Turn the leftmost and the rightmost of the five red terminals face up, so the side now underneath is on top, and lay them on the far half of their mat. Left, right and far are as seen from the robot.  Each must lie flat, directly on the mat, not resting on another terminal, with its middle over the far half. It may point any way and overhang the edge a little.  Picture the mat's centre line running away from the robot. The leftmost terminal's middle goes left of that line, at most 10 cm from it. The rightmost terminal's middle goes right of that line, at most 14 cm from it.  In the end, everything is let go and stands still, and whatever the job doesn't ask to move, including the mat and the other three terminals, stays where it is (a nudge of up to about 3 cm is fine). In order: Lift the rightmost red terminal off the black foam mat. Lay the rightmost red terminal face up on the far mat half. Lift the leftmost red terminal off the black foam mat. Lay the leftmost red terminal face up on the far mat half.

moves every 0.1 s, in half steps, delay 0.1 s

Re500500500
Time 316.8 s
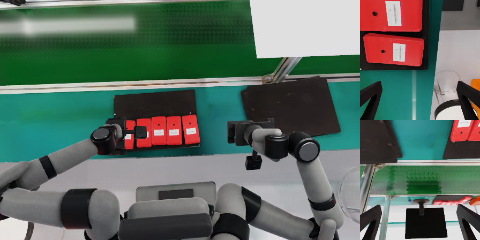C573 R551728316496584554400499494090e597722234 L445776314501600500507500400089e393687258

R502504504e502500504
R503506508498502502500e502502506
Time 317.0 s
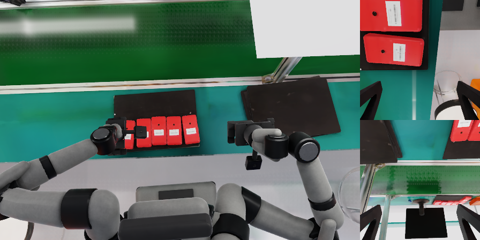C573 R551727316496584554400499494090e597722234 L445776314501600500507500400089e393687258

R505506514498504504500e501502508
R507508519498506506500e501502510
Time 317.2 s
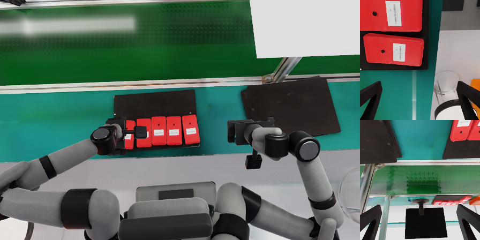C573 R551728317495585553400498495090e598722235 L445776314501600500507500400089e393687258

R504506522497506508500e503502514
R506506527495506510500e503504518
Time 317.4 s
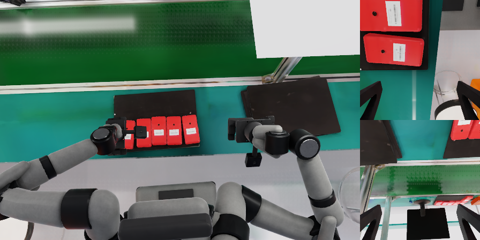C573 R552729319494585552400495497090e598722236 L445776314501600500507500400089e393687258

R506506530495508512500e503504520
R508508535497508510500e503502520
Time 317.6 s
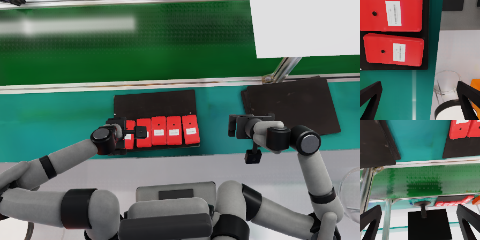C573 R552730322492586551400492499090e598722238 L445776314501600500507500400089e393687258

R503510536497508512500e502502522
R501512538495508512500e504502526
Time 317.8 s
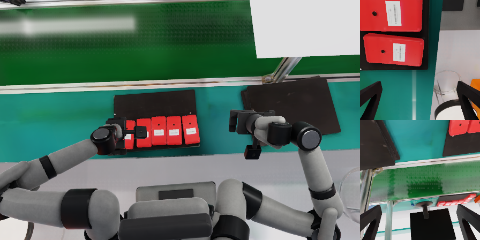C573 R552731325490586550401488501090e598723240 L445776314501600500507500400089e393687258

R501510540493508512500e504502530
R499510542493508514500e502502532
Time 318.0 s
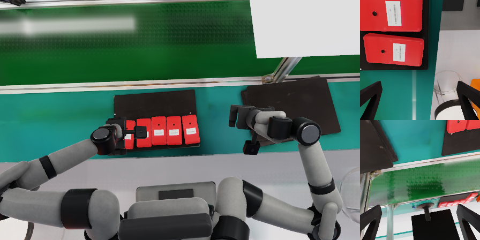C573 R552733329487587547401484504090e599723243 L445776314501600500507500400089e393687258

R497512544495510512500e502502530
R491514543495508512500e502500530
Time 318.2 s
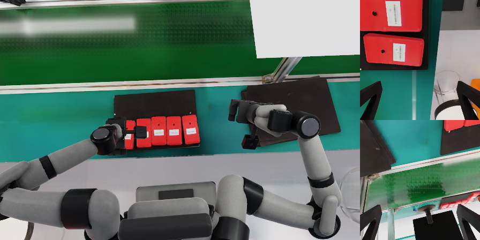C573 R552734333485588546402480508090e599723246 L445776314501600500507500400089e393687258

R487516543493506512500e502498534
R483516543493506512500e499496536
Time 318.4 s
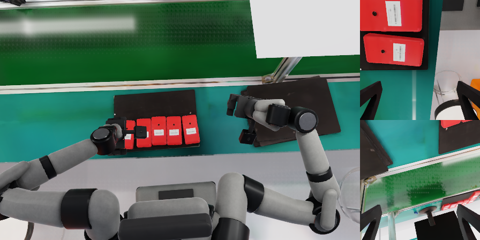C573 R550737337482588543403476510090e599723250 L445776314501600500507500400089e393687258

R479516543495506512500e499496536
R475516540493504510500e497494536
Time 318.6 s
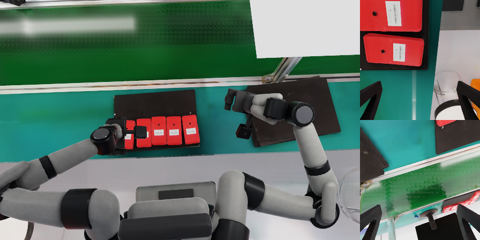C573 R547740342479589540405471513090e599723254 L445776314501600500507500400089e393687258

R471520538491504507500e497492538
R467518536494504506500e497488538
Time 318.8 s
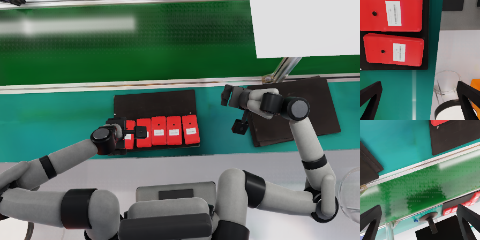C573 R543742345477590537406470515090e599722258 L445776314501600500507500400089e393687258

R462518531496502506500e495488536
R458522527494500506500e493486536
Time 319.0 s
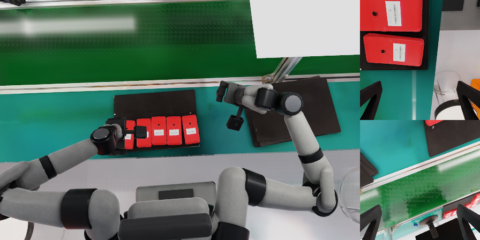C573 R540744347476590536406469515090e598721261 L445776314501600500507500400089e393687258

R456524523494500504500e493484536
R455524519496500500500e491482535
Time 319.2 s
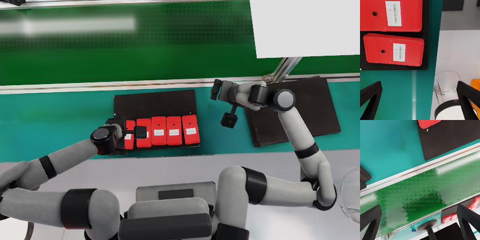C573 R535748349474591533407468516090e598720264 L445776314501600500507500400089e393687258

R453524515496498498500e492480533
R451526509494496498500e490478533
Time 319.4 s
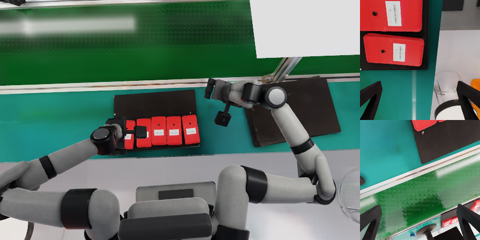C573 R530751350474592530406469516090e597718268 L445776314501600500507500400089e393687258

R452524505496496498500e490476531
R452524499498494496500e490474527
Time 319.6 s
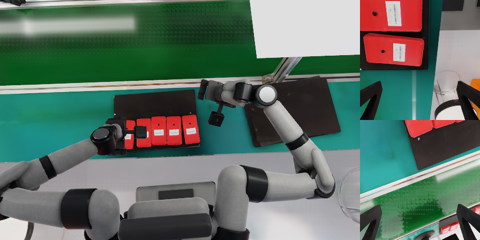C573 R525754350475593528406470515090e596715271 L445776314501600500507500400089e393687258

R454526493498494494500e488474525
R461528489499494492500e488472523
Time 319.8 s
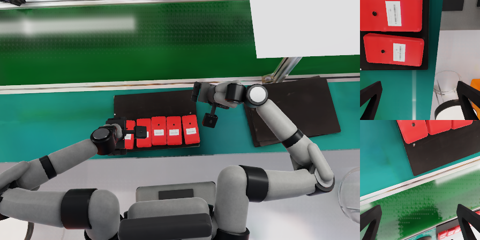C573 R520757349476594526405472513090e594713274 L445776314501600500507500400089e393687258

R463528485501492490500e488472521
R467530482501492490500e489472519
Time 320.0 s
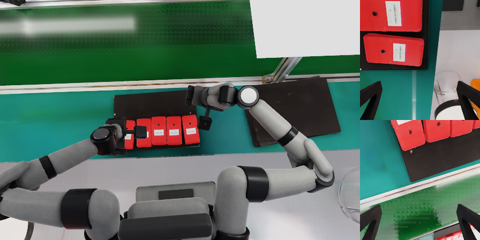C573 R515762346479595524403476509090e593710276 L445776314501600500507500400089e393687258

R470530478501492490500e489472517
R476530476503492488500e489470515
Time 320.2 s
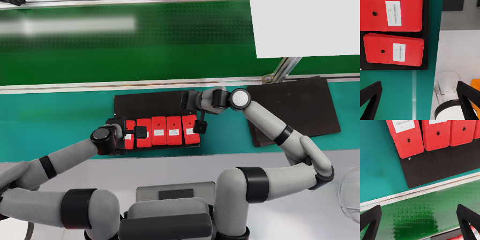C573 R512765344481595523403479507090e592708278 L445776314501600500507500400089e393687258

R480530474503492488500e489470513
R486528473503492488500e489472511
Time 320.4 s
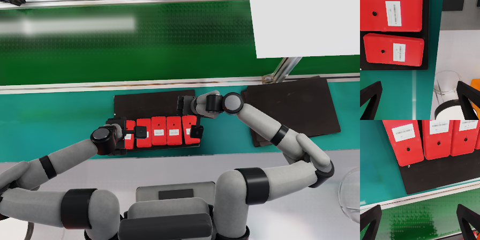C573 R510768340484596523402483503090e591705279 L445776314501600500507500400089e393687258

R492528473503492488500e489474509
R494526473503490490500e491474507
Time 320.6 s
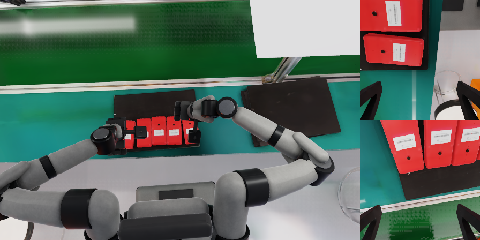C573 R509771337487596523401487500090e590702280 L445776314501600500507500400089e393687258

R498526474505492490500e492474505
R502524476505492488500e492476503
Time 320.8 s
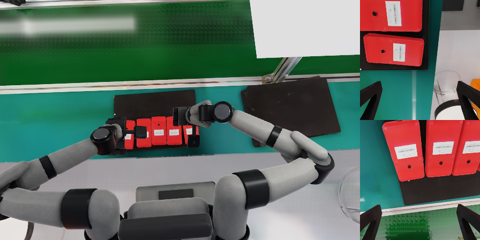C573 R508775333491597524400491496090e589699280 L445776314501600500507500400089e393687258

R504524474503492490500e492478503
R506520478505494492500e494480502
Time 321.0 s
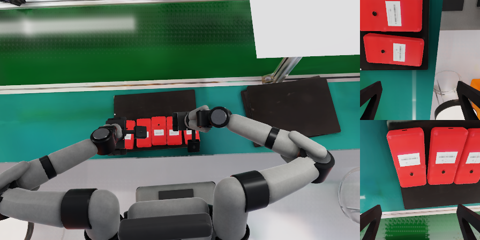C573 R508777330492597524400494493090e588698281 L445776314501600500507500400089e393687258

R509518481505494492500e494482500
R507516482503494492500e494486502
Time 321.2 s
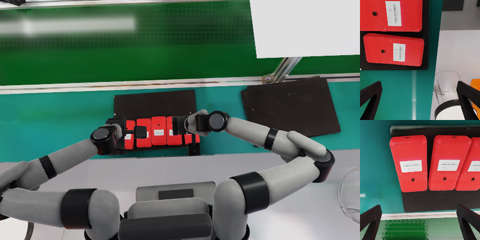C573 R509779328495597525400497491090e588696281 L445776314501600500507500400089e393687258

R507514486502496494500e494488502
R507512488502496494500e496490502
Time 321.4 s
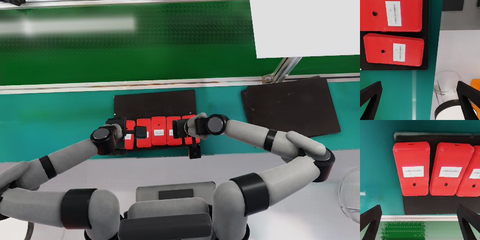C573 R509780326496597526401499489090e587695281 L445776314501600500507500400089e393687258

R507510490e498492500
R504506496e498496500
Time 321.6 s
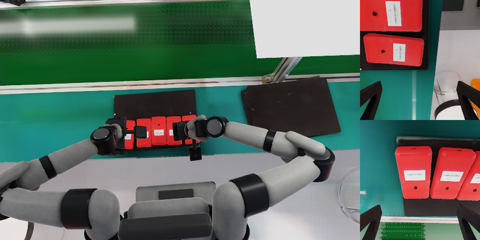C573 R510781325497597526401500488090e587694281 L445776314501600500507500400089e393687258

R504504500e500498500
R504504500
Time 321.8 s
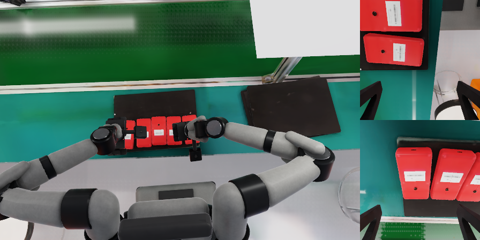C573 R510781325497596526401500488090e587694281 L445776314501600500507500400089e393687258

R504504500
R504504498
R504504498
R502504498
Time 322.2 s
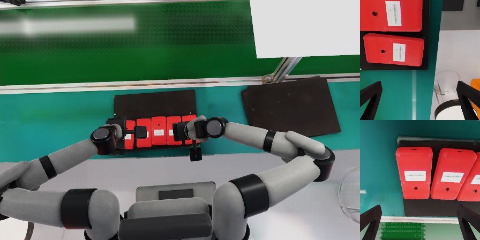C573 R510781325497597526401500488090e587693281 L445776314501600500507500400089e393687258

hold
hold
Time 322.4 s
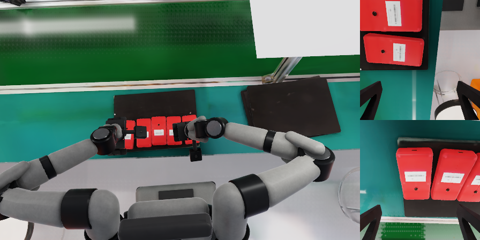C573 R510781325497596526401501488090e587693281 L445776314501600500507500400089e393687258

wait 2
R506512496
R511524493500498498500
R513540491
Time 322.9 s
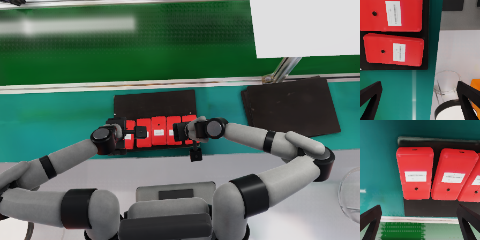C573 R511783325498596527401501487090e587694281 L445776314501600500507500400089e393687258

R509552491
R502538494
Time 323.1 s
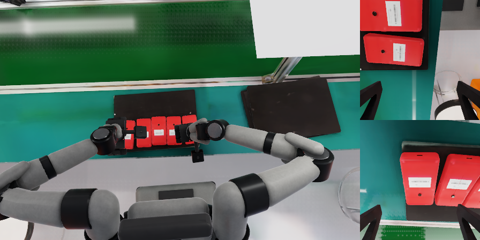C573 R513788325499596527401502488090e587697281 L445776314501600500507500400089e393687258

R494520494
R494506498
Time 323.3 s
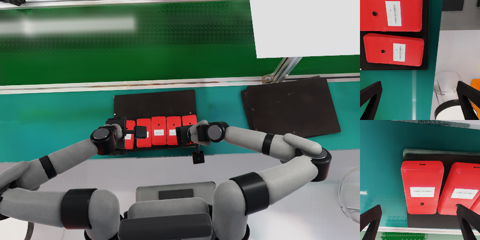C573 R512790324498596527401502487090e587697281 L445776314501600500507500400089e393687258

R498504498
R498504498
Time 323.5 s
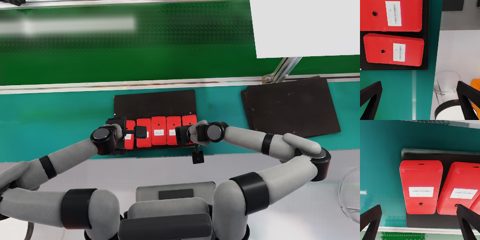C573 R512790325498596527401502487090e587698281 L445776314501600500507500400089e393687258

R498502498
R498502498
R498502496
R498502496
hold
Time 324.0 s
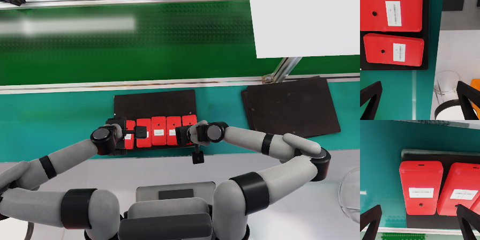C573 R512790324498596527401502487090e587698281 L445776314501600500507500400089e393687258

hold
hold
R498510496500500500479
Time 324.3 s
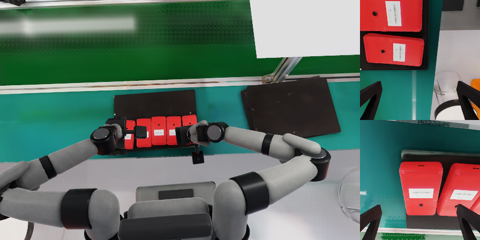C573 R512790324498596526401502488090e587698281 L445776314501600500507500400089e393687258

R500522494500500500479
R501538488500500500490
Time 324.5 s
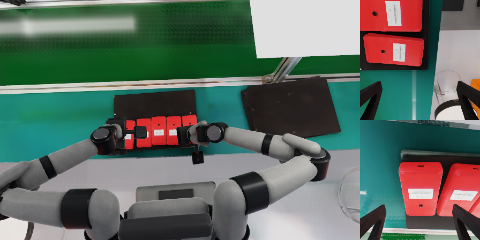C573 R512792324498596527401501487067e587699281 L445776314501600500507500400089e393687258

R503546490
R501546492
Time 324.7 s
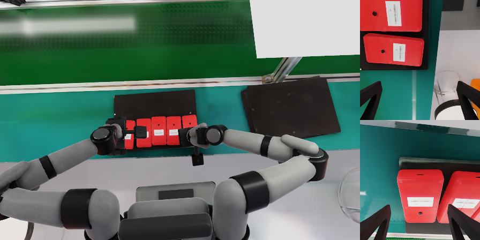C573 R512796323498596527401502487068e586702282 L445776314501600500507500400089e393687258

R500542498
R500532502
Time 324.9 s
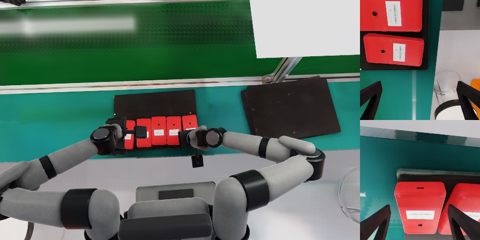C573 R512801323498596527401502488068e586704282 L445776314501600500507500400089e393687258

R500524500
R500512500
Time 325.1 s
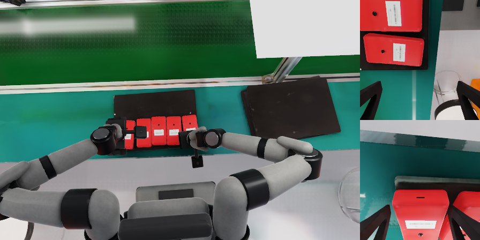C573 R512803323498596527401502488068e585706282 L445776314501600500507500400089e393687258

R502504500
R502502502500502500460
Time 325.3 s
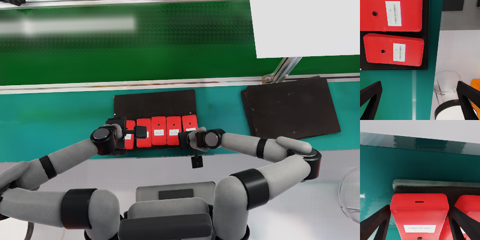C573 R512803322498596527401502487068e585706282 L445776314501600500507500400089e393687258

R502500502500502500460
R502500500500500500460
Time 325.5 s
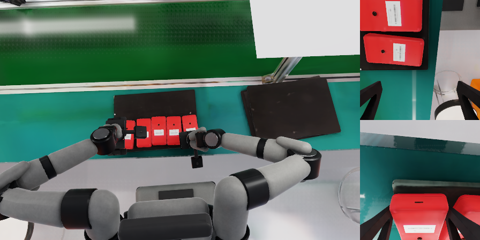C573 R512803322498596527401501488061e585706282 L445776314501600500507500400089e393687258

R504500502500500500460
R502500500500500500460
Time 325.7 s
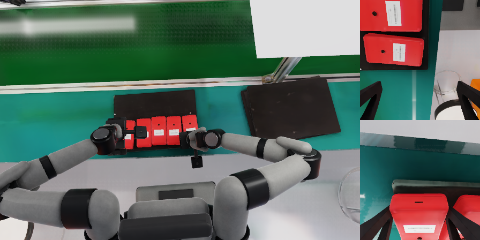C573 R512803322498596527401501488061e585706282 L445776314501600500507500400089e393687258

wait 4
R500488500
R500476500
R502450502498502502490
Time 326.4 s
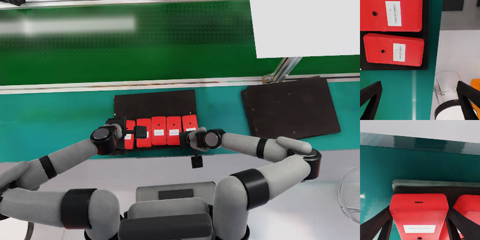C573 R513801322498597526401501489061e586704282 L445776314501600500507500400089e393687258

R496428504496502504490
R490428505487508511490 Le508480505
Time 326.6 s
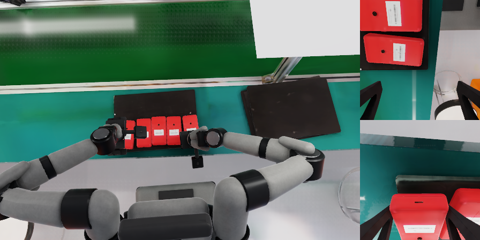C573 R512797320496597523401498489061e586702281 L445776314501600500507500400089e393687258

R487434515481514519490 Le508476503
R481446513472518528490 L507490513505502486500
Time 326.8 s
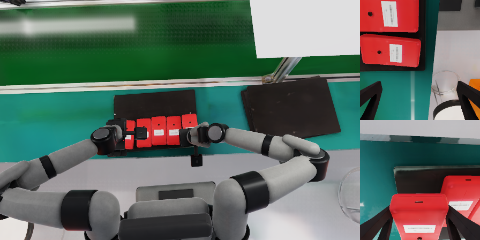C573 R510791321491598516401492495061e587699281 L445777312501600498507498400089e393686258

R475456508466520534490 L513488515508504474500
R481462513466522534490 L508492503505500460500
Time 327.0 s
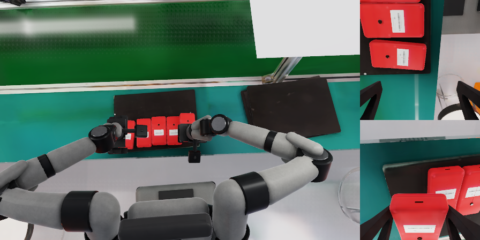C573 R507786321479598504402479503061e587697281 L447774317510599504504503400089e392684255

R477462510465522536490 L516492499504502450500
R473462506463522535490 L511486509506500446500
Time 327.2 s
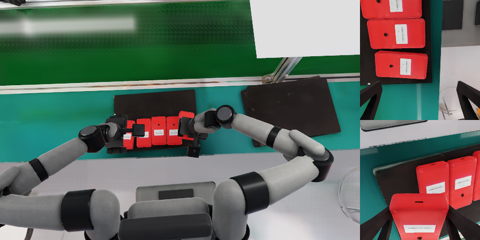C573 R505782322467594494406468514061e588697281 L451772317528596504501504400089e391682251

R472464504461520535490 L509488509506500446500
R470460506463520537490 L511486511506500444500
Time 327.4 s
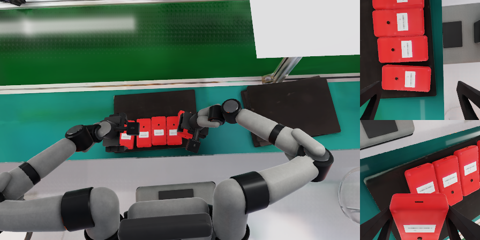C573 R503779323455588484412460527061e588698282 L452770318546589506500506400089e391681248

R466458506463520539490 L515484513506500444500
R468458506463520537490 L515484517506498444500
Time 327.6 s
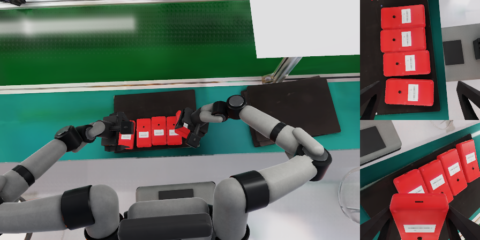C573 R499774323439576476423452543061e587701282 L454768319566575506499510400089e390683247

R467460508463520537490 L519482515506498442500
R466458506463520537490 L519482517506498442500
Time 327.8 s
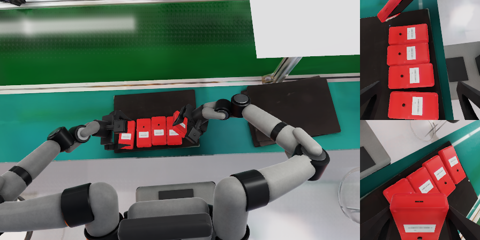C573 R497771324431566472431450552061e587703283 L455766320576564508500512401089e389685248

R468458506463520537490 L523480518506500440500
R470458504463520537490 L523478516504502440500
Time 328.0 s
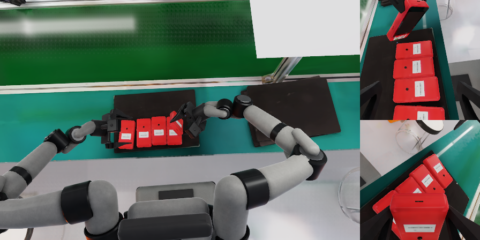C573 R493766325418549471446450568061e586706283 L458763322590543508501515401089e389693250

R472458506463520537490 L523480518504502440500
R472456504463520537490 L523478520506502440500
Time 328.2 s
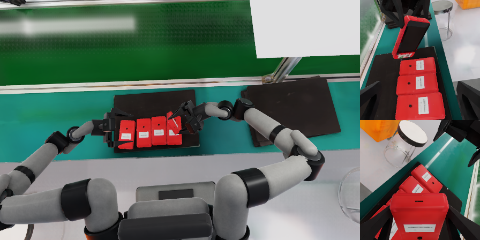C573 R491762326410534472458454578061e586709282 L460761324597524507502518402089e389701253

R470456504463518537490 L523478520506502440500
R470458502463518539490 L525482518504502448500
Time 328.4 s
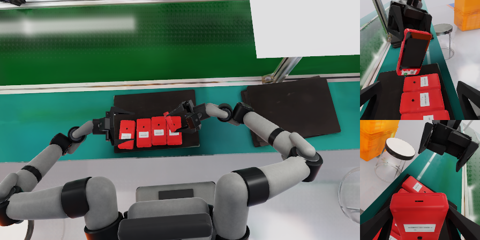C573 R489759327406522475468458585061e586711282 L461759325599509505503519402089e390708255

R470458502463518539490 L527486518503500454500e526574526
R474462500465518536490 L529492518502498468500
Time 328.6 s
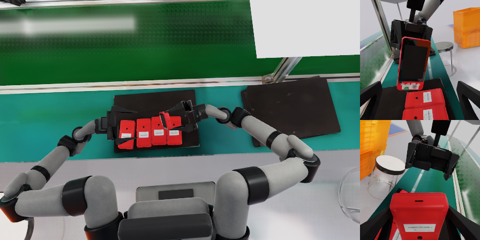C573 R487756328402507480479467592061e586714281 L463757326600494504505521402089e392715257

R474462500470516534490 L531500518501498484500
R478468496482510523490 L521502512499498492500
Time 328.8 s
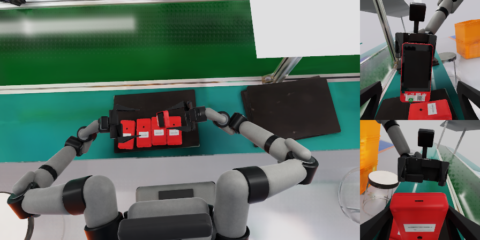C573 R485753329401495487488476596061e586717280 L466757327599488503506521402089e394719258

R486476497491504515490 L509502509498496496500
R492482497497500508490 L501500510
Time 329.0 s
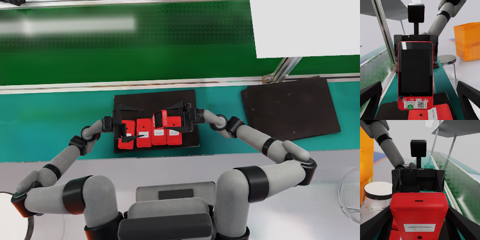C573 R484752329401491489491479597061e586718280 L468758327599487503505521402089e394720259

R494484498 L499498510498494498500
R494486496 L499498510498494498500
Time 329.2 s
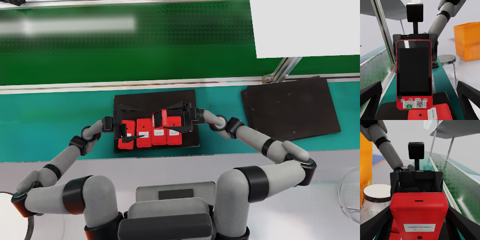C573 R484752329401490490492480598061e586718280 L468758327599487503506521402089e394720259

R494486496 L499498510
R494486496 L497498510
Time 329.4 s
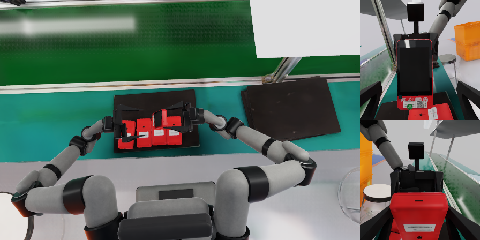C573 R484752329401490490492480598061e586718280 L468758327599488503506521402089e394721259

R494486496 L497496510
R496490496 L499496508
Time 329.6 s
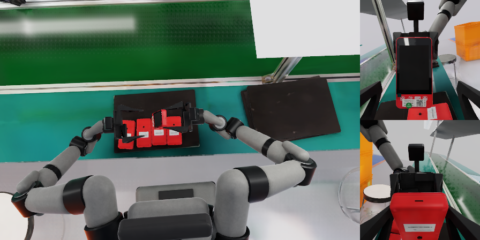C573 R484751328401489489492480598061e586718280 L468759327599487504507520402089e394720259

R498492498 L499494508
R498496500 L500496504
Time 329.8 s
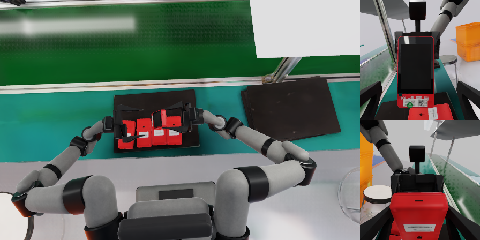C573 R484751328401489489492480598061e586718280 L468758327599487505507520402089e394720259

hold
hold
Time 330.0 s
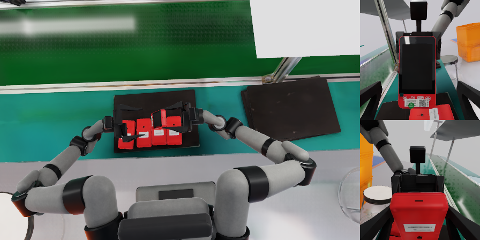C573 R483751328401488489491479598061e585718280 L468758328599487505508520402089e394720259

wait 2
L512508505500500500492
L526514508500500502492
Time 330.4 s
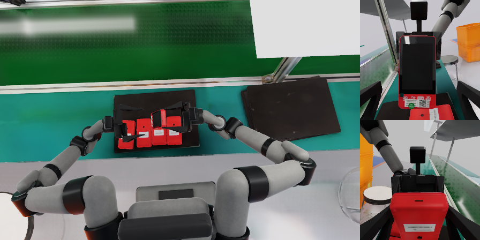C573 R483751328401488489492479597061e585718280 L468758328599486506509520402085e395721260

L545522509
L557530512500500504500
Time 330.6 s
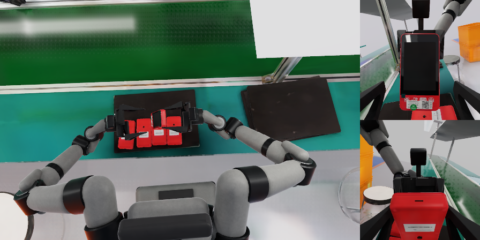C573 R483751328401488489491479597061e585718280 L473760330599487506509521403081e397724261

L552526508
L542520503
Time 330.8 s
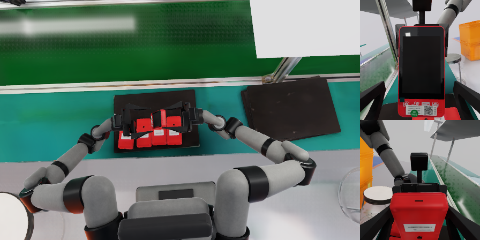C573 R483751328401488489491479597061e585718280 L477762331599487506509521403081e398725262

L522516504
L512512501
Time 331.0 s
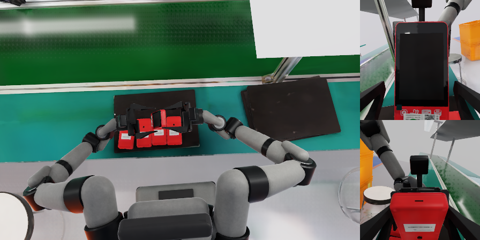C573 R483751328401488489491479597061e585718280 L480763331599487506509522403081e399727263

L504508498
L502508498
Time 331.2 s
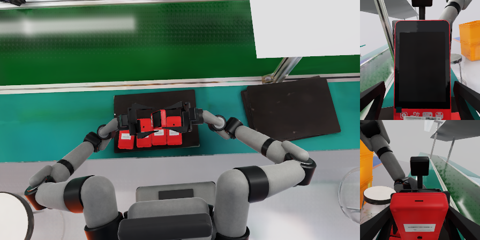C573 R483751328401488489491479597061e585718280 L480763331599487506509522403081e399727264

L502506498500502502460
L502506498500502502460
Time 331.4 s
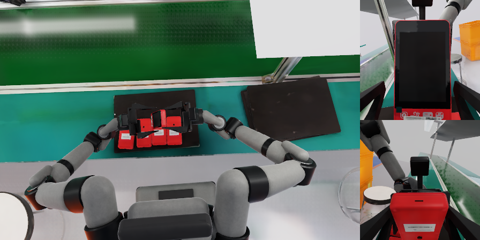C573 R483751328401488489491479597061e585718280 L480763331599487506509522403066e399727264

L502506498500500502460
L502506498498500502460
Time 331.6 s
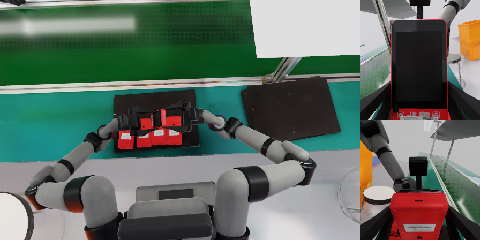C573 R484751329401488489492480598061e585718280 L480763331599488505508522403061e400727264

L502506498498500502460
L500504500498500502460
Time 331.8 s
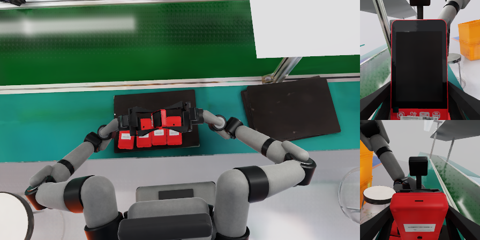C573 R484751329401489489492480598061e585718280 L480763331599488506508522403061e400727264

hold
hold
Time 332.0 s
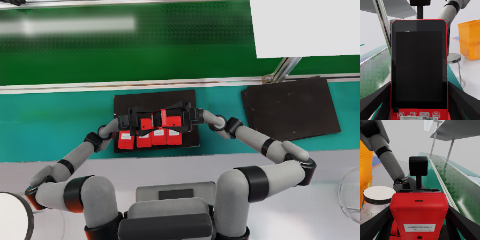C573 R484751329401488489492480598061e586718280 L481764331599488506508521403061e400727264

hold
R498496500
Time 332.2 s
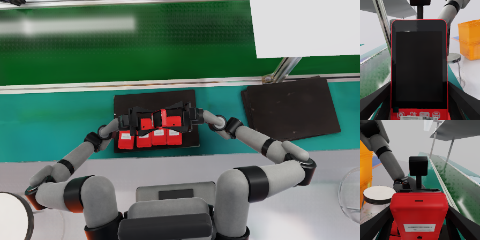C573 R484751329401489489492480598061e586718280 L481764331599488505508521403061e400727264

R498496500
R498496498
R498496498
R498496500
hold
R498496498
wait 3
R498496500500500502530
R498498500500500502530
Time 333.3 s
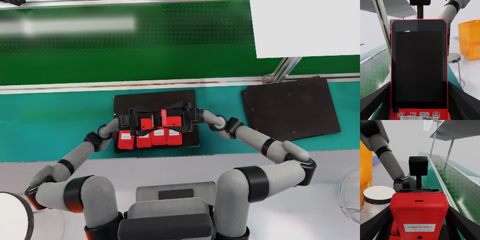C573 R484751329401488489492480598063e585718280 L481764331599488506508521403061e400727264

R498500500500500500526
R511520509496504494506 L500492500
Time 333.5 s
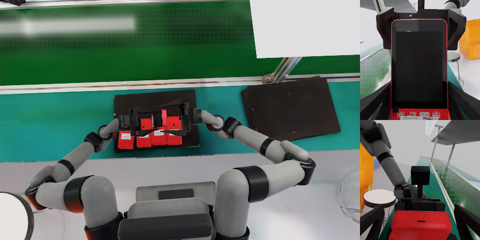C573 R482747327402485487491478597089e585719280 L481765331599489506508520402061e400727264

R512518507496504496500 L500492500
R510516507 L500494500
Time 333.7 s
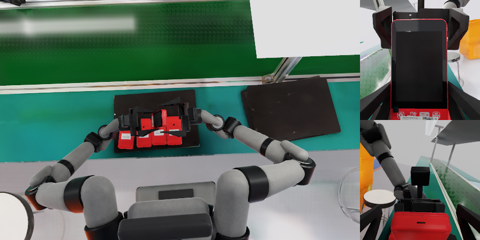C573 R482748328402486488491478597089e585718280 L481764331599489506508520402061e400727264

R506512504 L498496500
R510508503
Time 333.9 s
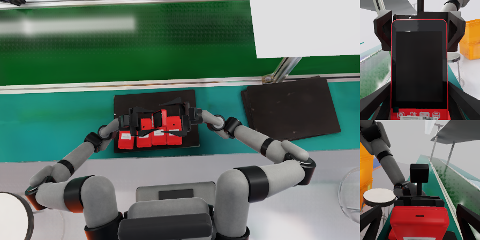C573 R483749328402487488491479597089e585718280 L481764331599489506508520402061e400727264

R514506501
R544504499500502496500 L502502504500500504490
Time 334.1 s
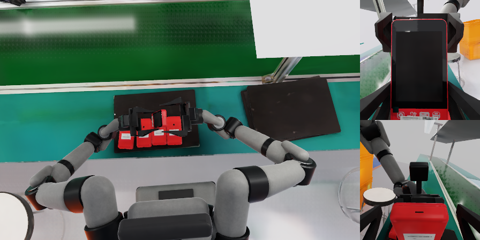C573 R485750328401488489492479598089e586717279 L481764331599489506508521402061e400727264

R568502497500500494500 L504504506499500508490
R597500491501502488500 L508518523494498524490
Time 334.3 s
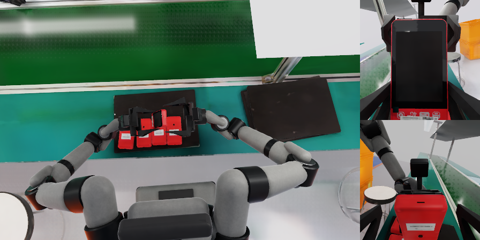C573 R491751328401490489492480598089e588715277 L481765331599490506508521402061e399727264

R607498484501504484500 L511528537491496535490
R614494482503504482500 L517526547491494545490
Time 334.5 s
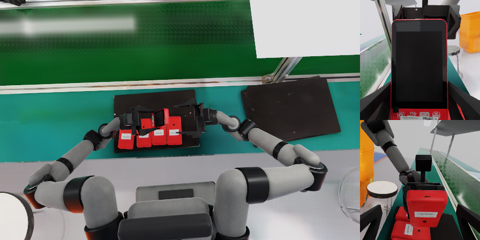C573 R502751327400496491492480598089e592709274 L482769334600503508507517402061e399724266

R610496478503502482500 L520526554490494549490
R585496482501502486500 L520526554490496551490
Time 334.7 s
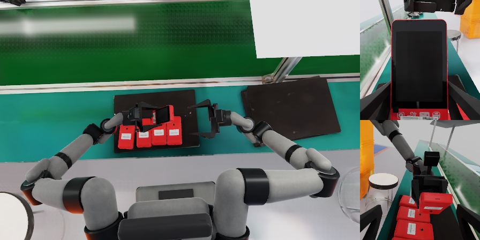C573 R515751325400504493492480598089e595700269 L483775341596527510507512401061e399718269

R563496486501502490500 L522528556490496551490
R531496490 L530526552490498549490
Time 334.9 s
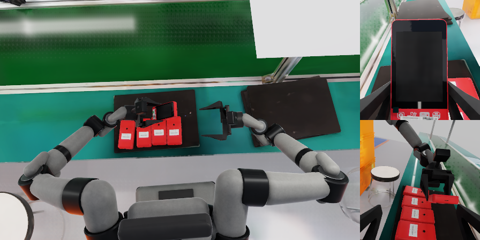C573 R520751325400507494492480598089e596698267 L484778344591541510506509401061e401715272

R510496495 L530524554490496549490
R498496496 L526526556490496551490
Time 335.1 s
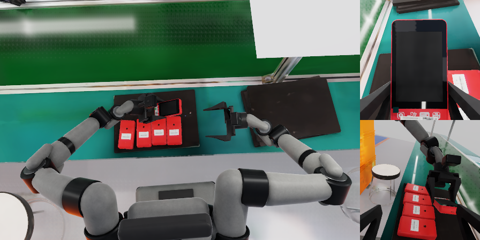C573 R521751324400508494492480598089e597697266 L488782349582557508506506400061e404713278

R498496496 L522528556490496551490
R498496496 L525530550491498547490
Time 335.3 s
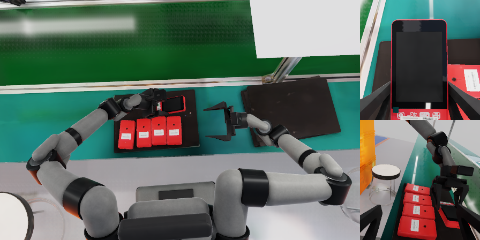C573 R521751324400507494492480598089e597697266 L489787356566574508508503400061e411710285

R498496496 L529532542491500543490
R498498498 L524542528492500528490
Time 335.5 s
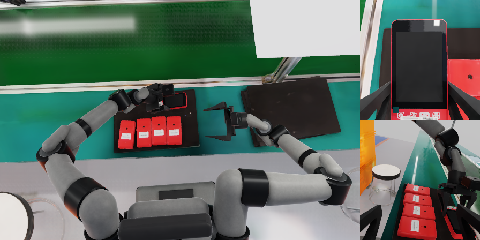C573 R521751324400507493492480598089e597697266 L490791359557582506509501400061e416710289

L519550515495500516490
L508554503495500508490
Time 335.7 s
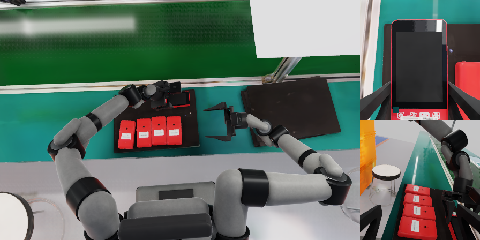C573 R521751324400507493492480598089e597697266 L492796362552585506509501400061e422712293

L500554494
L505534492
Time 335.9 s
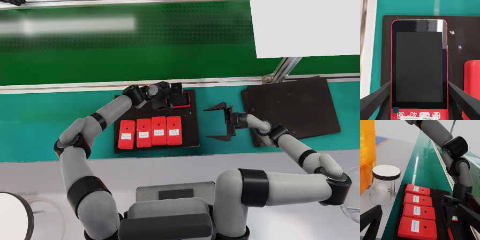C573 R521751324400507493492480598089e597697266 L491800362551586505509500400061e423714293

L506518494
L506506498500502500518
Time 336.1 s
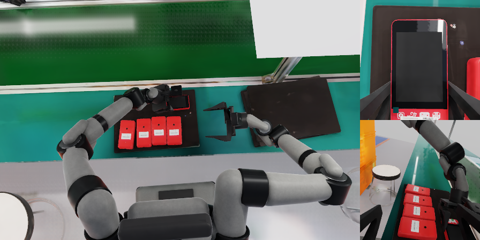C573 R521751324400507493492480598089e597697266 L491803361551586504509500400061e424716293

L506502498500502500518
L506502496500502500516
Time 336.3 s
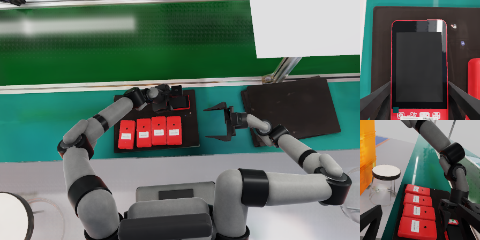C573 R521751324400507493492480598089e597697266 L492802361551586504509500400074e424716293

L502502496e498510496
hold
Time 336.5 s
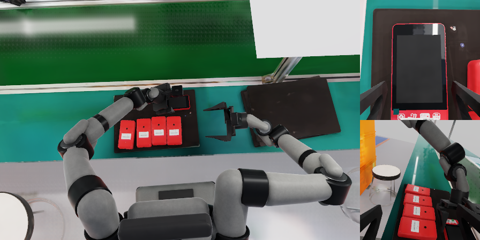C573 R521751324400507493492480598089e597697266 L492802362551586505508501400076e424716293

L500504494
L496506496
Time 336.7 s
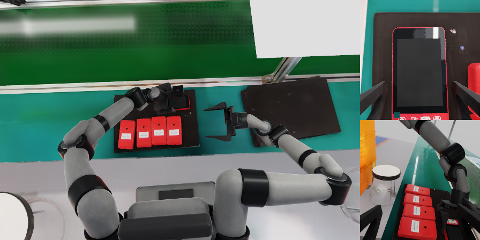C573 R521751324400507493492480598089e597697266 L493802361551586505508501400076e424717293

L496502498
hold
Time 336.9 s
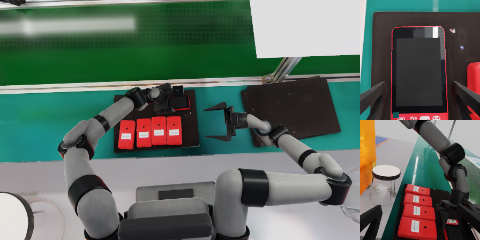C573 R521751324400507493492480598089e597697266 L493803361551586504508500400076e424717293

hold
hold
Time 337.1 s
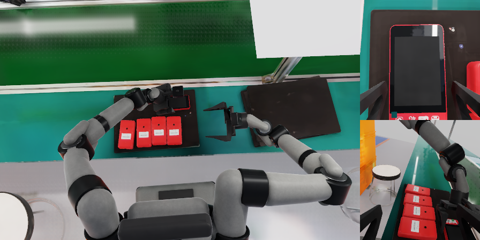C573 R521751324400507493492480598089e597697266 L493803361551586504508500400076e424717293

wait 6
L500488500
L500478500
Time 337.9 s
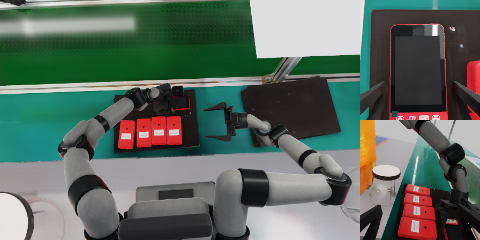C573 R521751324400507493492480598089e597697266 L493802361551586504508500400076e424717293

L496456498500502500514
L492436497502506502514
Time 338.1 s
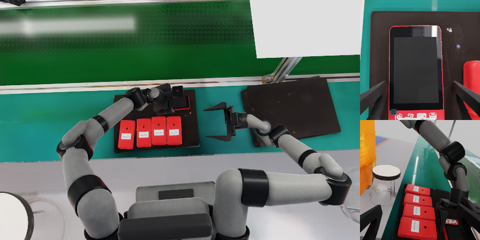C573 R521751324400507493492480598089e597697266 L493799360551586503507500400082e422715293

L477444486509520509508
L464464469513532515500
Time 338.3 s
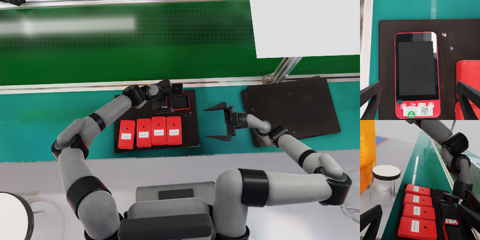C573 R521751324400507493492480598089e597697266 L491792360549587503502503400089e420710292

L453482459517542517500
L449486456519546519500
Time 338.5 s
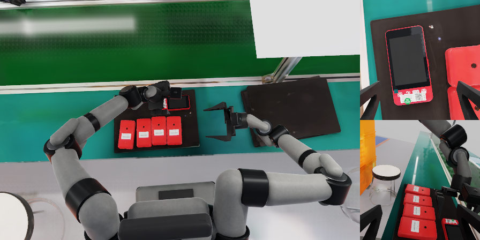C573 R521751324400507493492480598089e597697266 L487791354544590501487507401089e416705290

L447484458521546520500
L449482458519548519500
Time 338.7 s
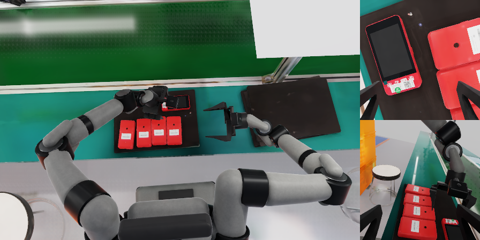C573 R521751324400507493492480598089e597697266 L481790348536593500465514407089e413700287

L447484458519548521500
L447484458519548521500
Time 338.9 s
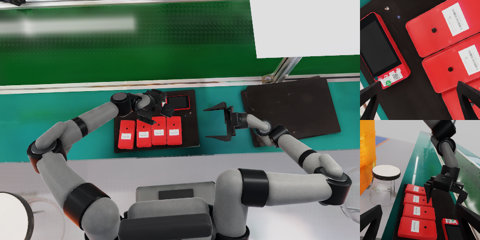C573 R521751324400507493492480598089e597697266 L477789345531595501453516413089e411696285

L449484456519548519500
L449484456519546519500
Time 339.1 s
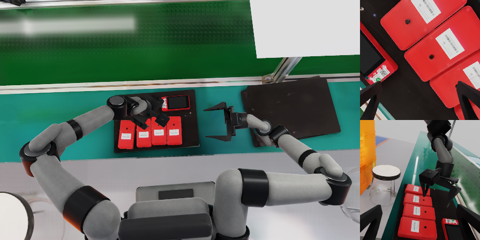C573 R521751324400507493492480598089e597697266 L472788340524597502437517424089e409691282

L451484458521546518500
L453482459521548518500
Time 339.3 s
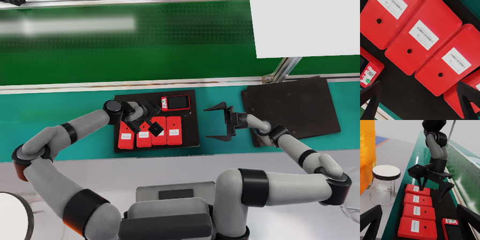C573 R521751324400507493492480598089e597697266 L466787335517598505424517437089e407687279

L453482459519548517500
L453482459519548517500e481462457
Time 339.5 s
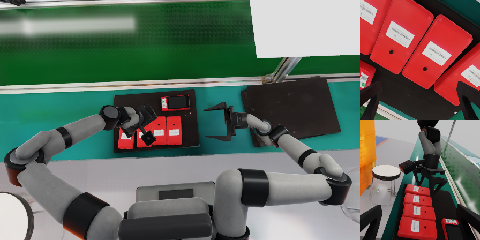C573 R521751324400507493492480598089e597697266 L461786330511599509413514452089e405683275

L453484459519546517500e481464455
L451486452517546517500
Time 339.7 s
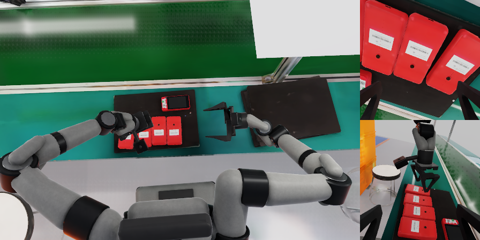C573 R521751324400507493492480598089e597697266 L456785326506599515406511468089e404679271

L455490455517544517500
L461490463517540515500
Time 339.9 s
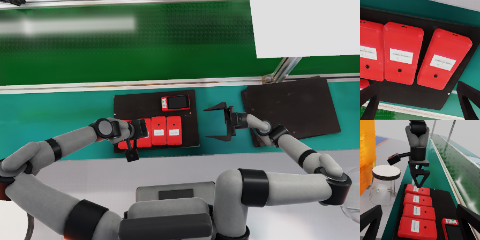C573 R521751324400507493492480598089e597697266 L451784322502598521401506485089e402676266

L476510474509528509500
L485526483504516504500
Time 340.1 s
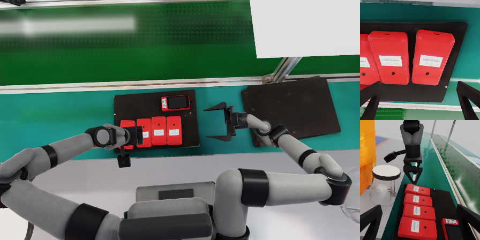C573 R521751324400507493492480598089e597697266 L448785319500597526400501497089e402674264

L497532492500508500500
L501538492
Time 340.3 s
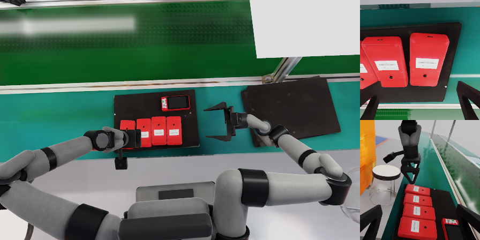C573 R521751324400507493492480598089e597697266 L447787318500597526400501498089e402675264

L504526496
L504516494
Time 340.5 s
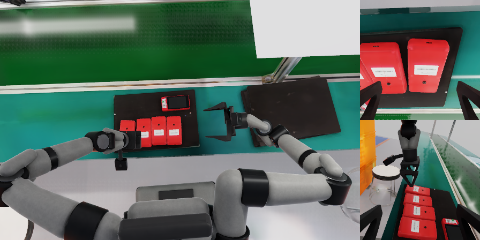C573 R521751324400507493492480598089e597697266 L447790318501597526400501498089e402676265

L502508496
L502506498
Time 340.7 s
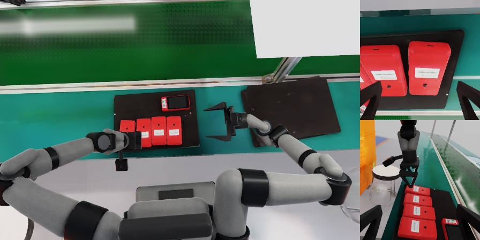C573 R521751324400507493492480598089e597697266 L447790318501597526400501498089e402677266

L502504496
L502504496
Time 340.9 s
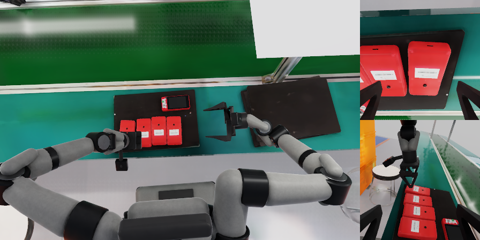C573 R521751324400507493492480598089e597697266 L447791318501597525400501499089e402677266

hold
hold
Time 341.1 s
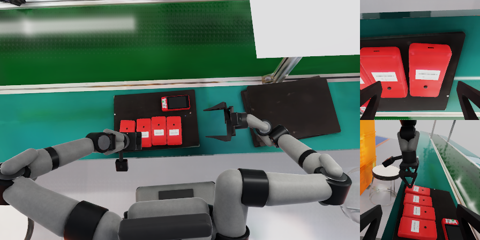C573 R521751324400507493492480598089e597697266 L447791318501597525400502499089e402677266

hold
hold
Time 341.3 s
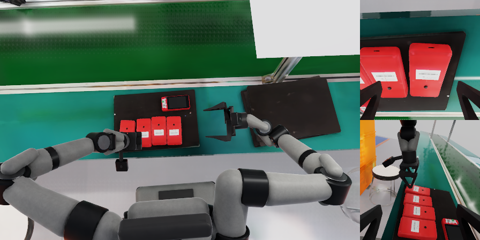C573 R521751324400507493492480598089e597697266 L448791318501597525400502499089e402677266

L492510499500504500484
L484520499500506500484
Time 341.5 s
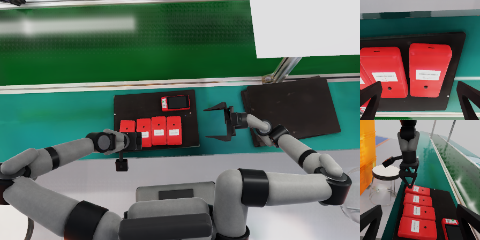C573 R521751324400507493492480598089e597697266 L447791318502597526400502500082e402677266

L480534497500506502491
L484542493498508500500
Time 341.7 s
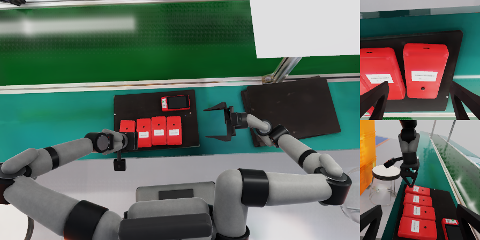C573 R521751324400507493492480598089e597697266 L444795318502597526400501503072e402679267

L494542494
L498540496
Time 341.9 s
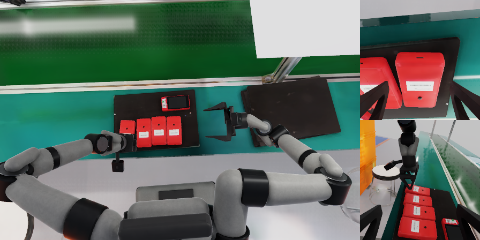C573 R521751324400507493492480598089e597697266 L443799318502597525400501504072e402681268

L504530498
L502522496
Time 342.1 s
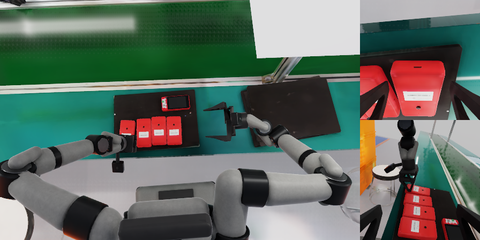C573 R521751324400507493492480598089e597697266 L444802317503597525400502504072e402683270

L502510500
hold
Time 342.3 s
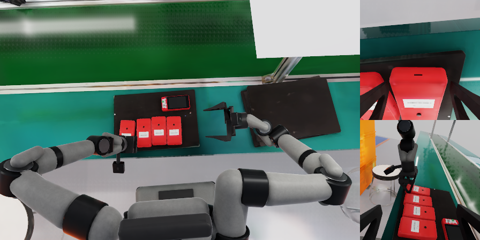C573 R521751324400507493492480598089e597697266 L444803317503597525400502505072e402684270

L502500500500500500460
L502500500500498500460
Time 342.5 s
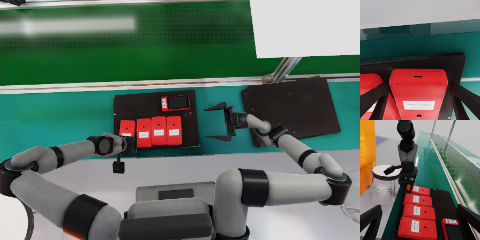C573 R521751324400507493492480598089e597697266 L444803317503597525400502505060e402684270

L500500500500498500460
L500498502500500500460
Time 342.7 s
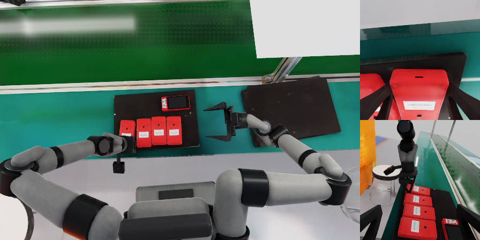C573 R521751324400507493492480598089e597697266 L444803317503597525400502504060e402684270

L500498502500500500460
hold
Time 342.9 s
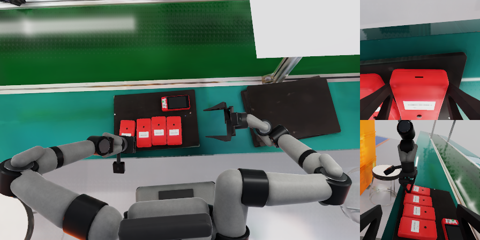C573 R521751324400507493492480598089e597697266 L444803317503597525400502505060e402684270

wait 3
L500488500
L500476498
L502450500500498500490
L498430504498496498490
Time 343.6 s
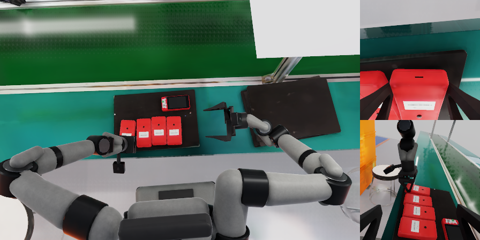C573 R521751324400507493492480598089e597697266 L445799317504597524400503504060e402681268

L504434506493486489490
L511442511487476479490
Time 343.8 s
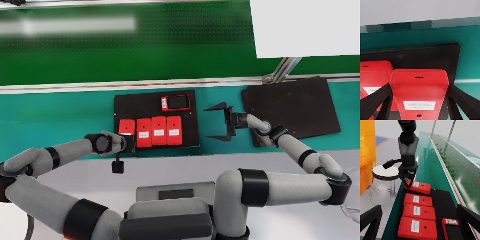C573 R521751324400507493492480598089e597697266 L444793316505598521400505500060e401678266

L523454514482470471490
L523464512476466466490
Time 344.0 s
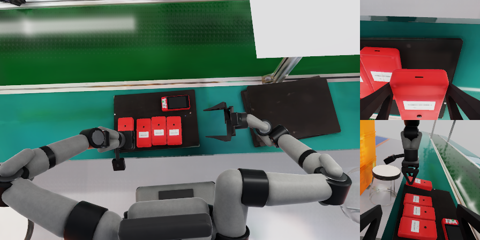C573 R521751324400507493492480598089e597697266 L448788317513598515402515489060e401677265

L521468512477466462490
L524470506477466460490
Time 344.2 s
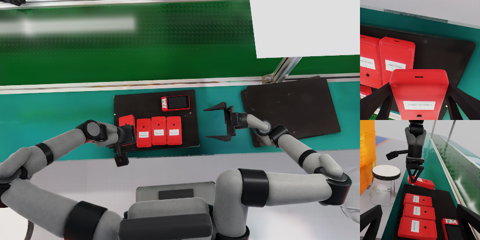C573 R521751324400507493492480598089e597697266 L450785319524597509406526476060e401677264

L526472504475468460490
L527468510477468458490
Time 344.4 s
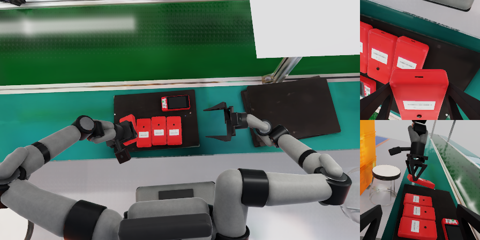C573 R521751324400507493492480598089e597697266 L453782318537593503414535462060e400678264

L529466512477470456490
L528466508477470456490
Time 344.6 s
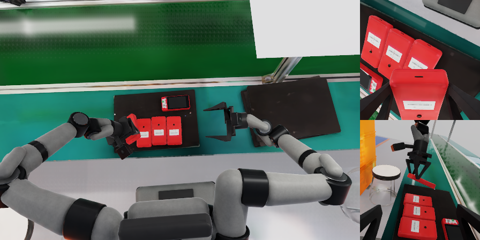C573 R521751324400507493492480598089e597697266 L457778320550587500425544450060e399679265

L527466510477472456490
L529464510477474454490
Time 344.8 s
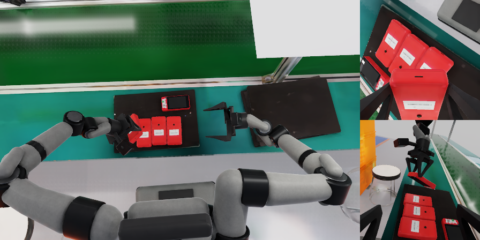C573 R521751324400507493492480598089e597697266 L460774320566575498441550437060e398682265

L529462512477476452490
L533462510477478452490
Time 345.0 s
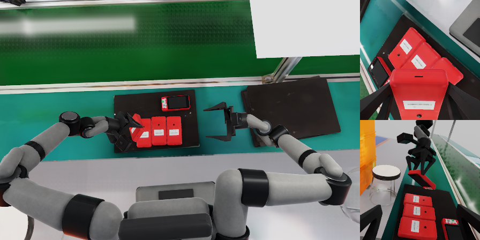C573 R521751324400507493492480598089e597697266 L463770322577564499455553428060e398685266

R484502505500500504500 L533464510477478452490
R469506510499498508500 L535462511477482450490
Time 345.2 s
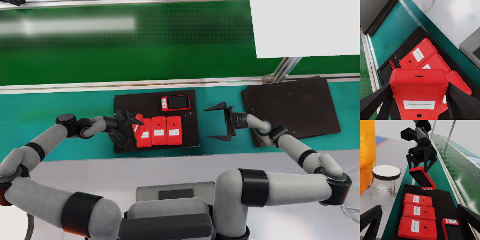C573 R520750324400506493492480598089e596698267 L465767322585553500467553422060e398688266

R443512516499496514500 L535460511475486450490
R428522523499498516500 L535460509473488452490
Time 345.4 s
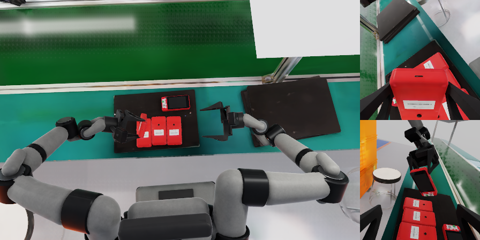C573 R515751325400502491491479597089e595702269 L468763324593538502481550415060e398692267

R418522526499498518500 L535460509471490452490
R418522526497498518500 L535460509471492452490
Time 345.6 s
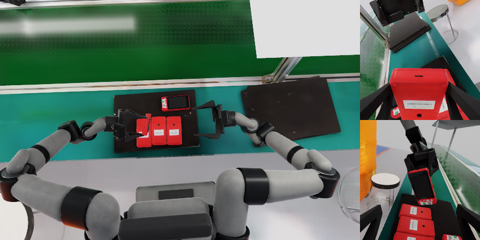C573 R507753327401495489491479597089e593709273 L472759325598522502493543410060e398696269

R428522521497498514500 L533460508471496454490
R437520516499500510500 L533458508471498454490
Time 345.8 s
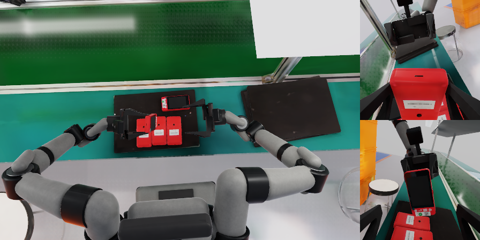C573 R498755329401489488490479597089e589717276 L475754326600502504503530405060e399701270

R457516511 L528466508479498462490
R471514508 L522474504484498473490
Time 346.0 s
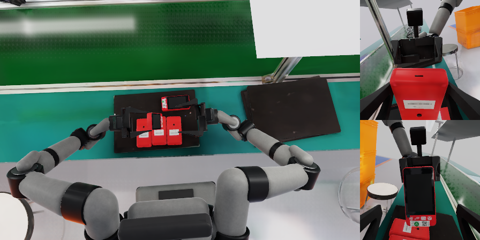C573 R495756329402487487490479597089e587719277 L477753327600494505506523403060e399704270

R489510507 L514482501493500483490
R497508508 L508488503498502494490
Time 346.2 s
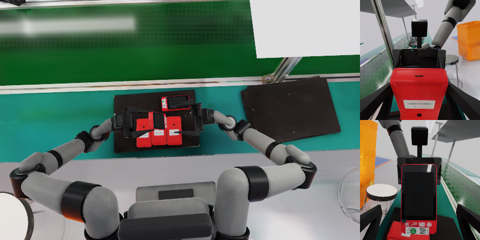C573 R493756329402487488490479597089e586721278 L478752326599488506508519402060e399705270

R500506506 L504490504
R500506506 L502492504
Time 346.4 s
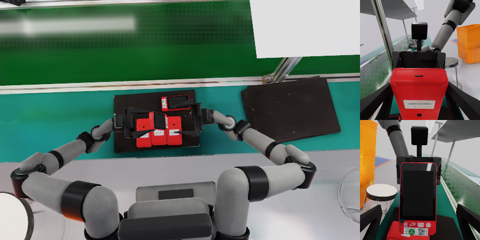C573 R493756329402487488490479597089e586721278 L478751326599487505507519402060e399706270

R502506506 L502490504
R502506506 L502492504
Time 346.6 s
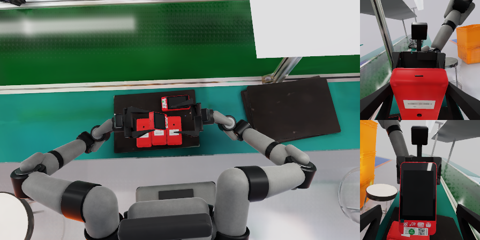C573 R493756330402487488491479597089e586721278 L478751327599487505507519402060e399706270

R500504504 L502494502
L502496502
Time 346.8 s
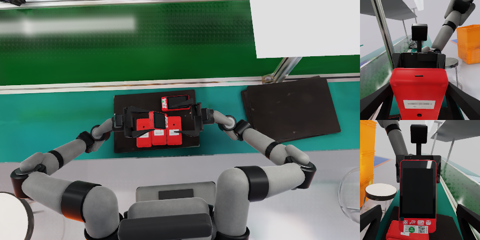C573 R493757330401488489491479597089e586721278 L478751327599487505507519402060e399706270

L502496500
hold
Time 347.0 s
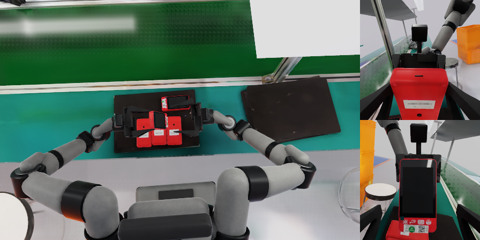C573 R493757330401488489491479597089e586721278 L478750327599487505507519402060e399706270

hold
hold
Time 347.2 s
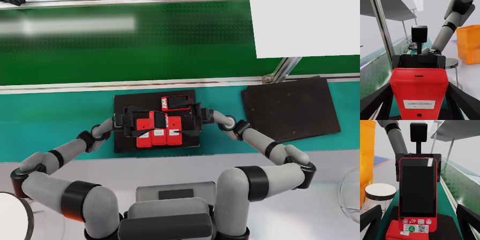C573 R493757330401488489492479597087e586721278 L478750327599487505507519402060e399706270

hold
R488508499498500500492
R474514498498500502492
R454520497498500502495
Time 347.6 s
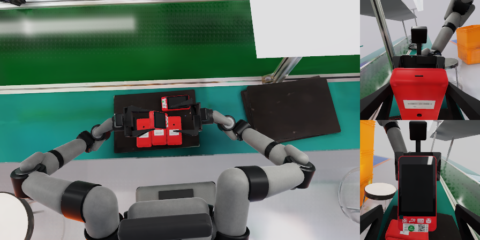C573 R491758330401488489492480598080e585723279 L478750327599487505507519402060e399706270

R444524496
R450518496
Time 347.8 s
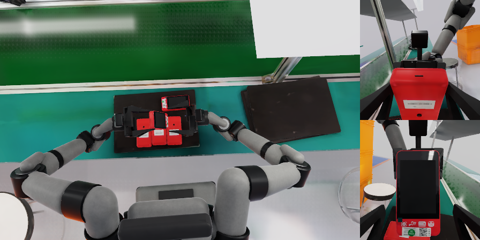C573 R485762330401488489492480598080e582727280 L478750327599487505507519402060e399706270

R462514497
R480508501
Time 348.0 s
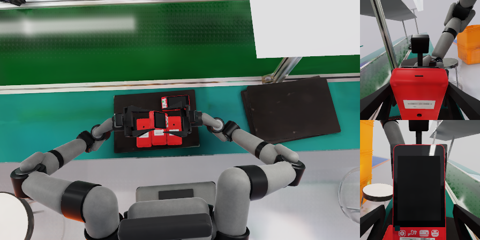C573 R482763330401487489492480598080e581728280 L478750327599487505507519402060e399706270

R490502501
hold
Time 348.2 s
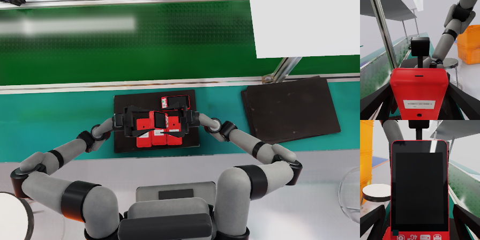C573 R481763330401487489492480598080e580729281 L478750327599487505507519402060e399706270

hold
R500500500500500500460
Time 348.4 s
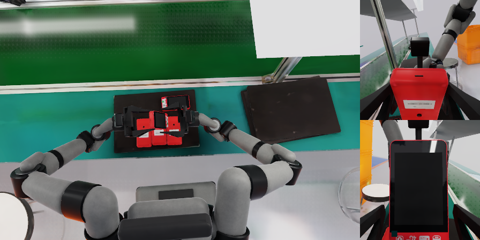C573 R481763330401487489492480598073e580729281 L478750327599487505507519402060e399706270

R500500500500500500460
R500500500500500500460
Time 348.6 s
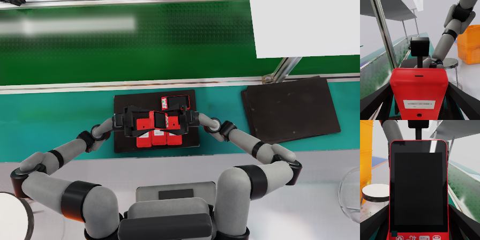C573 R481763330401487489492480598061e580729281 L478750327599487505507519402060e399706270

R500500500500500500460
R500500500500500500460
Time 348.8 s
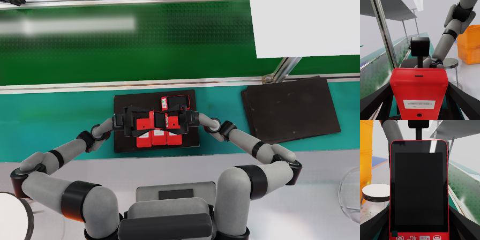C573 R481763330401487489492480598061e580729281 L478750327599487505507519402060e399706270

R500500500500500500460
hold
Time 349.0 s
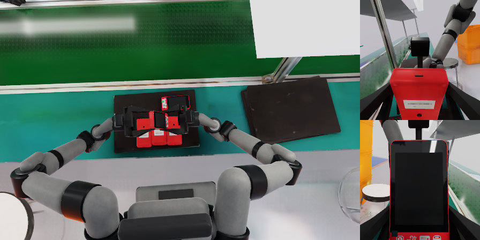C573 R481763330401487489492480598061e580729281 L478750327599487505507519402060e399706270

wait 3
L500500500500500500531
L500500500500500500531
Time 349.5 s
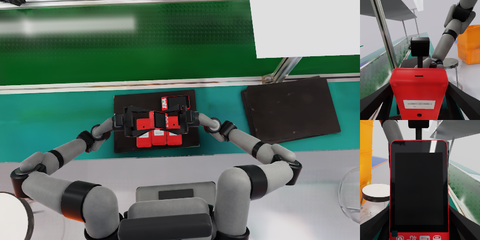C573 R481763330401487489492480598061e580729281 L478750327599487505507519402063e399706270

L500500500500500500527
R498494498 L500502500500500500508
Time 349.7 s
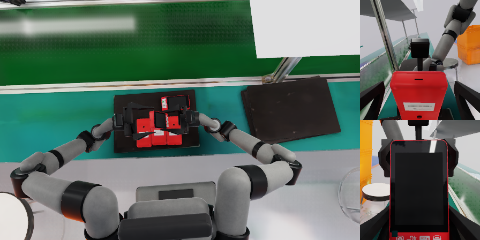C573 R481764330401488489492481598061e580729281 L479750327599487505507520402088e399706270

R498494498
hold
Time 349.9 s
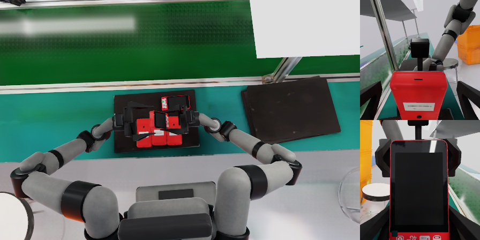C573 R481764330401488490492481598061e580729281 L479750327599487505507520402089e399706270

hold
L492502497
L486502497
R498502502500500496490 L460500493
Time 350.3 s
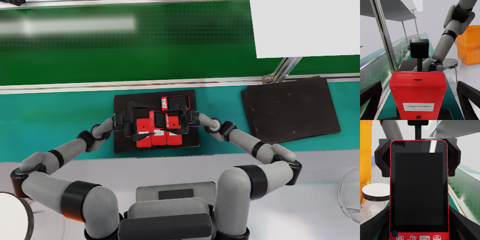C573 R481764330401488490492481598061e580729281 L478750327599486504506520402089e399705270

R494506506500500494490 L435502489
R484514523500502478490 L411506484
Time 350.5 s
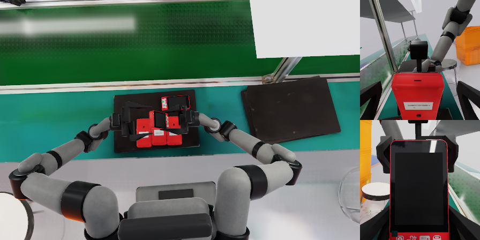C573 R481765331401490490492481598061e580729281 L473749326599486503506520402089e398705268

R477524534499502464490 L403506483
R469522546499502454490 L415508484
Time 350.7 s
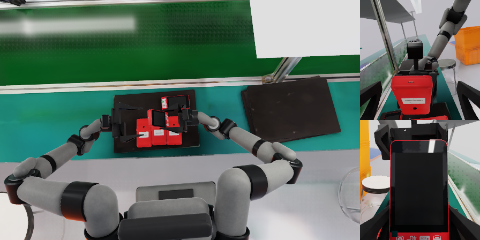C573 R479769334400504492491484598061e579726283 L464749324599485503506520402089e396704265

R464524550500504450490 L433508487
R460524549500502448490 L463508489
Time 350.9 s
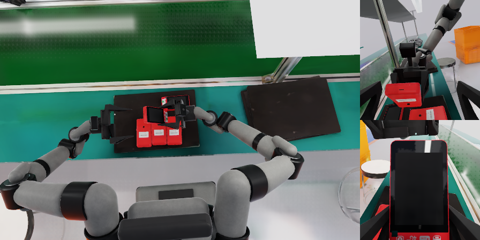C573 R476773340403523494491488599061e578721287 L457749323599486503506520402089e394704262

R458524549498502450490 L480506495
R458524549498502450490 L492504495
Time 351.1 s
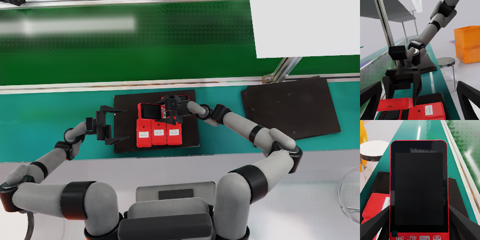C573 R471778345411544494490492599061e574716292 L455750323599486504506520402089e394704262

R458528549500502448490 L494502498
R462532551500504446490 L496502498
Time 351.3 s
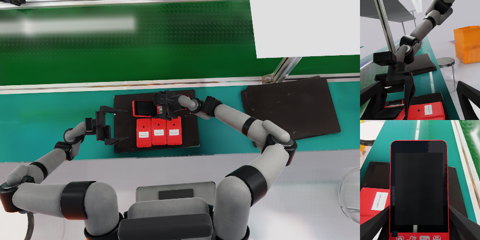C573 R469781349418557494490495599061e569714296 L455750323599486504507520402089e394704261

R460528553498504448490 L496502498
R459530545497502454490 L496504498
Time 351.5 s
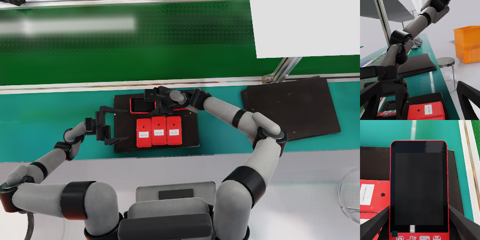C573 R466785355431572497493498600061e561712301 L455750323599486504507520402089e394704261

R459532537497498456490 L496502498
R469546520496498470490 L498502500
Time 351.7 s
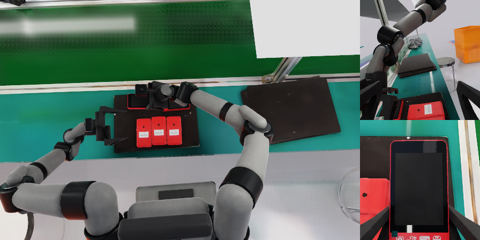C573 R464790359444582497494500600061e551711305 L455750323599486504507520402089e394704261

R477550508497498484490
R490552499496498494490
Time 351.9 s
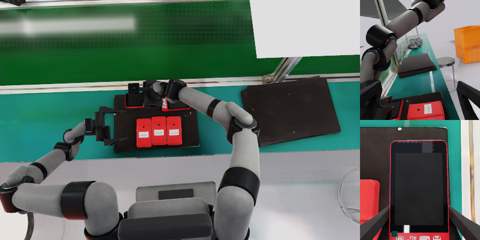C573 R460794361449586497493499600061e545712306 L454750323599486504507520402089e394704261

R498554494
R499536492
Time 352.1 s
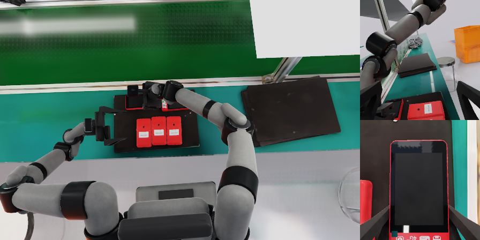C573 R462800361451587496493500600061e542715306 L454750323599486504507520402089e394704261

R493518491
R492502497498498502517
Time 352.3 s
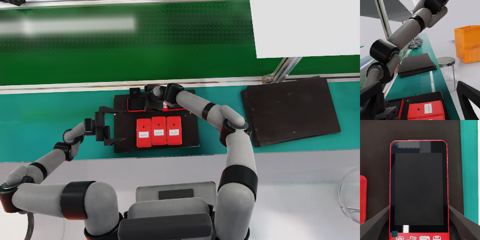C573 R462803360451587496493501600061e542717306 L454750323599486504507520402089e394704261

R492498499498498502517
R496498500498498502516
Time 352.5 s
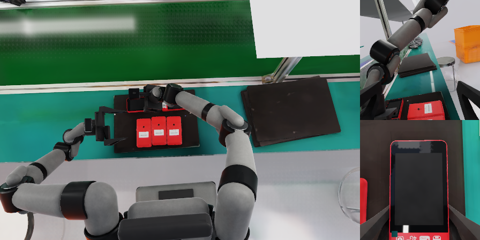C573 R461802360450587495493501600074e541717306 L454750323599486504507520402089e394704261

hold
hold
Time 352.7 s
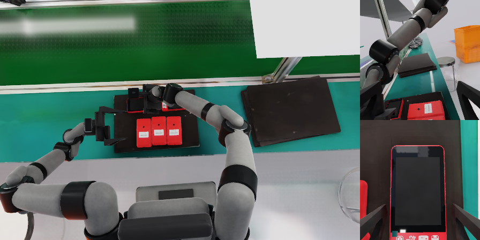C573 R461802360450586495493501600076e541717306 L454750323599486504507520402089e394704261

hold
hold
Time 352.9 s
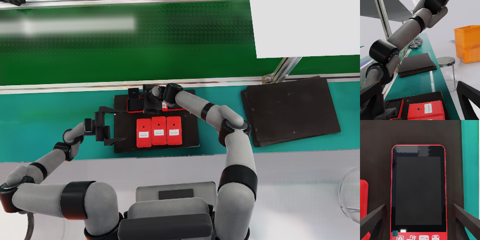C573 R461802360450586495492502600076e541717306 L454750323599486504507520402089e394704261

hold
hold
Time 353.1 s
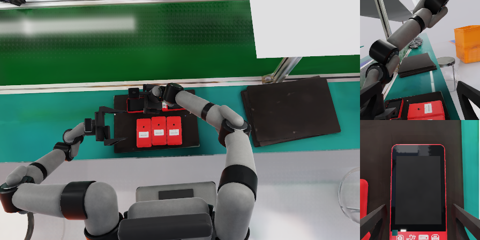C573 R461802360450586495492502600076e541717306 L454750323599486504507520402089e394704261

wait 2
R500488500
R500476500
R507446492500500500513
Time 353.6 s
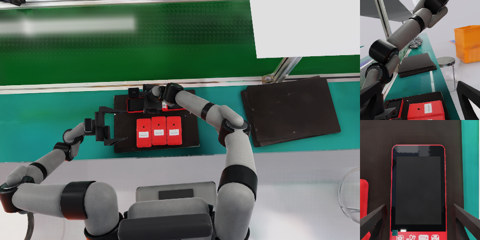C573 R461801360450586494492502600076e542716306 L454750323599486504507520402089e394704261

R515424485500502498513
R534414474502502498507
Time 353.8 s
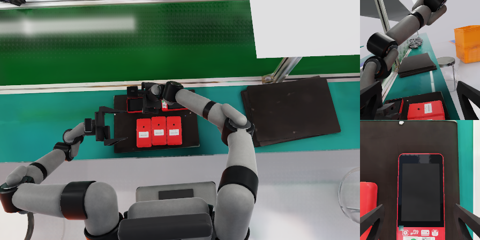C573 R460792359449586494492502600088e546712306 L454750323599486504507520402089e394704261

R547416461
R549438465
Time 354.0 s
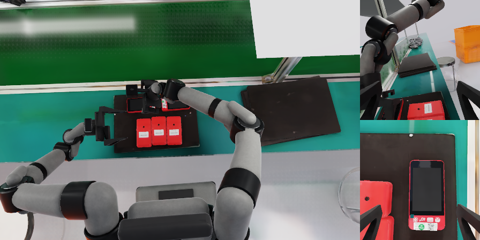C573 R463783354448585493491502600089e552706305 L454750323599486504507520402089e394704261

R542454477502504496500
R525480486
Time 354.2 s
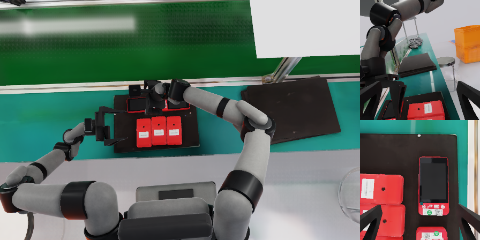C573 R467777352449586495492501600089e557702304 L454750323599486504507520402089e394704261

R513496493
R508506497
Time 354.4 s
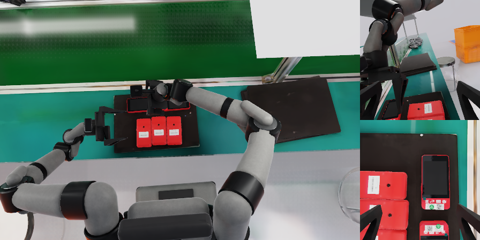C573 R467776352449586495492501600089e558701304 L454750323599486504507520402089e394704261

R508506497
R506506496
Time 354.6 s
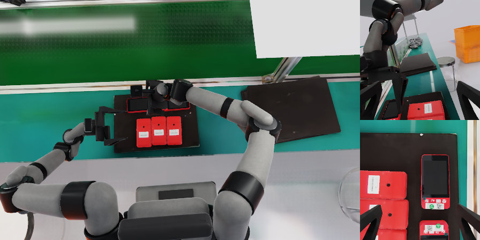C573 R468776352449586495492501600089e558701304 L454750323599486504507520402089e394704261

R506504494
R504502496
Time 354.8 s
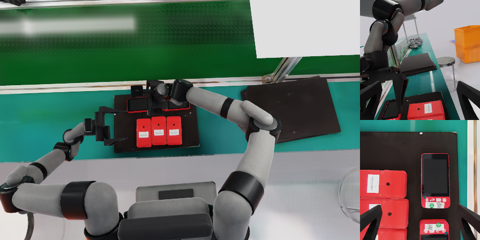C573 R468777351449586495492501600089e558701304 L454750323599486504507520402089e394704261

hold
hold
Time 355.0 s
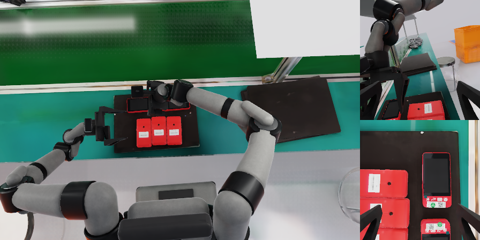C573 R468777351449586495492501600089e559701304 L454750323599486504507520402089e394704261

hold
hold
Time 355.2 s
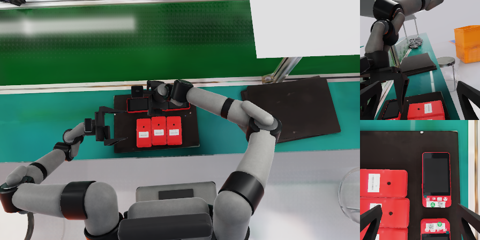C573 R468777351450586495493501600089e559701304 L454750323599486504507520402089e394704261

hold
hold
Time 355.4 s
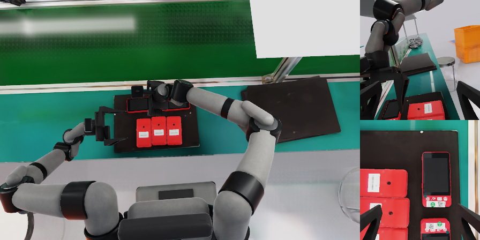C573 R468777351450586495493501600089e559701304 L454750323599486504507520402089e394704261

hold
hold
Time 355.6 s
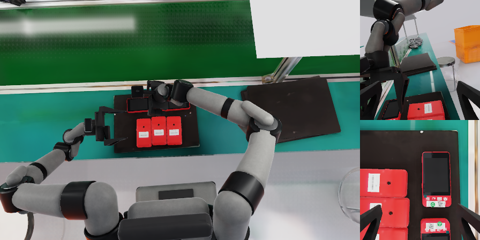C573 R468777351450586495493501600089e559701304 L454750323599486504507520402089e394704261

hold
hold
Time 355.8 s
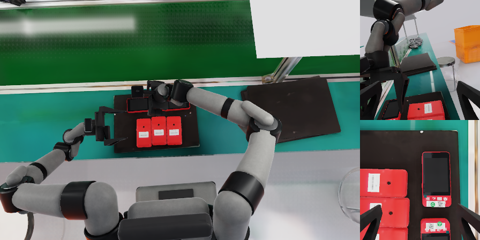C573 R468777351450586495493501600089e559701304 L454750323599486504507520402089e394704261

hold
hold
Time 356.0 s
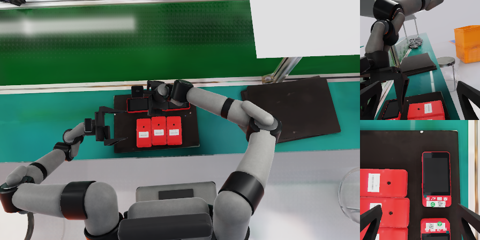C573 R468777351450586495493501600089e559701304 L454750323599486504507520402089e394704261

done
